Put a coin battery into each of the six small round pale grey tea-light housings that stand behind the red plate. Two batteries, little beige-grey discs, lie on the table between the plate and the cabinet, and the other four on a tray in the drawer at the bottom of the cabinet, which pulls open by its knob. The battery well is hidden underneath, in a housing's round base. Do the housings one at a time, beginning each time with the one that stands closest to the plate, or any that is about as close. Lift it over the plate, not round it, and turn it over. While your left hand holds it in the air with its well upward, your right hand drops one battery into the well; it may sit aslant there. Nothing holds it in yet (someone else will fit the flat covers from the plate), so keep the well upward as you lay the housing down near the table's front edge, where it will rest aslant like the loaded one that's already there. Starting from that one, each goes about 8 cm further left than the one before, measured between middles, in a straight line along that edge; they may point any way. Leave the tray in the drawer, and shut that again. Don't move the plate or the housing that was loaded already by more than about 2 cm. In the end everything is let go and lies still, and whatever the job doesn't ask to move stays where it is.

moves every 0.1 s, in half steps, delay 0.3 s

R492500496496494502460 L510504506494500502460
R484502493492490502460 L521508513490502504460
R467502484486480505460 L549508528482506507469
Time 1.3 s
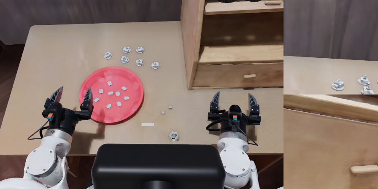C560 R563684354520519596597483483086e543659214 L437674359514513598599489488086e436657217

R451504478478470509468 L566516539472506509488
R439502471470460507481 L591514554465510514500
R428502465466452504493 L603520561459512516500
R424500466464450500500 L597510560465512514500
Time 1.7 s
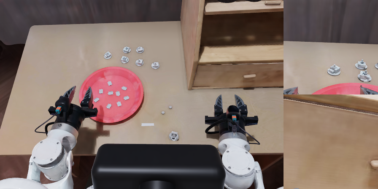C560 R556685352508529596599486496034e547657212 L443678362514526595599492487044e436659222

R422500468464452498500 L584512550469510511500
R421496472468452494500 L556508535480508509500
R419498472467452490500 L537504526488506505500
R431498477473460487500 L515506511494502504500
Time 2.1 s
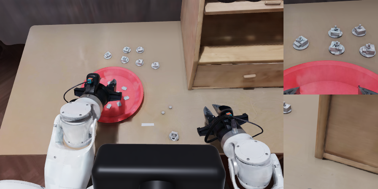C560 R541688344476554581594494532021e561656214 L461683373516555582598498482042e438666243

R441496485479466489500 L506498506
R459500488492474494500
R486500499494490492500
R490502496492494492500e364552502
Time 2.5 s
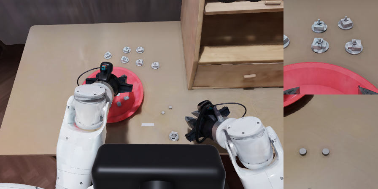C560 R525689338458572556579499561021e575658228 L468684377517561577598500479042e440668254

R492502498492496494500e360554499
R492498498490502498500e388540501
R496500498492504502500e438518503
R496496502
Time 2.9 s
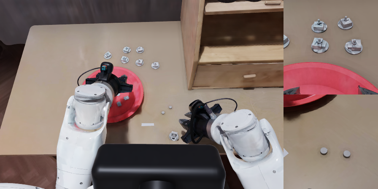C560 R521689336456575549572497569021e574660233 L468684377517561577598500479042e440668254

hold
hold
hold
R496508508500496500500 L500504508
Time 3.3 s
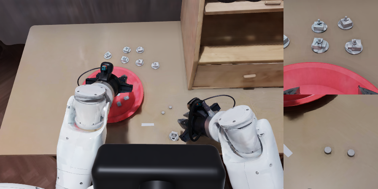C560 R521689336456577547573500568021e562664233 L468684377517561577598500479042e440668254

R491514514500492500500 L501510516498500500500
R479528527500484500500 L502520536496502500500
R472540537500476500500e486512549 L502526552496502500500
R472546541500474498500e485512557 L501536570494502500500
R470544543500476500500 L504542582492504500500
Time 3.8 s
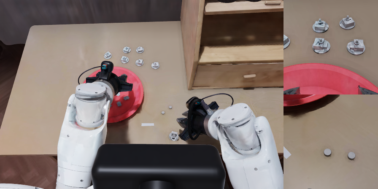C560 R519691338454576545570500571021e562665236 L468686380516562577598501479042e440667257

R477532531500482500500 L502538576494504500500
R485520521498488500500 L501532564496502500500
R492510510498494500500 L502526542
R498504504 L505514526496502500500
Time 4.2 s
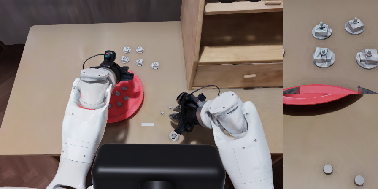C560 R514699346447576537557499582021e561667246 L468693394517565574597500477042e440666270

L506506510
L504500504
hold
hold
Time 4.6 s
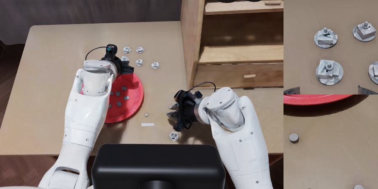C560 R512701348446577534554500584021e561667250 L468698402518567572597501476042e441663278

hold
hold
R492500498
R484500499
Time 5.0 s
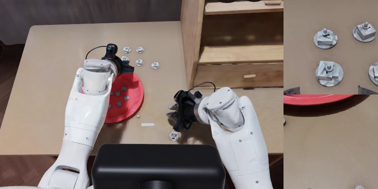C560 R512701348446577534554500584021e561667250 L468698402518567572597501476042e441663279

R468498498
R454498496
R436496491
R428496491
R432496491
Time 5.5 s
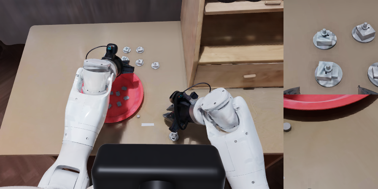C560 R508702348446577534554500584021e559667250 L468698402518567572597500475042e441663279

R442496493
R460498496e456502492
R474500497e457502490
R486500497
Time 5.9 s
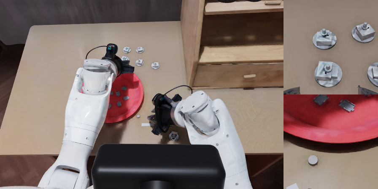C560 R495701346446577534553500585021e552668250 L468698402518567572597500475042e441663279

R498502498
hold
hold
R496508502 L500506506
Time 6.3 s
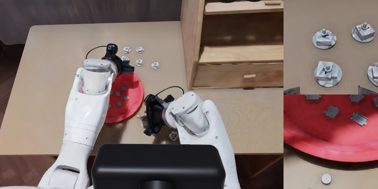C560 R490701346446577534553500585021e546668249 L468698402518567572597500475042e441663279

R492514504 L501512512
R482526511 L505524522
R475536515e460498502 L507534530
R475534513e458498502 L506540534
R480528511 L504540534
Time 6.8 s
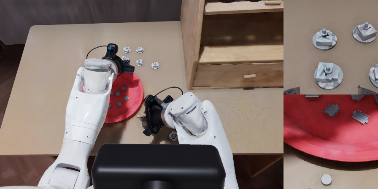C560 R489704346446577534553500585021e545668250 L469700404518567572597500475042e441663281

R492520506 L503534528
R496508504 L503528520
R500502504 L501518512
L500510506
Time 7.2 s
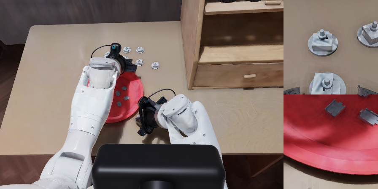C560 R485710349446577534553500585021e539668250 L470707411518567572597500475042e443660286

hold
Re488498497
Re488498497
hold
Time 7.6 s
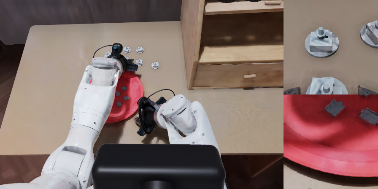C560 R484710349445577534553500585021e538668250 L471710413518567572597500475042e444659289

hold
hold
hold
hold
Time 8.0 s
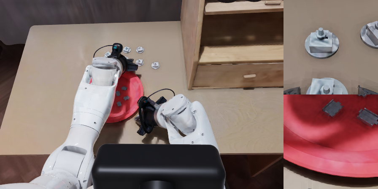C560 R484710349446577534553500584021e537668250 L471710413518567572597500475042e444659289

L498504498
L498504498
L500504498
L500504498
L498504498
L498504498
L500504498
L500504498
L498504498
R500500500500500500479 L500504498500500500460
R500498500500500500479 L500504498500500500460
R500496502502500500491 L498500498500500500469
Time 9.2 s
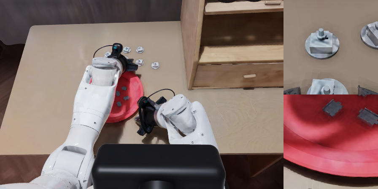C560 R484710349446577534553500585021e537668250 L471710413518567572597500475042e444659289

R500494502502500500491 L498496498500500500469
R504480502502498500491 L498480494502504504469
R506466502502496502491 L498464490504510506490
R512438501502490504491e517502515 L501440486517524515490
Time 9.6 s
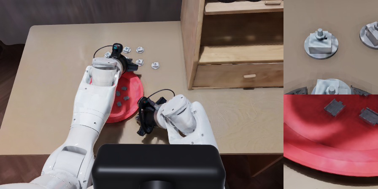C560 R484710349446577534553500585009e537668250 L471710413519567572597500475031e444659289

R520418499502486506491e531502525 L503428480525536525490
R530398507506484506491 L507424470534550534490
R532390506504480508491 L508418464542560542490
R527384521504482508491 L506420458546562546490
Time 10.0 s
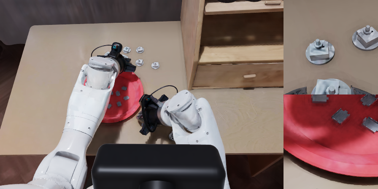C560 R486703347442576530548502587009e540668252 L470703410522564574593511464031e436659285

R521384531506484506491e597472598 L510422457550560546490
R510384544506486504491e606454615 L510428459556556545490
R511394554506488500491 L512434459560552545490
R501392558504488502491 L510440461566544545490
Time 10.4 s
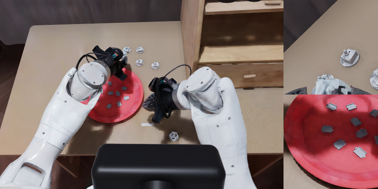C560 R491681348434572522536505593009e551666264 L470687403536549579561552440031e415656279

R497390556502488502491e547418610 L508444466570540545490
R499390558502490500491 L508450464572534543490
R499392560504490500491 L506450468576528540490
R488402553502490502491 L506454468578522540490
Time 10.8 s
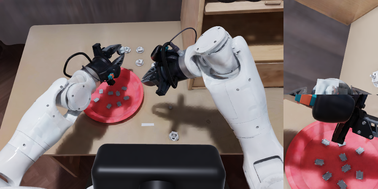C560 R491656358429569515526506596009e567653288 L471672395554522581511594468031e400647273

R484414549502492502491 L504454468578516538490
R478440537502492502491 L505454470578508534490
R471458527500494502491 L503452470580502530490
R471482513e497466520 L505450470581496526490
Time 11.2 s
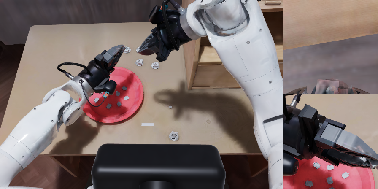C560 R490639368428568512521505598009e570638303 L472662389564496577482596520031e396644271

R474496505e507478512 L505450472581492526490
R492504502 L505450472579486522490
L503448474579480516490
R500496500 L503456478565480511490
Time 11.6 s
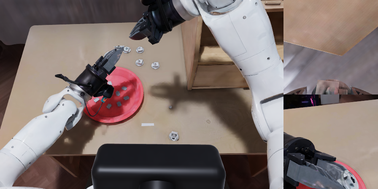C560 R485632373426567509517506598009e568630310 L473652382569468565462560570031e398646272

Re520482501 L499462484552480508490
R498496500e524478503 L500470490536486504490
R504500502 L500480496522492501490
L500486500512496499490e522516497
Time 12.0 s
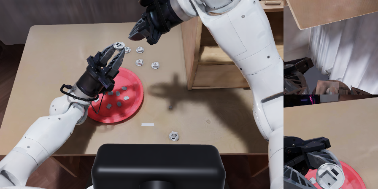C560 R484633373426567509517506598009e569629310 L474643376566445551446513583031e404651274

L500492502e516512495
L496494502
L498494500
L498494500
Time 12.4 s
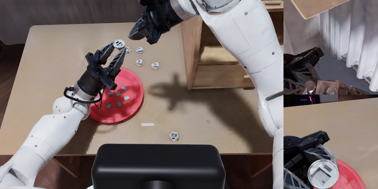C560 R484633373427567509517505598009e571627311 L474640374565439546442500581031e408653275

L498494500
L498494500
L500496500
hold
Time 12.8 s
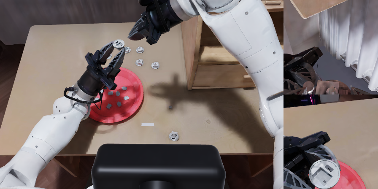C560 R484633373427567509517506598009e571626311 L474640375564439546442500581031e409654274

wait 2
R494504500
R488508501
R472518499
R462528500e488502503
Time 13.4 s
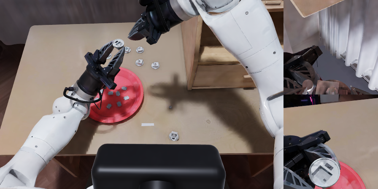C560 R484633373427567509517505598009e571626311 L474640375564439546442500581031e409654274

R464530498e492500502
R474526499
R482516499
R490512498
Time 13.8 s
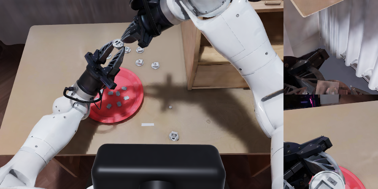C560 R478636373426567509517505598009e569627311 L474640375564439546442500581031e409654274

R498508500
R500504500
hold
hold
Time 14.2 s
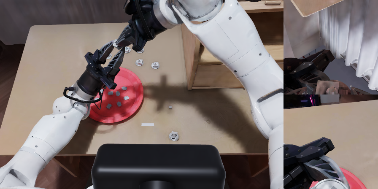C560 R475638373426567509517505598009e567627311 L474640375564439546442500581031e409654274

hold
R500502500500500500514
R498502500500500500512
R498502500500500500509
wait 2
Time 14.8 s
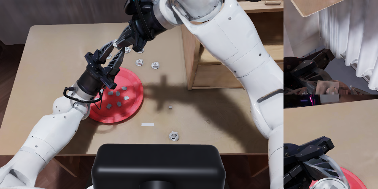C560 R475639373427567509517505598016e567628311 L474640375564439546442500581031e409654274

hold
R506496500
R512492499
R530478501
R544464500
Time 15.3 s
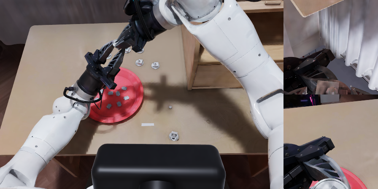C560 R475639373427567509517505598020e568628311 L474640375564439546442500581031e409654274

R540466502
R530474503e532470498
R514484499e522476501
R508496504
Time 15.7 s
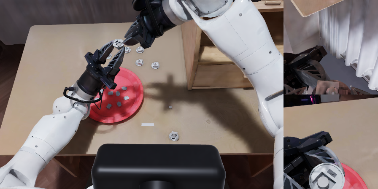C560 R481635373427567509517506598020e571625311 L474640375564439546442500581031e409654274

R500498498
hold
hold
hold
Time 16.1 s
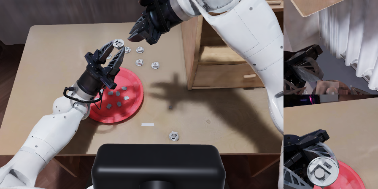C560 R484633373427567509518505598020e575622311 L474640375564439546442500581031e409654274

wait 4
R508506496 L504510492496496504490
R518514491500504498500 L507518484494494508490
R533534486500508498500 L518542461487488517490
R545546480502510496500 L524560449481482523490e474500415
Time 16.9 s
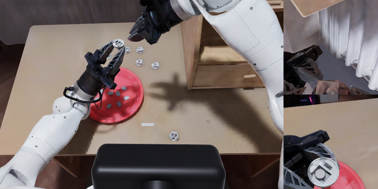C560 R484633373427567509517505598020e576623310 L474640375564439547441500581031e408653273

R555570473500514494500 L533578428473480527490e477498395
R557586471500516496500 L530580424469476529490
R553602469500516496500e547544428 L534582418467476528490
R547608470500514494500e543538430 L536580420465474526490
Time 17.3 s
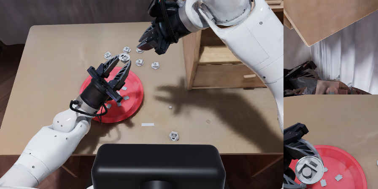C560 R491640370429569514523504597020e581628304 L478651367566455560432499573031e403653262

R545612468498512492500 L538582420465476524490
R541612468498512494500 L540580418467478522490
R543610470498514496500 L540582420469480517490
R543610468498516496500 L540580422471482513490
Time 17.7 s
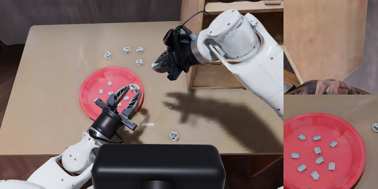C560 R502660365434571522534502594020e590637290 L484669352558487580419499558031e401650243

R545610470498516494500 L533584436476486509490e523510481
R545608468498514494500 L528586449482490507490e516512503
R541594474498514494500 L517582469490496506490
R535582476496514494500 L509574482
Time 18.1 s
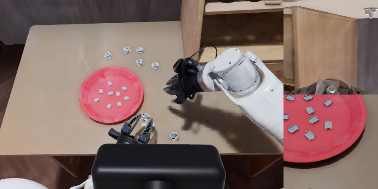C560 R510682359439573529544501590020e593644276 L492687337545512588411500546031e407651231

R525554485498510496500 L500556492
R518536489498506498500e507496488 L500542494e494508534
R510518498e508492498 L500522498e484504541
R506510498 L500510500
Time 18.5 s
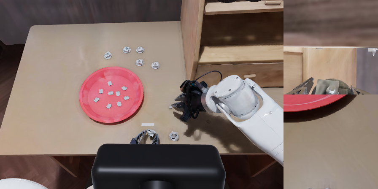C560 R517699354444576534552500586020e595647266 L495702331542519589410500543031e410654232

hold
hold
hold
hold
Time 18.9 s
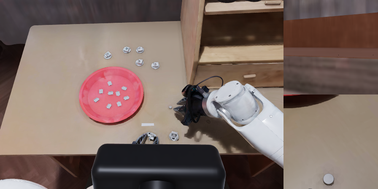C560 R519702353445576534553500585020e596646265 L495707331542519589410500543031e409655237

hold
hold
L500500500500500500514
L500500500500500500511
L500500500500500500508
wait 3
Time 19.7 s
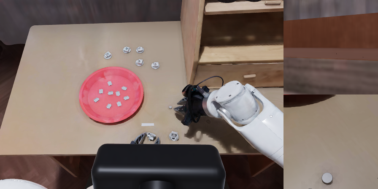C560 R519702354446577534553500585020e596646265 L495707331542519589410500543041e409655237

L500492500
L500484500
L498460502496498494500
L496444506492496490500e467482518
L495416516489494480500e459476522
L499398522485496473500
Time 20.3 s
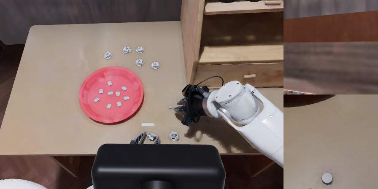C560 R519702354446577534553500585020e596646265 L495704331542519589410501543041e408654237

L498402534476490459500
L494416542471486447500
L490444553467484437500
L487466561463480430500
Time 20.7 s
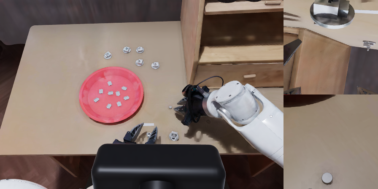C560 R519702354446577534553500585020e596646265 L493689335541524588409521536041e401650240

L485482569458476426500
L485492571456474422500
L481500573456472422500
L481502573456470424500
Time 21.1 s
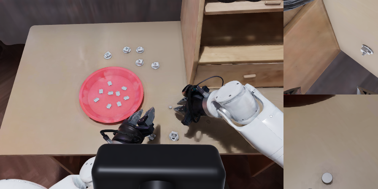C560 R519702354446577534553500585020e596646265 L491681345542529586429570511041e403651240

L479502573454468426500
L481504573454468424500
L481504573454466424500
L481506571452464426500
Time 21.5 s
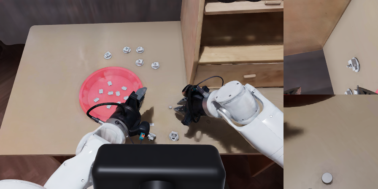C560 R519702354446577534553500585020e596646265 L489681359543534583482594471041e414659241

L479504571455462428500
L481504571455462428500
L481516571455464436500
L481524573455468444500
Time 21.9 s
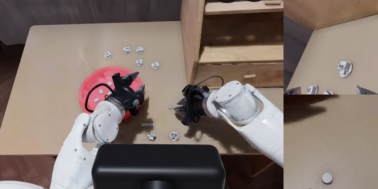C560 R519702354446577534553500585020e596646265 L486683373544539581543570443041e432666247

L483544573458472460500
L483558573461476474500
L489562561467484486500
L488558553476490495500
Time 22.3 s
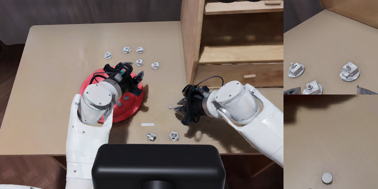C560 R519702354446577534553500585020e596646265 L484688387543547577579522442041e448667259

L492544536484494499500
L495528524490496498500
L496514510494498498500
L498504504
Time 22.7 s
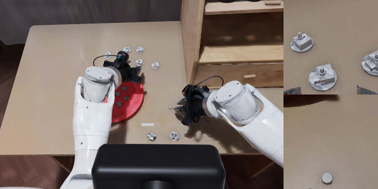C560 R519702354446577534553500585020e596646265 L481700399540559570586502448041e453665274

hold
hold
hold
hold
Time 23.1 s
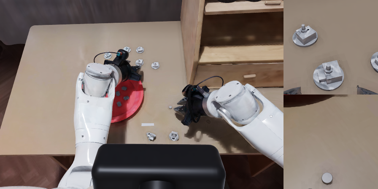C560 R519702354446577534553500585020e596646265 L481703401540562568586500449041e454663278

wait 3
R496506502 L504506506
R492512506 L507512512
R480524511 L513522523
R475532515 L518530533
R477532513 L519528529
R480526511 L515526523
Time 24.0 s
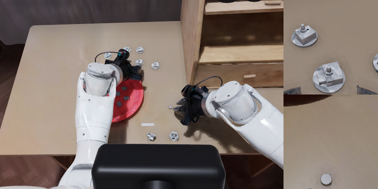C560 R518704355446577534554500584020e594647266 L482704403540562568586500450041e454662280

R488516507 L509516514
R492508502 L504510506
R498504502 L500502504
hold
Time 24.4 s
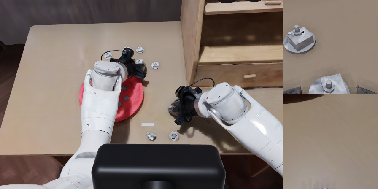C560 R514710357446577534553500584020e590650268 L485710408540562568586500449041e456660286

hold
hold
R498502498500500500479 L500502500500500502460
R500500498500500500479 L500502500500500502460
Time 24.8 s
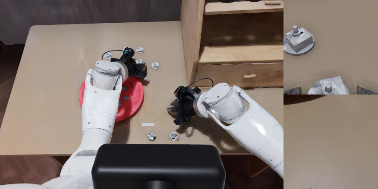C560 R514710358445576535553500585020e590650269 L485710409540561568586500449041e456659287

R500498498500500500491 L500498498500500500469
R500496498500500500491 L500494498500500500469
R498482500500498500491 L498476494504506504469
R494468502 L498460490510510508490
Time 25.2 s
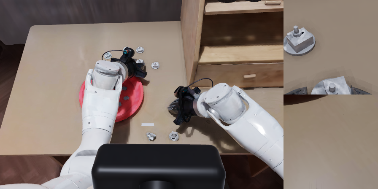C560 R513710358445576535553500585009e590650269 L485710409540561568586500450031e456659287

R486436511502494502491 L493442482525522517490
R479414513502490502491 L493430474535536524490
R473394521504486504491 L486420467550546534490
R465386522504484504491 L486414461560552539490
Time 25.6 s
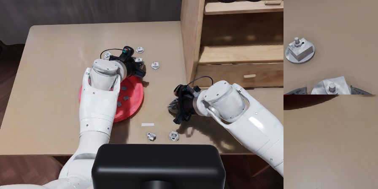C560 R513707357445577533552501585009e590649270 L485704407542559569583506444031e453661284

R465382526504484504491 L486422455566552543490e404506452
R459380524502482504491 L488424459572550545490e404496458
R459380526502484504491 L490434458574542543490
R461382528504484504491 L492438462578536540490
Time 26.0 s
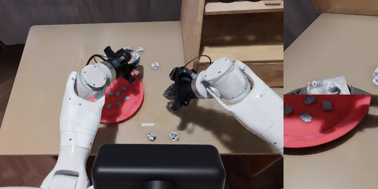C560 R508687360441576528544501590009e591644279 L482688401553543573554549432031e439664275

R461384528504484504491e489438571 L494448462580530540490
R461384528502484504491e485430571 L496452466584526540490
R455390528502482504491 L498454464584518538490
R449394528502482504491 L494456466584512534490
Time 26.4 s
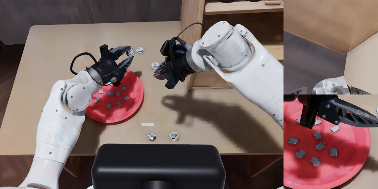C560 R500664365436574521533502594009e589635293 L479673394564519574513593465031e423662268

R449412524502484504491 L496456466586506534490
R451428522502486504491 L492458468586498532490
R463456514500490502491 L496454466585492528490
R472470509502492500491 L494454468585488528490
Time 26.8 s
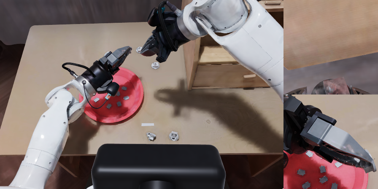C560 R490643370432573513521502598009e583623306 L477661387571490570484594530031e415660265

R486486503e496476510 L495454470583482524490
R494492500e506482502 L495454472581476520490
L497462474569474515490
L493466480557476509490
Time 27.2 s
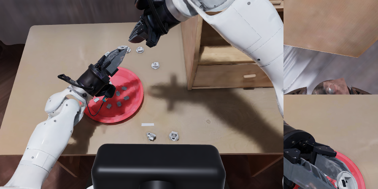C560 R483634372431572508514502599009e578615312 L475649379571459558460544580031e415659266

L497476488538484506490
L498484494522488503490
L500492496510494502490
Re508490500
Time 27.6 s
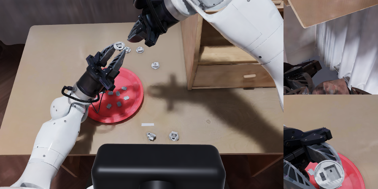C560 R483634373431572509514501599009e578614312 L474643375566443549445507583031e419661268

Re508490500
hold
hold
hold
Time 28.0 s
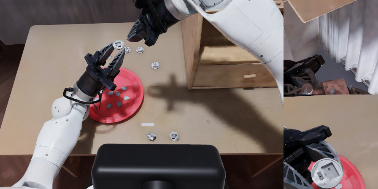C560 R483634373431572509514501599009e578613312 L474641375565441547441500581031e420661268

hold
hold
hold
hold
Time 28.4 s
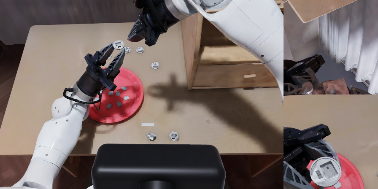C560 R483634373431572509514501599009e579612312 L474642375565441547441500581031e420661268

R494504502
R488508503
R474518505
R462528508
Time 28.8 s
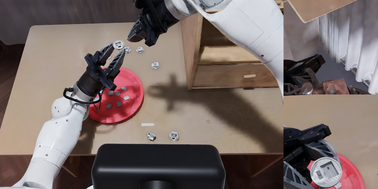C560 R483634373431572509514501599009e578613313 L474641374565441547441500581031e420661268

R462532506
R468528506
R482520503e492494504
R490512500e502488502
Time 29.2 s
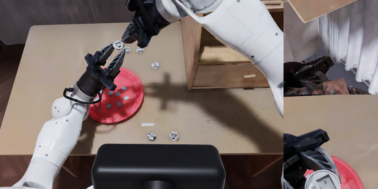C560 R478637374431572509514501599009e575614314 L474641374565441547441500581031e420661268

R502504504
hold
hold
hold
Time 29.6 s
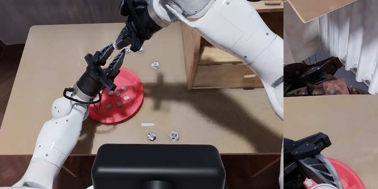C560 R474641374431572508513501599009e573614315 L474641374565441547441500581031e420661268

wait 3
R500500500500500500514
R500500500500500500512
R500500500500500500509
hold
hold
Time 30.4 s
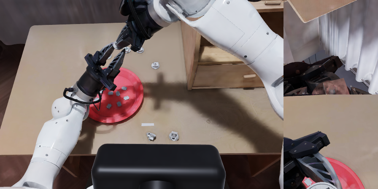C560 R474641375431572509514501599016e573613315 L474641374565441547441500581031e420661268

hold
R506496498
R512492497
R528478493
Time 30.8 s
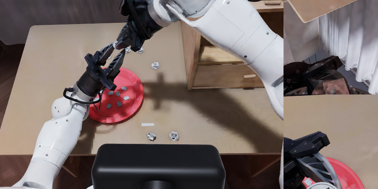C560 R474641375431572509514501599020e573613315 L474641374565441547441500581031e420661268

R544466490
R540466492
R528476495
R512488495e518482495
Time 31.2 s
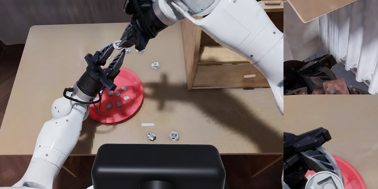C560 R479638374431572508513502599020e576612314 L474641374565441547441500581031e420661268

R504494498e510484498
hold
hold
hold
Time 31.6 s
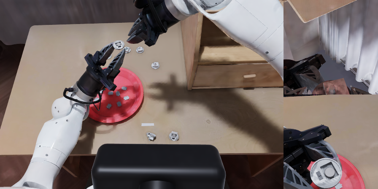C560 R483634373431572508514502599020e580609312 L474641374565441547441500581031e420661268

R510506496500504502535 L500508492498496504490
R520512493500508502535 L499518484494490508490
R543528484500514504521 L498540464487480515490
R559536477500520508500 L502556448481472521490
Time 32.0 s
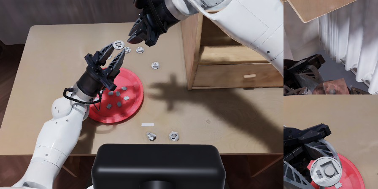C560 R484634373431572509514501599027e582609311 L474642374565441548441500581031e419661267

R585552468500528508500 L503574430473466525490
R596560461502532510500e589538394 L502580422467462526490
R602564459502534510500e590520378 L504582418465462524490
R608568459502534506500 L504580420463460522490
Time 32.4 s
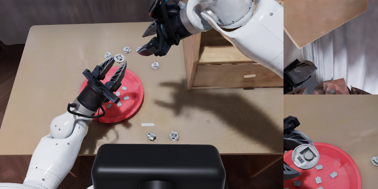C560 R494640370430569519527501596055e591616302 L474652367562456565427499569031e416660251

R606566457502534508500 L502580422463462516490
R604568457502534508500 L504580420465464512490
R606568459504536506500 L506584422466468510490e496464450
R608568461504538506500 L506584424468472506490e444472501
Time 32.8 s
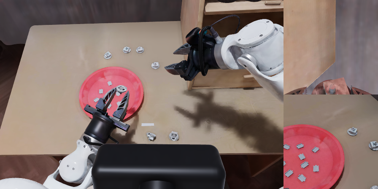C560 R514651363432562539550500587055e607619278 L473670352543487589410499544031e417655225

R610566463504542506500 L513588437476482505490
R613566467504546506500 L516588451482488503490
R611566471506550506500 L507582472490494502490e491516528
R611562477508554506500 L505574486496498500490e490518537
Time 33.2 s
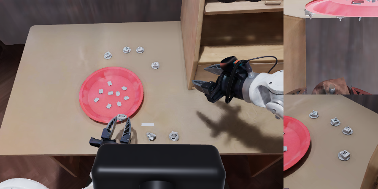C560 R536662357441554561572500569055e617607256 L473687337520511597402500521031e417649216

R607560479510554506500 L502556494
R605558481512554503500 L504540496
R589552484510546502500 L502522500e483506529
R573544487508538502500 L502512500e474504535
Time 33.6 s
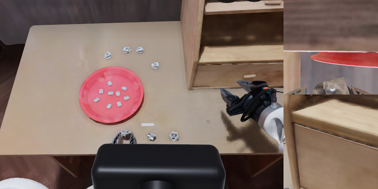C560 R560673354467544583593500536055e618596250 L474702332515517597401500515031e415651221

R550530492506526502500 L506504500
R530522493502516500500 L504502498
R512510497502508500500 Le487500517
R502506498 Le487500517
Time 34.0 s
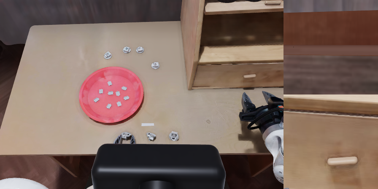C560 R578681352495536593600500505055e618601251 L474706331515517597401500515031e413653225

R500504498 L504500502
hold
hold
hold
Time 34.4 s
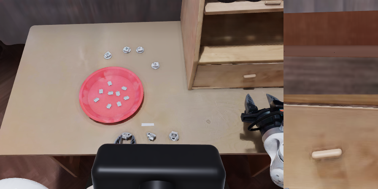C560 R581683351501535594600500499055e618603251 L474706331516517597401500516031e412653227

hold
hold
hold
hold
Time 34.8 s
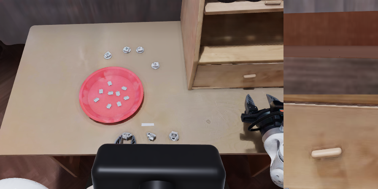C560 R581683351501535594600500499055e618603251 L474706331516517597401500516031e412653227

R500502510500498498500 L500500500500500500514
R499506520502498498500 L500500500500500500511
R500506546508498494500 L500492500500500500509e481496519
R499512564510496490500 L500484498e473492525
R501514574512498489500 L500458506498502492500
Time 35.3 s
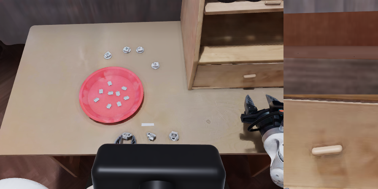C560 R581684352500536593600499500055e617605251 L474706331516517597401500516036e411653228

R502514576512498489500 L498442510495500484500
R501510564510498494500 L493420522493494470500
R503506554508500496500 L489412529486490459500
R502502536 L486416547485486443500e473482515
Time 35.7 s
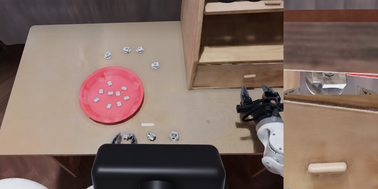C560 R581688364500530595600491502055e615616254 L473701332516519597401504515041e406651231

R499498524 L485432559483484431500e483494519
R501498516 L481454573480478423500
R501498512 L478472579478472417500
R500496506 L478482583480470415500
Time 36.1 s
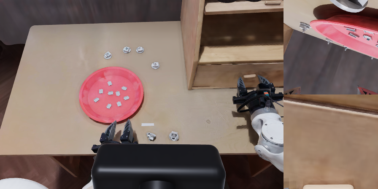C560 R581690373501526597599488503055e612624257 L470688339515526595409540504041e401647232

R500494504 L476486585480466415500
R500496504 L472494583478464417500
R500496504 L472494583478462417500
R500496502 L472494583478458417500
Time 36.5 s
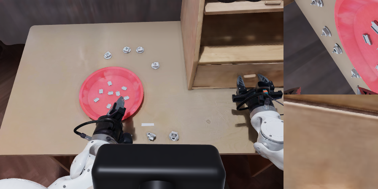C560 R581690375501526597599488503055e612625258 L467684354515534593453585476041e406652236

L474494583478458417500
L472500583480456419500
L470504586480452421500
L474518585478454425500
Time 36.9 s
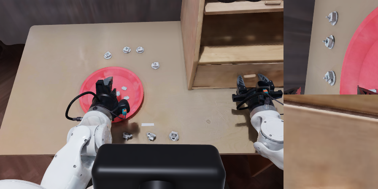C560 R581689375501526597599488503055e612625258 L463684371513543589520587455041e423662241

L472528587479456431500
L470550588481458437500
L472562587483458441500
L476564575484464451500
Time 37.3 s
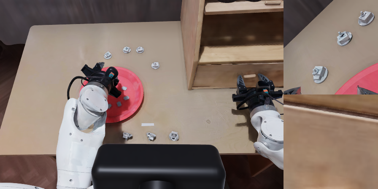C560 R581689375501526597599488502055e612625258 L458687388511550586577551461041e444667255

L481554565486472461500e524476579
L486538543489480473500e507482554
L489526527493486484500
L495512512498494492500
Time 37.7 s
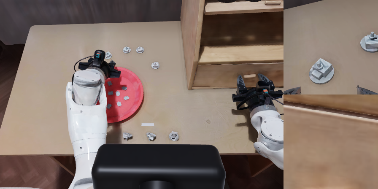C560 R581689375501526597599488502055e612625258 L454698405509556582598511481041e458664272

L500504502
hold
hold
hold
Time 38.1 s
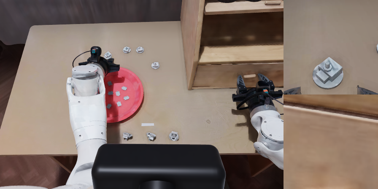C560 R581689375501526597599488502055e612625258 L452703410509559580599500489041e459662280

R500500502500500500460
R500500502500500500460
R500500500500498500460
R498500500500498500461
R498500500500500500460
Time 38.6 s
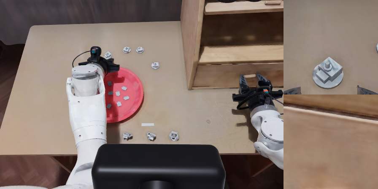C560 R581689375501526597599488502040e612625258 L452703410509559580599500489041e459662280

R498500500500500500460
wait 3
R498500498
R497500488
R499500480
R498500460
R499500444
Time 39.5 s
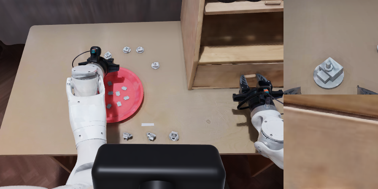C560 R581689375501526597599488502040e612624258 L452703410509559580599500489041e459662280

R498502424
R498502412
R499502400
R499502394
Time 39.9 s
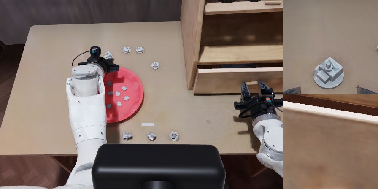C560 R581689366501525597599488502040e614620255 L452703410509559580599500489041e459662280

R499502392
R499502392
R499502398
R499502404
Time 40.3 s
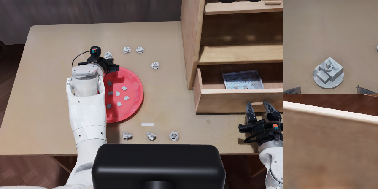C560 R581689346501525597599488502040e616611250 L452703410509559580599500489041e459662280

R500504420
R501504434
R500502454
R500502468
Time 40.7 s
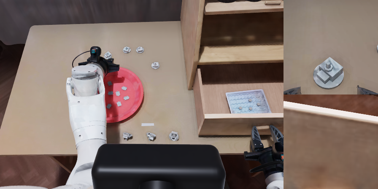C560 R581689326501525597599488502040e617605248 L452703410509559580599500489041e459662280

R501502484
R500502492
R500502496
R500502496
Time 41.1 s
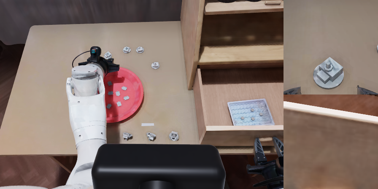C560 R581689318501525597599488502040e618604248 L452703410509559580599500489041e459662280

R500502496
R500502496
R500502496
R500502496
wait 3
R500502498498500500517
R500502498500500500516
R502502500500500500514
R504498506
R504498504
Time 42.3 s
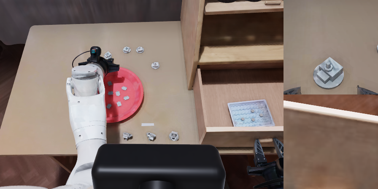C560 R580689317500526597599489503047e618603248 L452703410509559580599500489041e459662280

R502496504
R502498504
R502498500
R502498494
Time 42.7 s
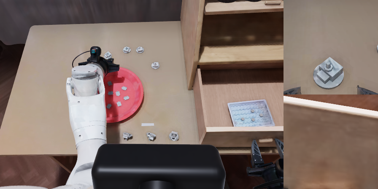C560 R580690317500526597599489503055e618603248 L452703410509559580599500489041e459662280

R499484484498494500500
R499474476496490502500
R501448474492480506500
R501428474486472509500
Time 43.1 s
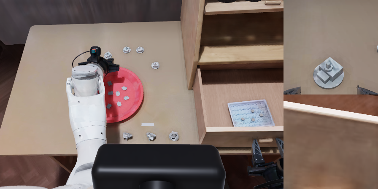C560 R581688317500525597599489503055e618601248 L452703410509559580599500489041e459662280

R514418493480462505500
R518418509474454503500
R534424534470448493500e425338524
R544426550463440488500e417356530
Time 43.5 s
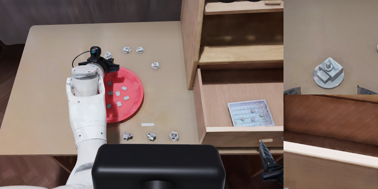C560 R580677313482532593598495520055e616582252 L452703410509559580599500489041e459662280

R557440571459430478500e429390529
R566450585455422472500e448428535
R572460593456420466500e472470547
R575470595462422462500e493506562
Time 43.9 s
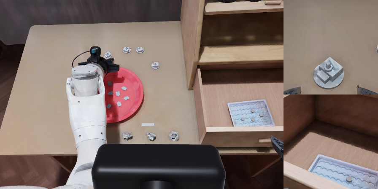C560 R585670316460549577588498547055e608560256 L452703410509559580599500489041e459662280

R564486581478438465500
R547506558489454474500
R527514527491470484500
R519510519497482488500
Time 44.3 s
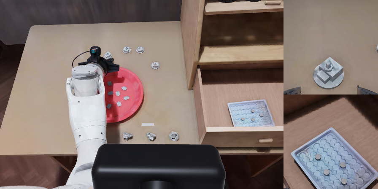C560 R597665331445576534553500585055e603555264 L452703410509559580599500489041e459662280

R508508506498492494500
hold
hold
hold
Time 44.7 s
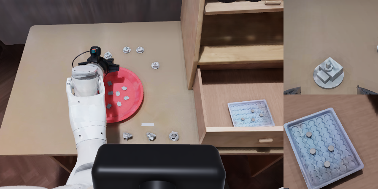C560 R603667337449584520535499594055e603559272 L452703410509559580599500489041e459662280

hold
R492502500500492500465
R484504503500484500465
R468512508500468498479
R454518510500454498500
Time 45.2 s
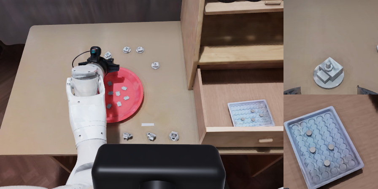C560 R602667337449584519534500594049e603560274 L452703410509559580599500489041e459662280

R437522515498438500500
R429526517498428498500
R429536519500434498500e481542565
R435544517500442498500e483548557
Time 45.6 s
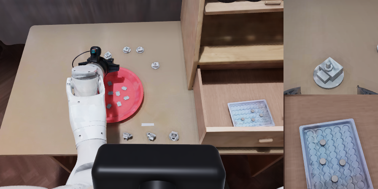C560 R595669338446584504507500600021e602563280 L452703410509559580599500489041e459662280

R447556513500458502500
R458566508500472500500
R478570499500486500500
R486564499e505552514
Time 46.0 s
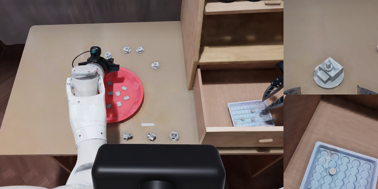C560 R581677342451585480462500593021e598571293 L452703410509559580599500489041e459662280

R494546498e512542501
R494528500
R498514500
R500506498
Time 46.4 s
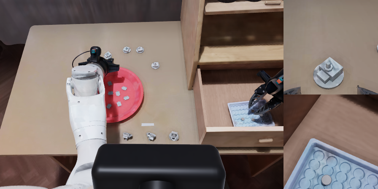C560 R577690342453585476453500588021e596579300 L452703410509559580599500489041e459662280

hold
hold
R498508498 L500506508
R494514496 L501510516
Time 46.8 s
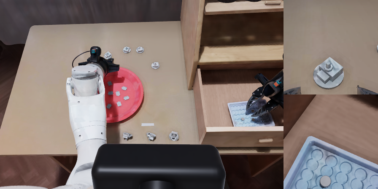C560 R576692342453585476454499589021e596582300 L452703410509559580599500489041e459662280

R488528491 L501520530
R481538489 L502528540
R483536487 L502530536
R485528489 L501526530
R492518492e506514498 L501518518
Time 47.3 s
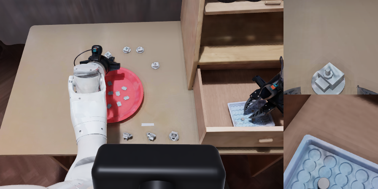C560 R575696342453585476454499589021e596584301 L452706414509558581599500489041e458660284

R494510494e506512496 L500510508
R498504498 L498504502
R500504496 L496502500
R502504496
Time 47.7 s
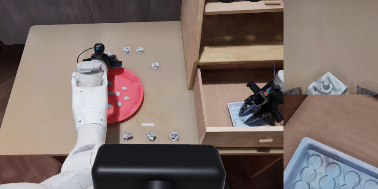C560 R572701340453585476453499588021e595587302 L453710419509559581599500489041e457657290

R502504496
R500504496
R500504496
R502504496
R502504496
R502502496498500498478 L500502500500500500460
R502500496498500498478 L500502500500500500460
R500498498500500500492 L500498500500500500469
R500496498500500500492 L500494498500500500469
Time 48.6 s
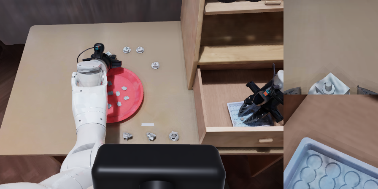C560 R572701340453585476453499588015e596587301 L453710419509558581599500489036e457657290

R498480498500500500492 L502476494502506506469
R498466500 L506460490506512510490
R492436500 L511440479515526521490
R488414501 L515432469522538533490
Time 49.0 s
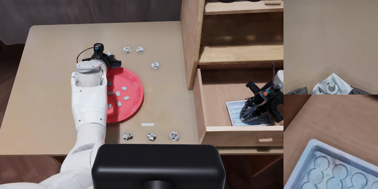C560 R572700340453585475453500588009e596586301 L452709419509559580599500488031e456658289

R478394505500502502492 L520424459532552547490
R472386503500504502492e520444451 L528422453539562554490
R450400508502510502492e516454455 L530426449545560558490
R429414513502514504492 L532426448551558558490
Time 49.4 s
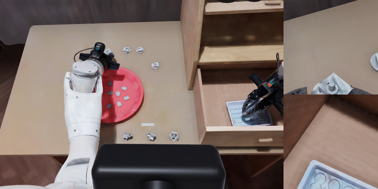C560 R570687340453585475453501588009e598578296 L454698414517551584592521468031e450662281

R409438514498520504492 L532434448555554559490e406492450
R393454519498526504492 L528438451561550561490e406484460
R383464518498526506492 L530446453567544561490
R381466518498526506492 L528452455573538559490
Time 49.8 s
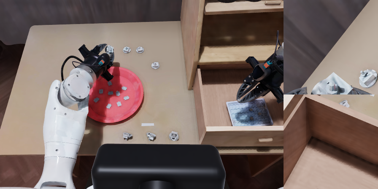C560 R556667343449584480465501594009e599567290 L459679403539529588548575454031e430664268

R383466524498524504492 L530456455575530557490
R385462529500522504492e475490521 L526458457577524554490
R390456537500518504492e469494527 L528458455579518552490
R394452541498516504492 L524458457582512548490
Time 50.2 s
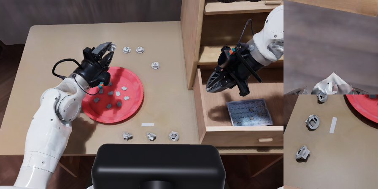C560 R535660347444582490483501599008e594563291 L463668396553505585503600492031e417661263

R398450553500516502492 L526458457582506542490
R399448557500514502492 L524458461584498540490
R401448557500514502492 L526456461584492534490
R401448557502514504492 L524454463581488528490
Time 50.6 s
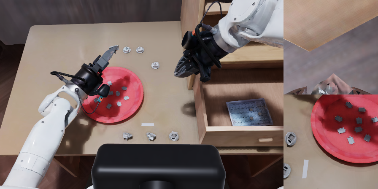C560 R513651356441580498499502600008e587560297 L468658386565478573469580552031e411658263

R414456548502512502492e449502528 L520462467569484521490
R428462539500510502492 L517468473559484515490
R449474526500506502492 L513478481538488508490
R469484517502504500492 L508484492522492503490
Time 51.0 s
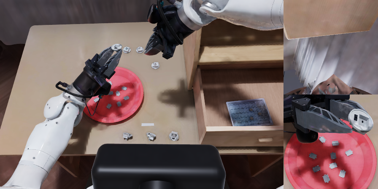C560 R493640368439579505510502599008e574558304 L472648378568454557449525582031e413659266

R486494509 L504492496510496502490
R496498502 L502498500
hold
hold
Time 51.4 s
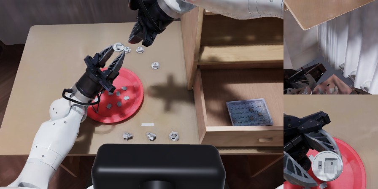C560 R483636372439579508514501599008e568558307 L474644374567444549441501581031e417660268

L504498500
L504498500
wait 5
R494504502
R488510505
R476520505
R464526508
R464528506
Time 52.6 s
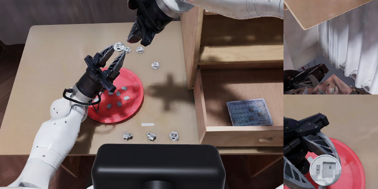C560 R483636373439579508515501599008e567559308 L474644374567444549441500581031e417660268

R468526506
R480516503
R488508501
R494500500
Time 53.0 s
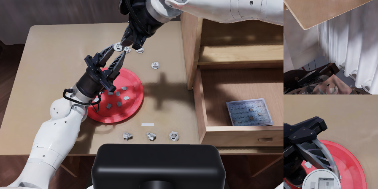C560 R477641375439579508515501599008e563562311 L474644374567444549441500581031e417660268

R496498498
hold
hold
hold
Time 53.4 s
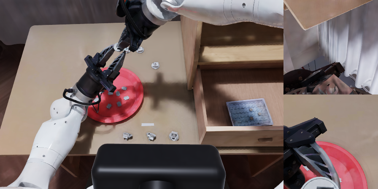C560 R475643375439579508515501599008e561563312 L474644374567444549441500581031e417660268

R498500498500500502514
R498500500500500502513
R500500500500500500510
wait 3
R506494500
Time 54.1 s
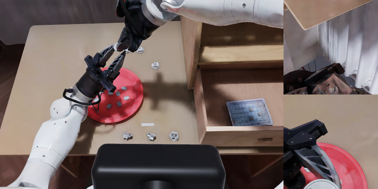C560 R475643375439579508515501599020e561563312 L474644374567444549441500581031e417660268

R512490497
R528476495
R542464490
R540466494
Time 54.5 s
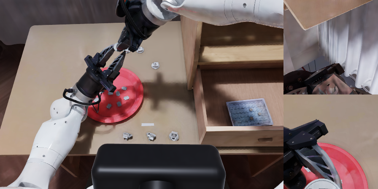C560 R475642375439578508515501599020e562562311 L474644374567444549441500581031e417660268

R530476495
R516490497
R508498500
hold
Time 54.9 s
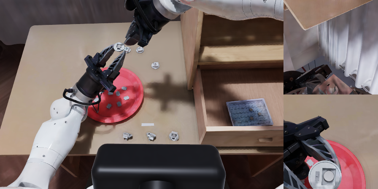C560 R482636373438578508515501599020e567559308 L474644374567444549441500581031e417660268

hold
R512506495500504498500 L496508492498496504490
R520510489500506496500 L491518484494490508490
R539520476498512496500 L482540465487480517490
R554528465498520494500 L477554447481472521490
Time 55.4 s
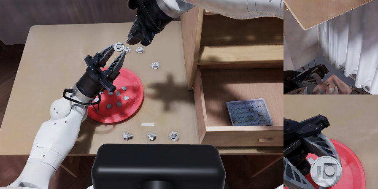C560 R483636373439579508515501599020e569558307 L474644374567444549441500581031e417660266

R574538452498526490500 L473570429473466525490
R583542444495528488500 L468578421469460527490
R589548440493530488500 L468578417465460524490
R589548440496532490500 L468578419463460520490
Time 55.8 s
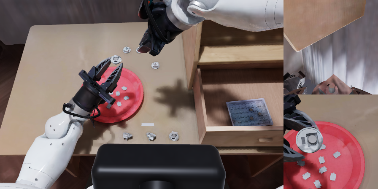C560 R492640368444581515527501596020e576557302 L470653367563460566427500569031e411658251

R587548438494532490500e568518449 L468576419465460518490
R587546438492532490500e564522451 L468578419465462514490
R590542446492534490500 L468580425468468509490
R594538452491538488500 L469580427470472507490e508462450
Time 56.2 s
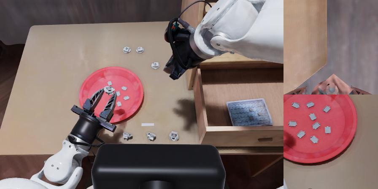C560 R511650357456586524548500588020e588556292 L463670352543490590410500543031e409650225

R598530461487544489500 L475584441476480505490e497476476
R603526467485546489500 L486586451484488503490
R607522477485550489500 L489582471490492502490
R609522479484552491500 L495578482494496502490
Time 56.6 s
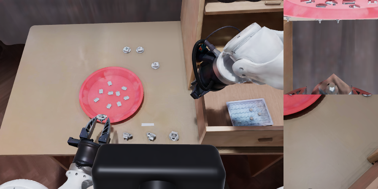C560 R531659346471591529571500571020e599560283 L456687337521513597402500521031e414643210

R609520481484552491500e521510469 L498554494e485516529
R611520483482554493500 L500540496e473510531
R598532487484546497500 L502522498
R590544492488538497500 L500512498
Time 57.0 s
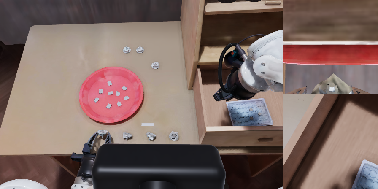C560 R553664341489596525591500540020e604561275 L454702332516518597401500516031e416644210

R570568491490526496500 L498504498
R554586491492518498500 Le477496517
R534588490494510500500 Le473496519
R524582493
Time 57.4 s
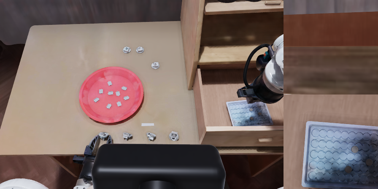C560 R572671339498599517599500511020e606564273 L454705332516519597401500516031e413646214

R514558495
R508538496 L496502500
R504516500 Le481496517
R502506498 Le481498515
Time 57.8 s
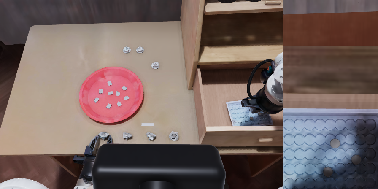C560 R579688338499599514600500505020e607571278 L454705332516519597401500516031e410645216

hold
hold
hold
hold
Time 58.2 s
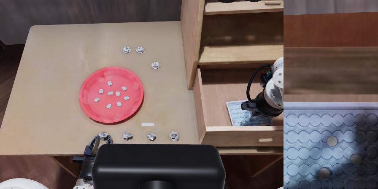C560 R580691338499599514600500505020e607572280 L454706332516519597401499516031e408645217

hold
hold
hold
hold
L500500500500500500514
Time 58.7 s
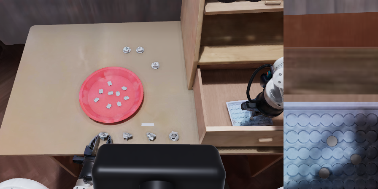C560 R580691338499599514600500505020e607573280 L454706332516519597401500516031e408645218

L500500500500500500511
L500500500500500500508
hold
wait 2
L500494498
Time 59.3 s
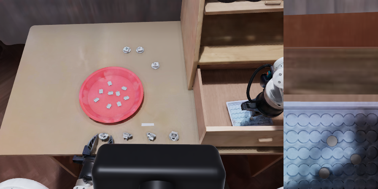C560 R580691338499599514600500505020e607573280 L454706332516519597401500516041e408645218

L500486498
L502464502498498492500
L504444508495496486500e468474504
L515420515493496476500e464472506
L523408521491496468500
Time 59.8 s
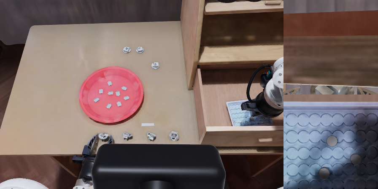C560 R580691338499599514600500505020e607573280 L454704331516519597401501516041e407644218

L528410533488494453500
L532422541485492439500
L534444550485492429500
L533464557482492421500
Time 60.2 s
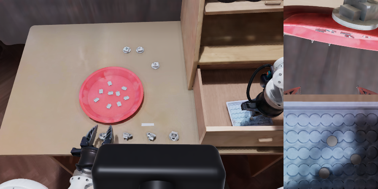C560 R580691338499599514600500505020e607573280 L457689335516524596403523510041e402640218

L529482561478490417500
L531488565476488413500
L529494565472488415500
L529494565468488415500
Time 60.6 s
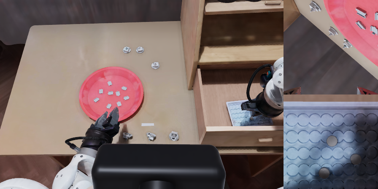C560 R580691338499599514600500505020e607573280 L464681345524528593431572497041e405645221

L529494565466486418500
L529494565464486418500
L529496565460486420500
L527496565458484422500
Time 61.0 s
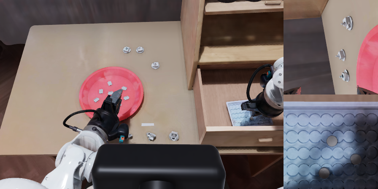C560 R580691338499599514600500505020e607573280 L471681357535531588490595471041e418656227

L529504565459482428500
L531514567457484434500
L533530569457486444500
L533542571458486456500
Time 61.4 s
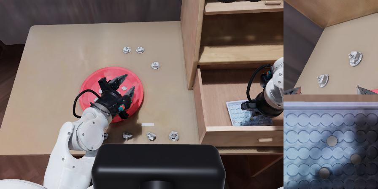C560 R580691338499599514600500505020e607573280 L479681370546533582547570446041e434665239

L539562568460488468500e540500588
L541572570465490474500e532492591
L537570558469492481500
L530558551473494485500
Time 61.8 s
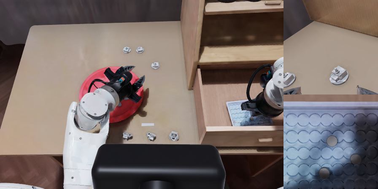C560 R580691338499599514600500505020e607573280 L487689383551540576572527436041e448668255

L518540535484494491500
L511526524490496494500
L506512510494498496500
L500502506
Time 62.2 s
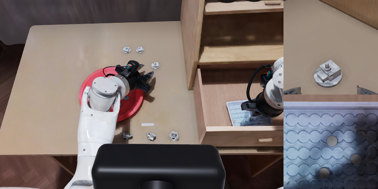C560 R580691338499599514600500505020e607573280 L494702395553549569578503438041e453665271

hold
hold
hold
hold
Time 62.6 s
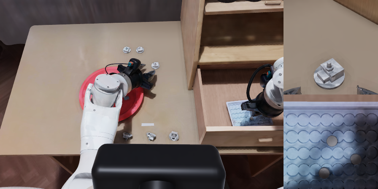C560 R580691338499599514600500505020e607573280 L495704397554550568578500438041e455665274

R500506504 L504502506
R498514506 L509508512
R497530512 L519518523
R497542516 L526524533
R499538512 L525524529
R500532508 L521522523
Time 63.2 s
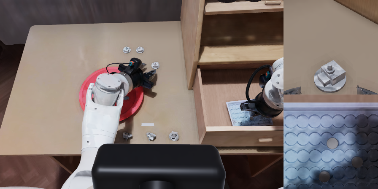C560 R579693338499599514600500504020e606574282 L496705399553550568579500438041e455664276

R500520504 L513516513
R500510502 L506508508
R498502504 L500504502
hold
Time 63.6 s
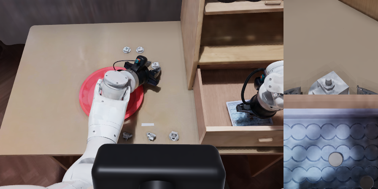C560 R579700340499599514600500504020e604577287 L501710404554550568579500438041e457661283

hold
hold
R500500502500500500479 L500502500500500500460
R500500500500500500479 L500502500500500500460
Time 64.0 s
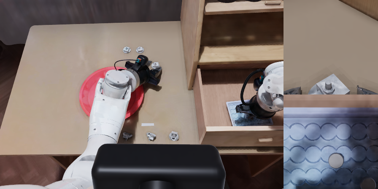C560 R579701341499599514600500505020e604577288 L501710405554550568579500438041e458660284

R500500500500500500491 L500502498500500500469
R500500500500500500491 L500502498500500500469
R500500500500500500491 L500502500500500500469
R500498500 L500498498
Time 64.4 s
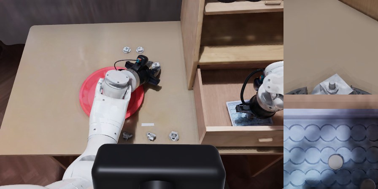C560 R579701341500599514600500505009e604577288 L501710405554550568579500438031e458660284

R500496500 L500494498
R498480500 L498478494504504504490
R496466498 L496462494510508506490
R492438500 L485442487525518515490
R490418500 L481430479539526522490
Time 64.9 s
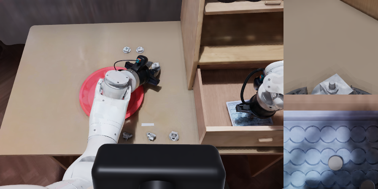C560 R579700341500599514600500505009e604576288 L501709404554550568578500438031e457661283

R482400505504498502491 L473420473555532529490
R476392505 L470416465566538535490
R458402508506488500491 L466422464570538539490
R445416513510476500491 L470426463574534541490
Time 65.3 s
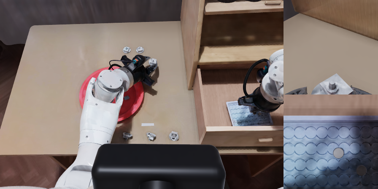C560 R577687341499599513600500505009e605571282 L498697401558541570567524430031e450664277

R421440514514464503491e497486488 L472434465576528540490
R405456519518456505491 L476442467578526540490
R392470513518450507491 L479452469580520542490
R389478513518444507491 L481458471580514542490
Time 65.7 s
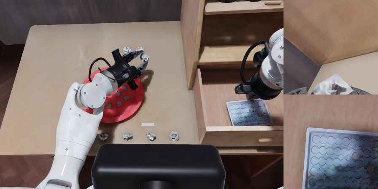C560 R568669342497598518599500517009e605564276 L490681394567521571535575444031e434665270

R387480515517444511491 L485462469580510540490
R387480517515446511491 L483462471582508540490e448480498
R391476523513450511491 L483466471582502538490e452480500
R393474531511454514491 L483464473582496538490
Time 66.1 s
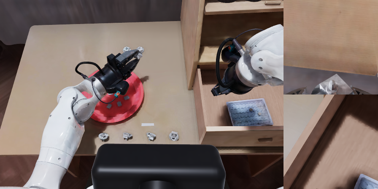C560 R546662346482594528585500552009e603563279 L485670389572500569502600498031e423663266

R400470543511460514491 L485464471582492536490
R402468549509462512491 L481464471582488534490
R402464553506464510491 L481466473580482532490
R404464555506466510491 L481464475579478528490
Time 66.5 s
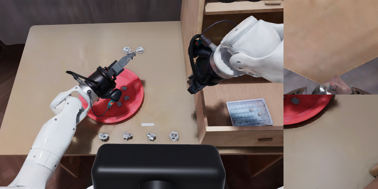C560 R522656352463589527561502579009e597562288 L480661383575479563474578557031e415660266

R405464557507466512491 L483468479567478523490
R405464557505466512491 L485474483555480517490
R418468550504472510491 L489480488537486512490
R432474543502478508491e448522542 L494490494522490507490
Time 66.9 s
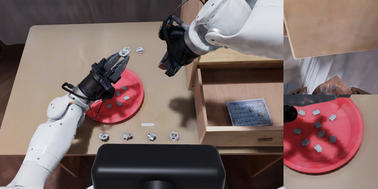C560 R502649362449584519537502593009e585561299 L476654377573460555451525583031e415659266

R455484530500484506491e463520530 L496492498512494503490
R469490521502490504491
R487496513
R496500504
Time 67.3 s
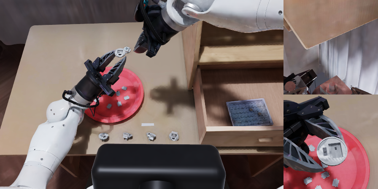C560 R486642371440580509518502598009e574563308 L474650374571453552442500581031e416660266

R500500500
R500500500
hold
hold
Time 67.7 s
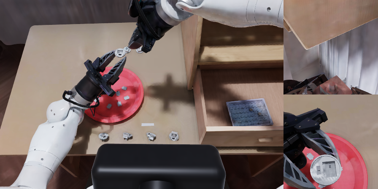C560 R483641373439579508514501599009e570565310 L474650375571452552441500581031e416660266

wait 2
R494506502
R488510503
R474518505
R464524510
R464526508
R468524508
R480516505
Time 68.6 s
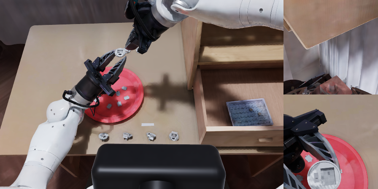C560 R480644374439579508515501599009e568566312 L474650375571452551441500581031e416660266

R490510500
R496504502
hold
hold
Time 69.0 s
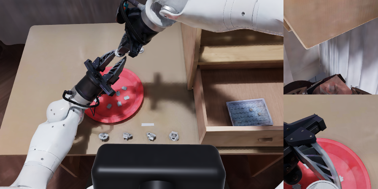C560 R475648375439579508514501599009e564569314 L474650375571452551441500581031e416660266

hold
R498498500498500502514
R500498500500500502512
R500500500500500500508
hold
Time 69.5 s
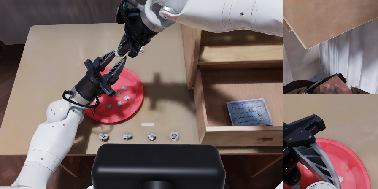C560 R474649375439579508514501599011e563569314 L474650375571452551441500581031e416660266

hold
hold
R506496500
R512492497
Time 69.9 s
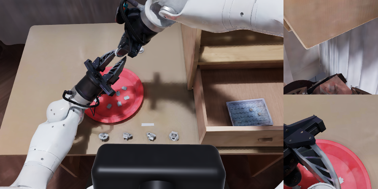C560 R474649375439579508514502599020e564569314 L474650375571452551441500581031e416660266

R530476495
R546466490
R544468494
R532478494
R516492495
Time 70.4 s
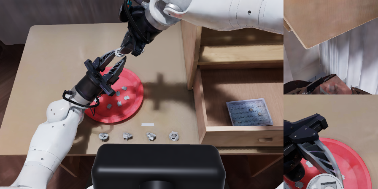C560 R478645374439579507514502599020e566567313 L474650375571452551441500581031e416660266

R506498498
hold
hold
hold
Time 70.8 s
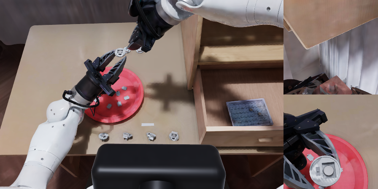C560 R483641373439579508514502599020e571565310 L474650375571452551441499581031e416660266

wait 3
R510504496 L494508492496496504490
R522508493 L485514483492490506490
R543516486 L468534461485480515490
R561524477 L457546446479472523490
R583532470 L445558431473466525490
R596538465 L440560421469460525490
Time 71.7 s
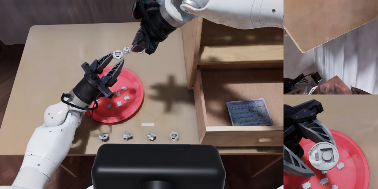C560 R486643371439579507514502599020e574565308 L471652373570458558436500577031e413659259

R604540461500500502500 L438566417463460524490
R604540459 L438564417461460522490
R604538461 L436566421463462518490
R604536465500502502500e569532441 L438566423467464514490
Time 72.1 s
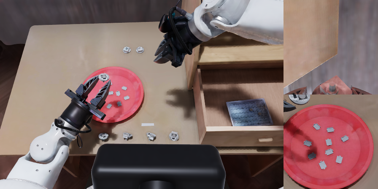C560 R504650365439579508514501599020e586566301 L459665360555485582417500556031e405651234

R607530471e563536439 L436572427469468511490
R609526473500502504500 L439574431472474507490e508454450
R611522479 L449580444478480505490e505474472
R615520485500502504500 L462586454482484503490
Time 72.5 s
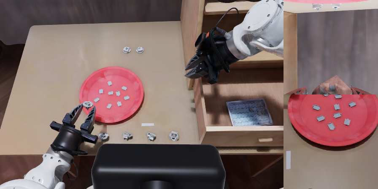C560 R526658358439579508513500599020e600571290 L445679344530513594405499531031e405639214

R616518489 L476584467488490501490
R618518488 L489580478494496500490
R618518488 L498560492
R618520488502502502500 L500546494
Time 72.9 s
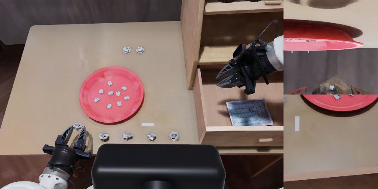C560 R549663353437577507512501599020e609577279 L435694334517527595402500517031e407635208

R604536489 L500524498e493506512
R590554490 L500514498e488500511
R568578491 L502506498
R552592494 L502504496
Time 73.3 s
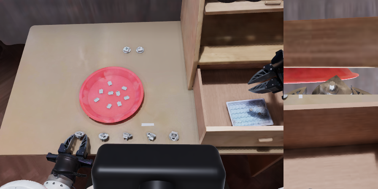C560 R572667350436576508512499599020e613583272 L434705332515529595401499516031e409639209

R532592494 L500504498
R522584497
R512560497 L500504498
R508540498
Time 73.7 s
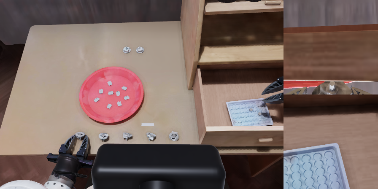C560 R585682348436576509513499599020e612587277 L434706332516529595401499516031e408639210

R504516502 Le490496504
R502504502e495498512 Le490496504
R498500504e494496510
hold
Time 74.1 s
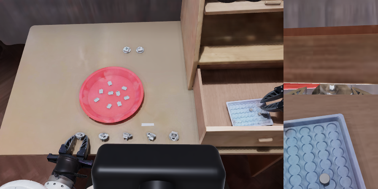C560 R587693348436577508513500599020e610591283 L434706332515529594401500516031e408639211

hold
hold
hold
hold
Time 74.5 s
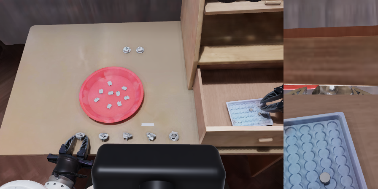C560 R587693348436577508513500599020e609591284 L434706332516529594401500516031e407638211

hold
hold
hold
L500500500500500500514
L500500500500500500511
L500500500500500500509
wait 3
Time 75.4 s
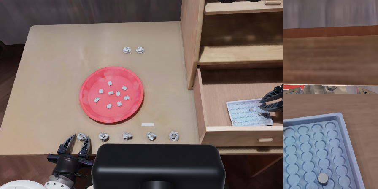C560 R587693348436577508513500599020e609591284 L434706332516529594401500516041e407638211

L500492500
L500484500
L502462504498498492500
L504444508495494484500
L515422519491492472500
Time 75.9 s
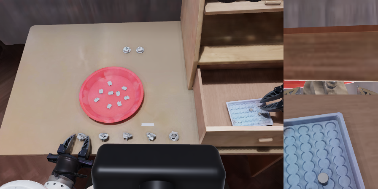C560 R587693348436577508513500599020e609591284 L434705332516529594401500516041e407637211

L519412529488488463500
L526416549487484447500
L531436563485478433500
L532456581484474423500
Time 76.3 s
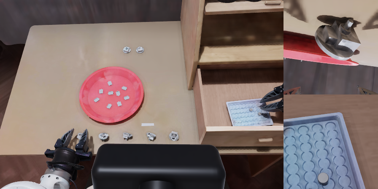C560 R587693348436577508513500599020e609591284 L436691336515533593403521508041e406636210

L534474588484472417500e551588556
L532486593482470415500e563590569
L534496592480468413500
L532496595480466413500
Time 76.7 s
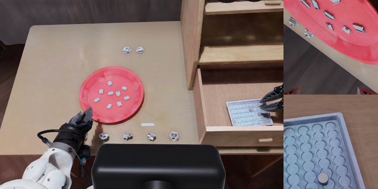C560 R587693348436577508513500599020e609591284 L442684348517537591425565488041e412644214

L534496594478468413500
L530496595476466413500
L530496595476464415500
L532502595476464417500
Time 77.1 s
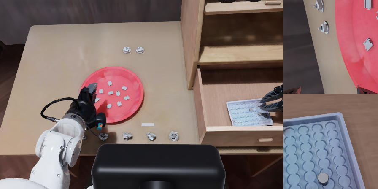C560 R587693348436577508513500599020e609591284 L450684369522541589494591459041e432662233

L532508593474464419500
L532524591473466427500e567494603
L534536590473468433500e551484602
L534554590473470443500
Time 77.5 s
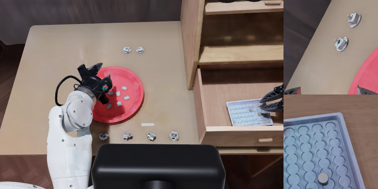C560 R587693348436577508513500599020e609591284 L457685386524543587552570451041e449667251

L536562588474472449500
L534560575476476457500
L527552563480480465500e503470574
L518536541487486477500e490480549
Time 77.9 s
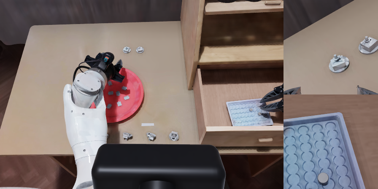C560 R587693348436577508513500599020e609591284 L464694404526548584586527458041e460664272

L509526526491492488500
L507512512496496494500
L500502504
hold
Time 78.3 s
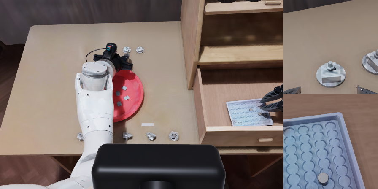C560 R587693348436577508513500599020e609591284 L469703416526553581595502468041e462659285

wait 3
R496504500 L502506506
R490510500 L505510514
R478524497 L509518528
R468534498 L510524538
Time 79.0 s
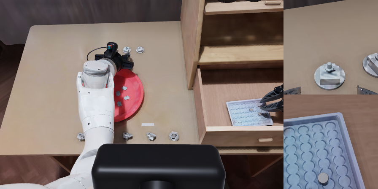C560 R587693348436577509513500599020e609591284 L469704417526553581595500469041e462657288

R472532495e481502531 L512526535
R476526497e481498531 L509524528
R488518495 L505516516
R492510496 L502508508
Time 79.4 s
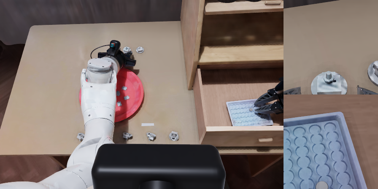C560 R583698349436576510514499599020e608592286 L471708423526553581595501469041e461654293

R498506496 L500502504e486500505
Le488502501
L498506496
L500506496
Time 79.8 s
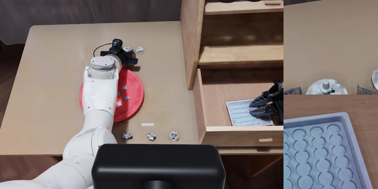C560 R581701348436577509513500599020e606592290 L472710426526553581595500469041e459651298

hold
hold
hold
R500500500500498500480 L500502500500500500460
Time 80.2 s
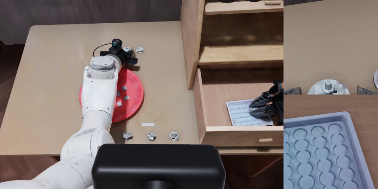C560 R581701348436577509513500599020e606592290 L472710426526553581595500469041e458651298

R500500500500498500480 L500502500500500500460
R500498500500500500491 L498498498500500500469
R500496500500500500491 L498494498500500500469
R498480500500500500491e496478502 L500478494504506504469
R496466498e498466498 L504462490506510508490
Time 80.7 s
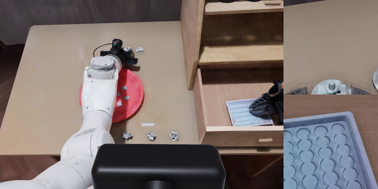C560 R581701348436577508513500599009e606592290 L472710426526553581595500469031e458652298

R492438500 L501442478519520519490
R488418503 L500426468529532529490
R482400505 L496424454540542540490
R476392503 L500416448550550548490
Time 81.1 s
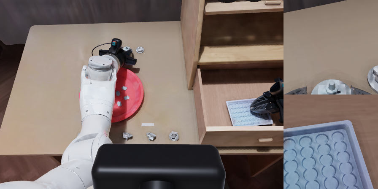C560 R580696348437577508513500599009e606588289 L472705424529551581593506463031e457655294

R458400508 L503422440556550551490e419530434
R444414511 L501424442561546553490e413520440
R420438512500498504491e499478484 L505434442565542555490
R405454515e494486500 L505438446569538555490
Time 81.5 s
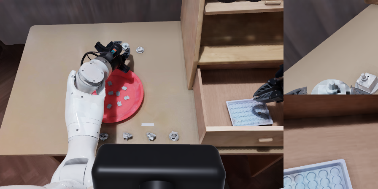C560 R576677348437577508513501599009e608577281 L472690414542536583569547445031e448662281

R391466517502498504491 L506448450571532555490
R385472517502498504491 L506452454575528553490
R383476516 L508454452578522550490
R385478513498498502491 L506458452578516550490
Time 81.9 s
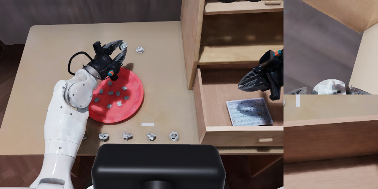C560 R560666351436576509514501599009e607572279 L472676403556515582525591467031e431664271

R385476517 L508462452578510548490
R387474519500498504491 L506458454582506544490
R389468525e462494544 L506460454582500540490
R393464527 L504460456582494538490
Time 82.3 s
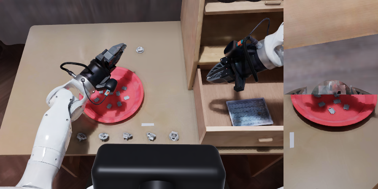C560 R536660356434575509515501599009e601568287 L473665393565491575485596525031e420662266

R394456535 L504460456580490534490
R398456537500498502491 L502460456580486532490
R398458539 L502466464569482525490
R400460539500500502491 L503468472557484515490
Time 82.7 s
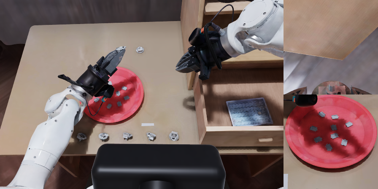C560 R514653362433573509515502599009e592565296 L473656383570468563458554573031e415660266

R411464532 L501478482539488510490
R425468528 L498484492524490505490
R449478520e471508519 L498490496510496502490
R467486512e485510513 L500494500
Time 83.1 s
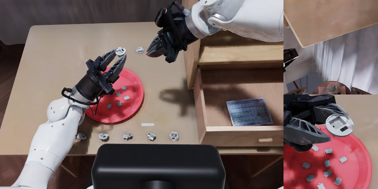C560 R494644369432572508515502599009e580563304 L474650375571452552444507583031e417660266

R484494507 L500496502
R494498502 L498496502
L498496502
L498496502
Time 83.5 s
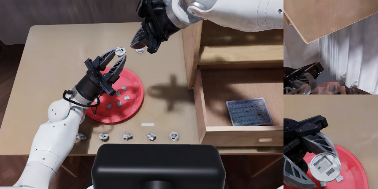C560 R484641373432573509515502599009e574564308 L474648374570450551442500581031e418661266

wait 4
R492502500
R486506501
R470516501
R458524504
R458526500
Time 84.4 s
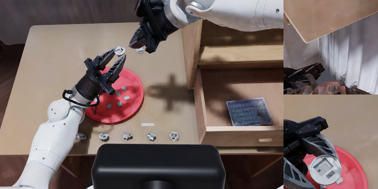C560 R483641373432572509515502599009e572564309 L474648375570450551442500581031e418661266

R464522500
R478514501
R490508500
R496504502
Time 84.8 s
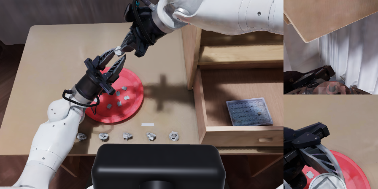C560 R476645373432572509515502599009e568566312 L474648375570450551442500581031e418661266

hold
hold
hold
R500498500500500502514
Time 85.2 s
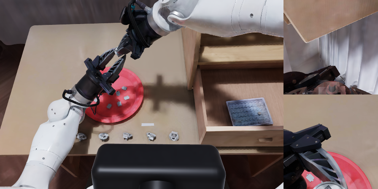C560 R474647373432572508514502599009e566568313 L474648375570450551442500581031e418661266

R500498500500500502512
R500500500500500500509
hold
hold
hold
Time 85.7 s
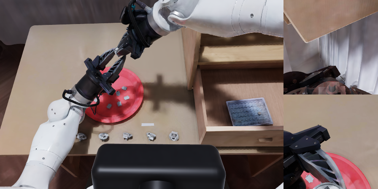C560 R474647374431572509515502599020e566568313 L474648375570450551442500581031e418661266

R506496500
R512492499
R534478498
R552466498
R548470500
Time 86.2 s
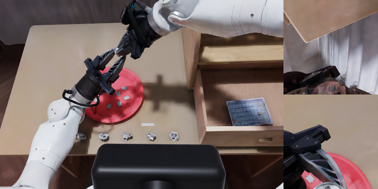C560 R474647373431572508514502599020e567567313 L474648375570450551442500581031e418661266

R534478498
R518490497
R508496502
hold
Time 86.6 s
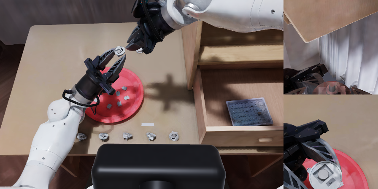C560 R482641373431572508514502599020e572565309 L474648375570450551442500581031e418661266

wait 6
R512504495 L492506492498496504490
R522508491 L481514487496492506490
R543520480500498498500 L461532470489482515490
R561528471 L444544457483474521490
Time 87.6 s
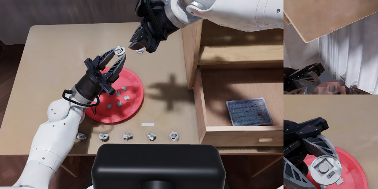C560 R484640373431572508514502599020e574564308 L474648374570450551441500581031e417660265

R584536462500496498500 L429554441477470523490
R598540455500494498500 L423558434473466523490
R604544453498496496500 L419562430469466523490
R604544453498496496500 L419560432467466522490
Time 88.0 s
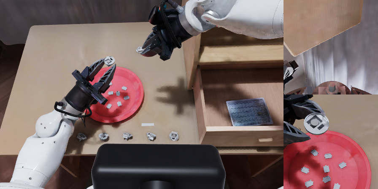C560 R495645368432573508512501599020e581564304 L464655369566463566429500571031e410657251

R604540457500496498500e566526449 L419560432467466520490
R606538459500496498500e563530445 L419560432467466518490
R608532465498496498500 L417564436469470513490
R613526473500496498500 L417564438473472511490
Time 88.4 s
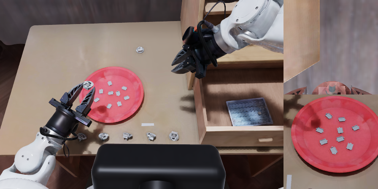C560 R516654359434575505508501600020e593567295 L446667356549490587413500549031e402645227

R617520482502496496500 L417568440474474509490
R619518484500498496500 L419568442476478507490
R622516488500498496500 L432576451480482505490
R622518488502496496500 L444584459484484503490
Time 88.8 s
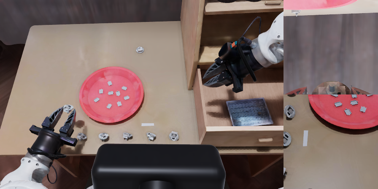C560 R539661352436577501503501600020e604572285 L428680343529514595404500529031e402635213

R622518488502496496500 L467582472490490502490
R621520486500496496500 L483578483496496502490
R608534489500498496500 L494558492
R596550489500498496500e506532506 L498546494
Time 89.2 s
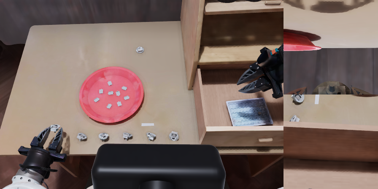C560 R564664348439579499498500600020e609576278 L416695334517526595401500517031e404632208

R574574491e499538522 L500524498
R556590495 L502514498
R536590494 L502506498
R522586495 L502504498
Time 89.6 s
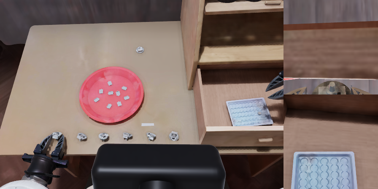C560 R585672346441581497495500600020e610581278 L414706333515527595401500516031e406637211

R510562498 L502504498
R506540498 L502502498
R502516504 L500502498
R498506502 L500502498
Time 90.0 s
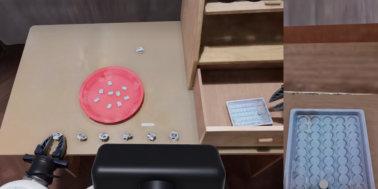C560 R593689345441581497495500600020e608589285 L414706333515527595401500516031e406637211

hold
hold
hold
hold
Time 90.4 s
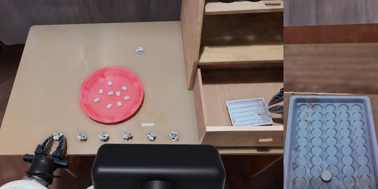C560 R593693345441581497495500600020e608591287 L414707333515527595401500516031e406637211

hold
hold
L500500500500500500514
L500500500500500500511
L500500500500500500509
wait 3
L500492500
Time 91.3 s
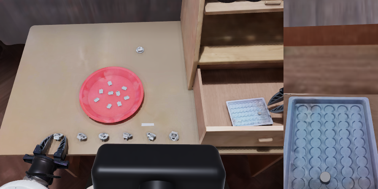C560 R593693345441581497495500600020e607591287 L414707333515527595401500516041e406637211

L500484498
L504460504498498492500
L508440510495496486500
L523414519493494476500
L531402525491492468500
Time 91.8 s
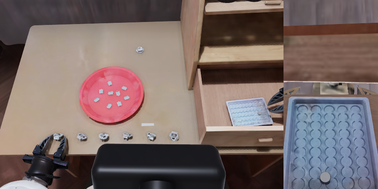C560 R593693345441581497495500600020e607591287 L414705332515528595401501515041e406635210

L546406540490488454500
L552420552487484441500
L559442567489480426500
L560462577488478416500
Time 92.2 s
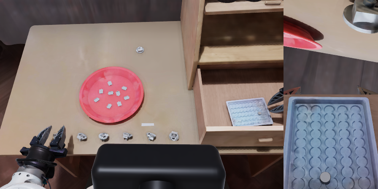C560 R593693345441581497495500600020e607591287 L419689336515532593403523508041e404630207

L564482583484476409500
L562488589482474407500
L564492589482474407500e564590581
L564492589482474407500e570578585
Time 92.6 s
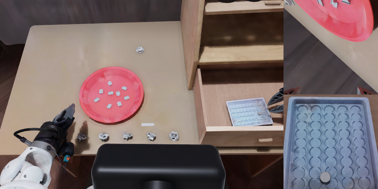C560 R593693345441581497495500600020e607591287 L430681349519534592432572487041e410641213

L564494589478474407500
L564492589476474407500
L562492589476474409500
L562496587474474409500
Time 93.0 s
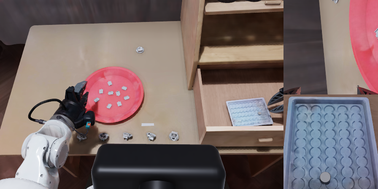C560 R593693345441581497495500600020e607591287 L443681366524535591499593464041e424659228

L562508585472474419500
L560516585473476431500
L562534583473482445500
L562548583474484455500
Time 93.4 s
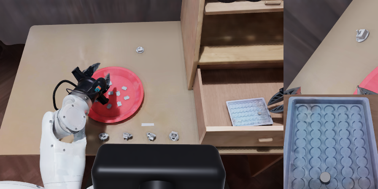C560 R593693345441581497495500600020e607591287 L457682384530535589563562454041e444667248

L562560581474486465500
L562564579475488471500e520474591
L551558568479488477500e508474582
L547550558481492483500
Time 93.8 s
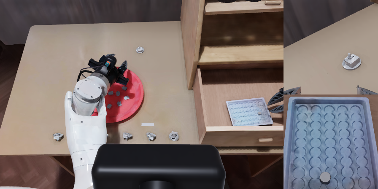C560 R593693345441581497495500600020e607591287 L470691401532541585587524456041e458666267

L534534538487494489500
L519516527492496492500
L507508514496498494500
L500498508
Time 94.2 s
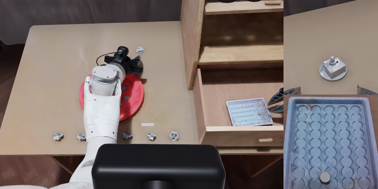C560 R593693345441581497495500600020e607591287 L480702413533549581592504461041e462660282

L496498502
L498496502
L498496502
L498496502
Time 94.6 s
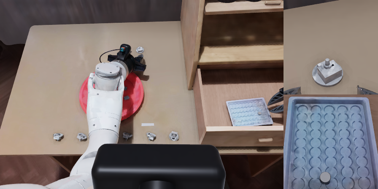C560 R593693345441581497495500600020e607591287 L482704415533550580592500462041e462658286

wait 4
R496506498 L502504508
R490512498 L505508514
R482526497 L511518527
R474536495 L514526539
R476534493 L516526535
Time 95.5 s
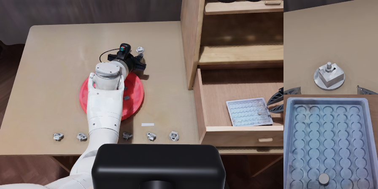C560 R592693346441581498496500600020e607592288 L483704417533550580592500462041e462658287

R482528495e485498523 L513526527
R492518496e485494523 L507520516
R500510494 L502512506
L500506502
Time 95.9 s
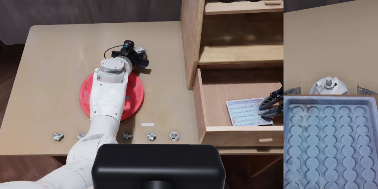C560 R587699345441580498496500600020e606593290 L485708424533549581593500462041e461653296

hold
hold
hold
hold
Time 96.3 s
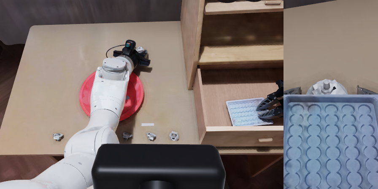C560 R587701345441581497495500600020e604593292 L486710425533550580592500462041e460650299

R500500500502500500479 L498502500500500502460
R500500500502500500479 L498502498500500502460
R502498498500500500491 L500498498500500500469
R502496500500500500491 L500494498500500500469
R500480500500500500491e498480500 L500478494504504504469
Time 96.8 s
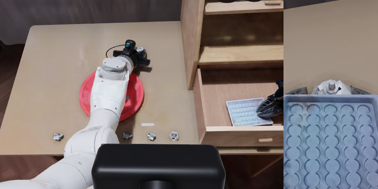C560 R586701345441581498496500600009e604592292 L486710426533550580593500462031e460650299

R498464500e500468496 L501462488508508508490
R492436502 L497444476519520519490
R486416503 L494432466529530529490
R478398505 L486424455544538540490
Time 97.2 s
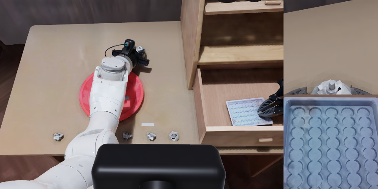C560 R587699345441581497496500600009e605590291 L485708425533549580592502460031e460652296

R472390505 L487422443554546547490e421542432
R452402508 L487426439558546551490e409534436
R434418511502502502491 L491428438562544551490
R410442512500504504491e501476480 L493434442567538553490
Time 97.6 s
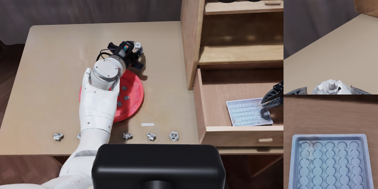C560 R584681345441581497496501600009e606579285 L483693417543537582576535445031e453660285

R395460515502504504491e496484494 L491444444569532553490
R381472516502504506491 L497452446573528553490
R377476516500504504491 L496458450575524553490
R377478516500504504491 L498462450577518552490
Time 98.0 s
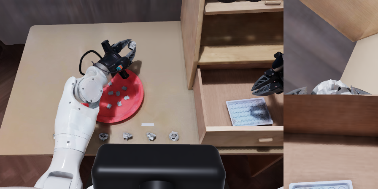C560 R569667347440580499499501600009e606571280 L480678405556517581536583457031e435664274

R379480514500504504491 L498462452578514550490
R381478516500504504491 L500464450578508546490
R381476520500504504491e468494542 L494464452578504544490
R385472527500502502491e462498546 L496468450578500542490
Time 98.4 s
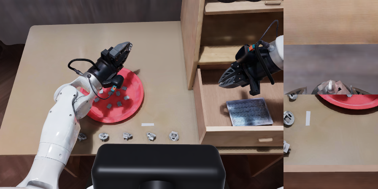C560 R544661351438578502504500600009e602567285 L478668396565495575494599511031e422662269

R385468533500502504491 L494466452582494540490
R390464543500504504491 L498468452580488536490
R394464545500504502491 L496468454578484534490
R394462547502504502491 L496472460567484527490
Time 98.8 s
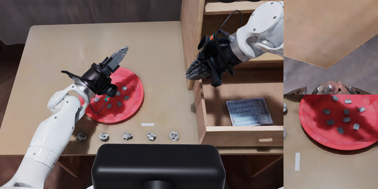C560 R521656357436576504508501600009e595565293 L476659386571474566465568565031e415659267

R394462547 L494476466555486519490
R410468540502502502491 L497484478537490512490
R422472536 L499490486522492507490
R449482524500502500491 L502496494510496504490
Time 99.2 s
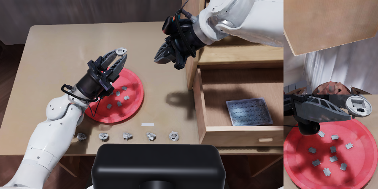C560 R499648366434575507512502599009e582563303 L474652377572457555446515583031e414659267

R465488516500502500491e483510513
R486496509e498510506
R494498504
hold
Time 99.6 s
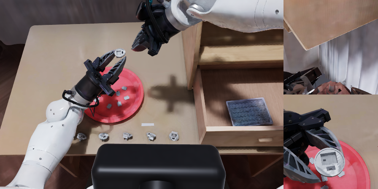C560 R485643372434574508514502599009e573563308 L474650375572453552441500581031e415659266

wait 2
R494506502
R486510503
R470518503
R458524504
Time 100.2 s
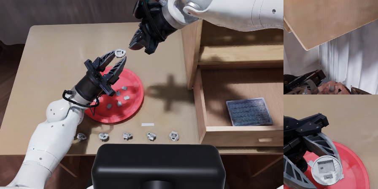C560 R483642373433574508514502599009e572565309 L474650375572453552441500581031e415659266

R460526502
R466524502
R478516503
R488508501
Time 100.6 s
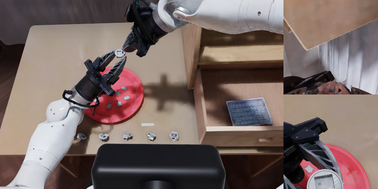C560 R478646374434574508514502599009e568567312 L474650375572453552441500581031e415659266

R496502502
hold
hold
hold
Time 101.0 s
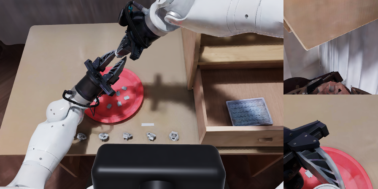C560 R474649374434575508514502599009e565569314 L474650375572453552441500581031e415659266

R498500500502500502514
R498500500502500502512
R502502498500500500508
hold
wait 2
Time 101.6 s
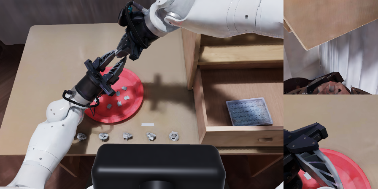C560 R473649374433574509514501599020e565569314 L474650375572453552441500581031e415659266

R506496500
R512490499
R534476496
R552466494
R548468498
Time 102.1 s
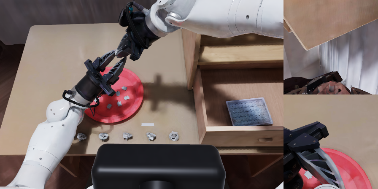C560 R474649374433574509514501599020e566568313 L474650375572453552441500581031e415659266

R534478498
R516490499
R506496500
hold
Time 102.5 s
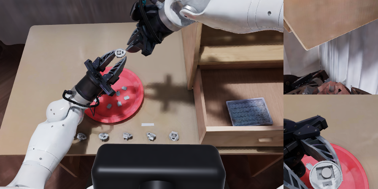C560 R482643373433574509514501599020e571565310 L474650375572453552441500581031e415659266

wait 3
R510504494500502500500 L488506495498496502490
R520508489500504500500 L477510487496492504490
R541516476500510502500 L453524472491486512490
R556522463500514506500 L434532463487480519490
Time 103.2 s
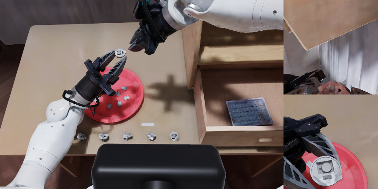C560 R484642372433574509514501599020e574565308 L474650374571453552441500581031e414659265

R576530448500520506500 L414542452481474521490
R587536440500522506500 L407546444477470521490
R593536434500522508500 L405550440473470521490
R595536435502524508500 L405548440473470521490
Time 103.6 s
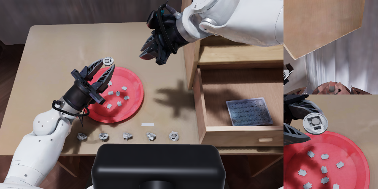C560 R493646367433572515523501597020e584565302 L462656369568465565431500572031e406655253

R593536436502524508500 L403548440473470519490
R591536434502524510500e588574380 L405548440471470517490
R591530436502526510500e583602356 L405550444471472515490
R589526436502528510500 L405548444473474513490
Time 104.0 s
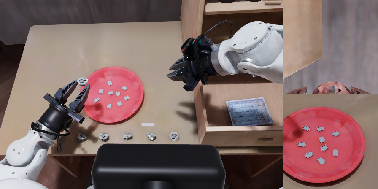C560 R513654354434569528539500592020e603572285 L441666358553488584416500554031e396642233

R587516436505528512500 L401552447476474509490
R581506436505530516500 L401554449478476507490
R603502437509536514500e412654280 L402560451478480507490
R615510429505538512500e396568301 L402560453478480505490
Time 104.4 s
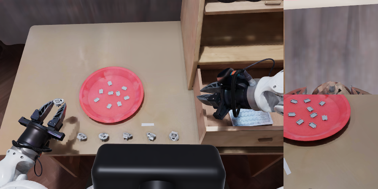C560 R534663339437567540554500584020e614598248 L419677346533513594406500533031e394629218

R609510429504536508500 L418570460482484503490
R603510431504532506500 L434574465488488503490
R597516433504532506500 L461576476492492502490
R595522437504532504500 L481576485496496500490
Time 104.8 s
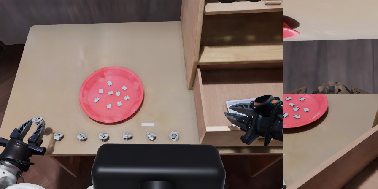C560 R552663327442560556569500572020e602623214 L402688338520526594402500521031e395625213

R578542450504532504500 L494558494
R562560463506532504500e414522462 L496544496
R533570480504526506500e429536481 L500522500
R516568495506522506500 L500512498
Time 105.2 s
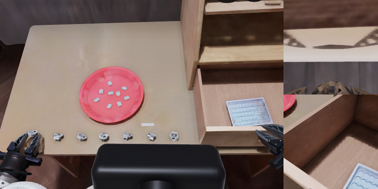C560 R570666315454555570583499556020e582621194 L394702333516530594401500516031e396629215

R504550502504516504500
R500538502500510504500
R500516502
R502506500
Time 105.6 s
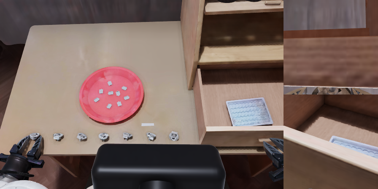C560 R577679312466551579592499540020e570626189 L394707333515530594401500516031e396632217

hold
hold
R502500504 L500500500500500500514
R502500510 L500500500500500500511
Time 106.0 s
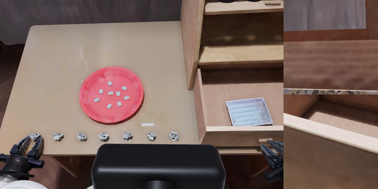C560 R577682312467550580593500538020e568628189 L394707333515531594401500516031e396632217

R501502526 L500494500500500500509
R502502538 L500488500
R501498558 L498472498
R499498572 L496458496
R498496586 L494440494
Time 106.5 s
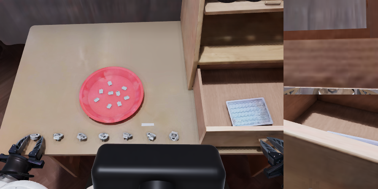C560 R577683315467550580593501537020e571630192 L394706333516530594401500516041e396631216

R498494592 L494430492
R499494596 L496434490
R499494596 L498442490
R498494594 L498460494
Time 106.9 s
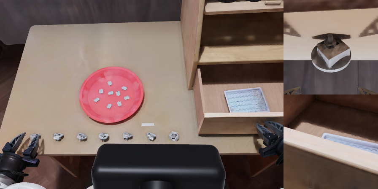C560 R577683330468551580593501537020e579638202 L393697332515531594401500516041e395625213

R498494594 L498472496
R498494594 L500486498
R500494592 L500496500e515512487
R500494580 Le519518487
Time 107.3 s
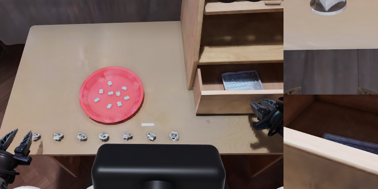C560 R577683349468551580593501537020e587646219 L393687330516530594401500516041e395618209

R501494570 L498496502
R501496554 L498498502
R502496542
R501498530
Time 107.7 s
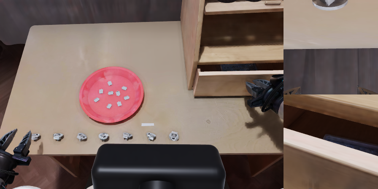C560 R577683366467551580593501538020e590651235 L393686330516531594401500516041e397619207

R503498522 Le514512491
R503498514 Le516514491
R502498510
R502498508
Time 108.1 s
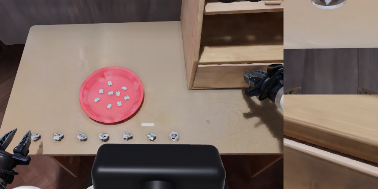C560 R577683373467550580593501538020e591652242 L393686330516531594401500516041e397619207

R500500500500500500500
R500500500
R502498490
R502500490
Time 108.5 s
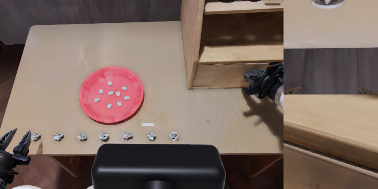C560 R577683374467551580593501538019e591652244 L393686330515530594401500516041e399621206

R500502494e500500494
hold
hold
hold
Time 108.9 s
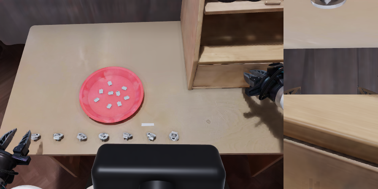C560 R577683373467551580593501538019e591652243 L393686330515531594401500516041e399621206

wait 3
R502494490
R501490480
R500484458
R499478440
R501476434
R499476432
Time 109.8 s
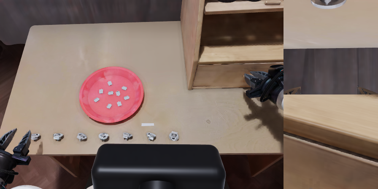C560 R577681370467550580593501538019e591651239 L393686330515531594401500516041e399621206

R500484450
R498490466
R499496484
R500500494
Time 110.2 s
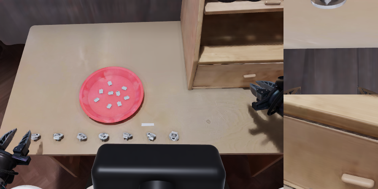C560 R577676357467550580593501538019e590648228 L393686330515531594401500516041e399621206

hold
hold
hold
hold
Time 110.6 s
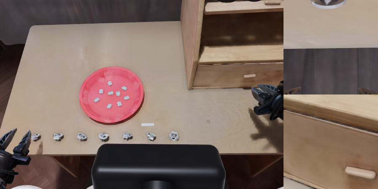C560 R577675354467551580593501538019e590647224 L393686330515531594401500516041e399621206

hold
hold
hold
hold
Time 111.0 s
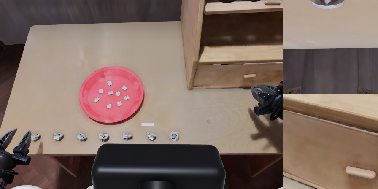C560 R577675354467551580593501538019e590647224 L393686330515531594401500516041e399621206

hold
hold
hold
hold
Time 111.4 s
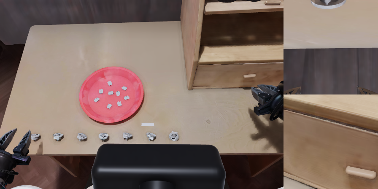C560 R577675354467551580593501538019e590647224 L393686330515531594401500516041e399621206

hold
hold
hold
hold
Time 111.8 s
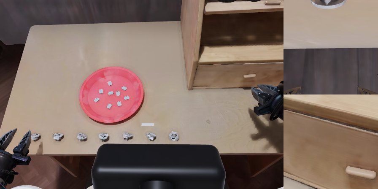C560 R577675354467551580593501538019e590647224 L393686330515531594401500516041e399621206

done
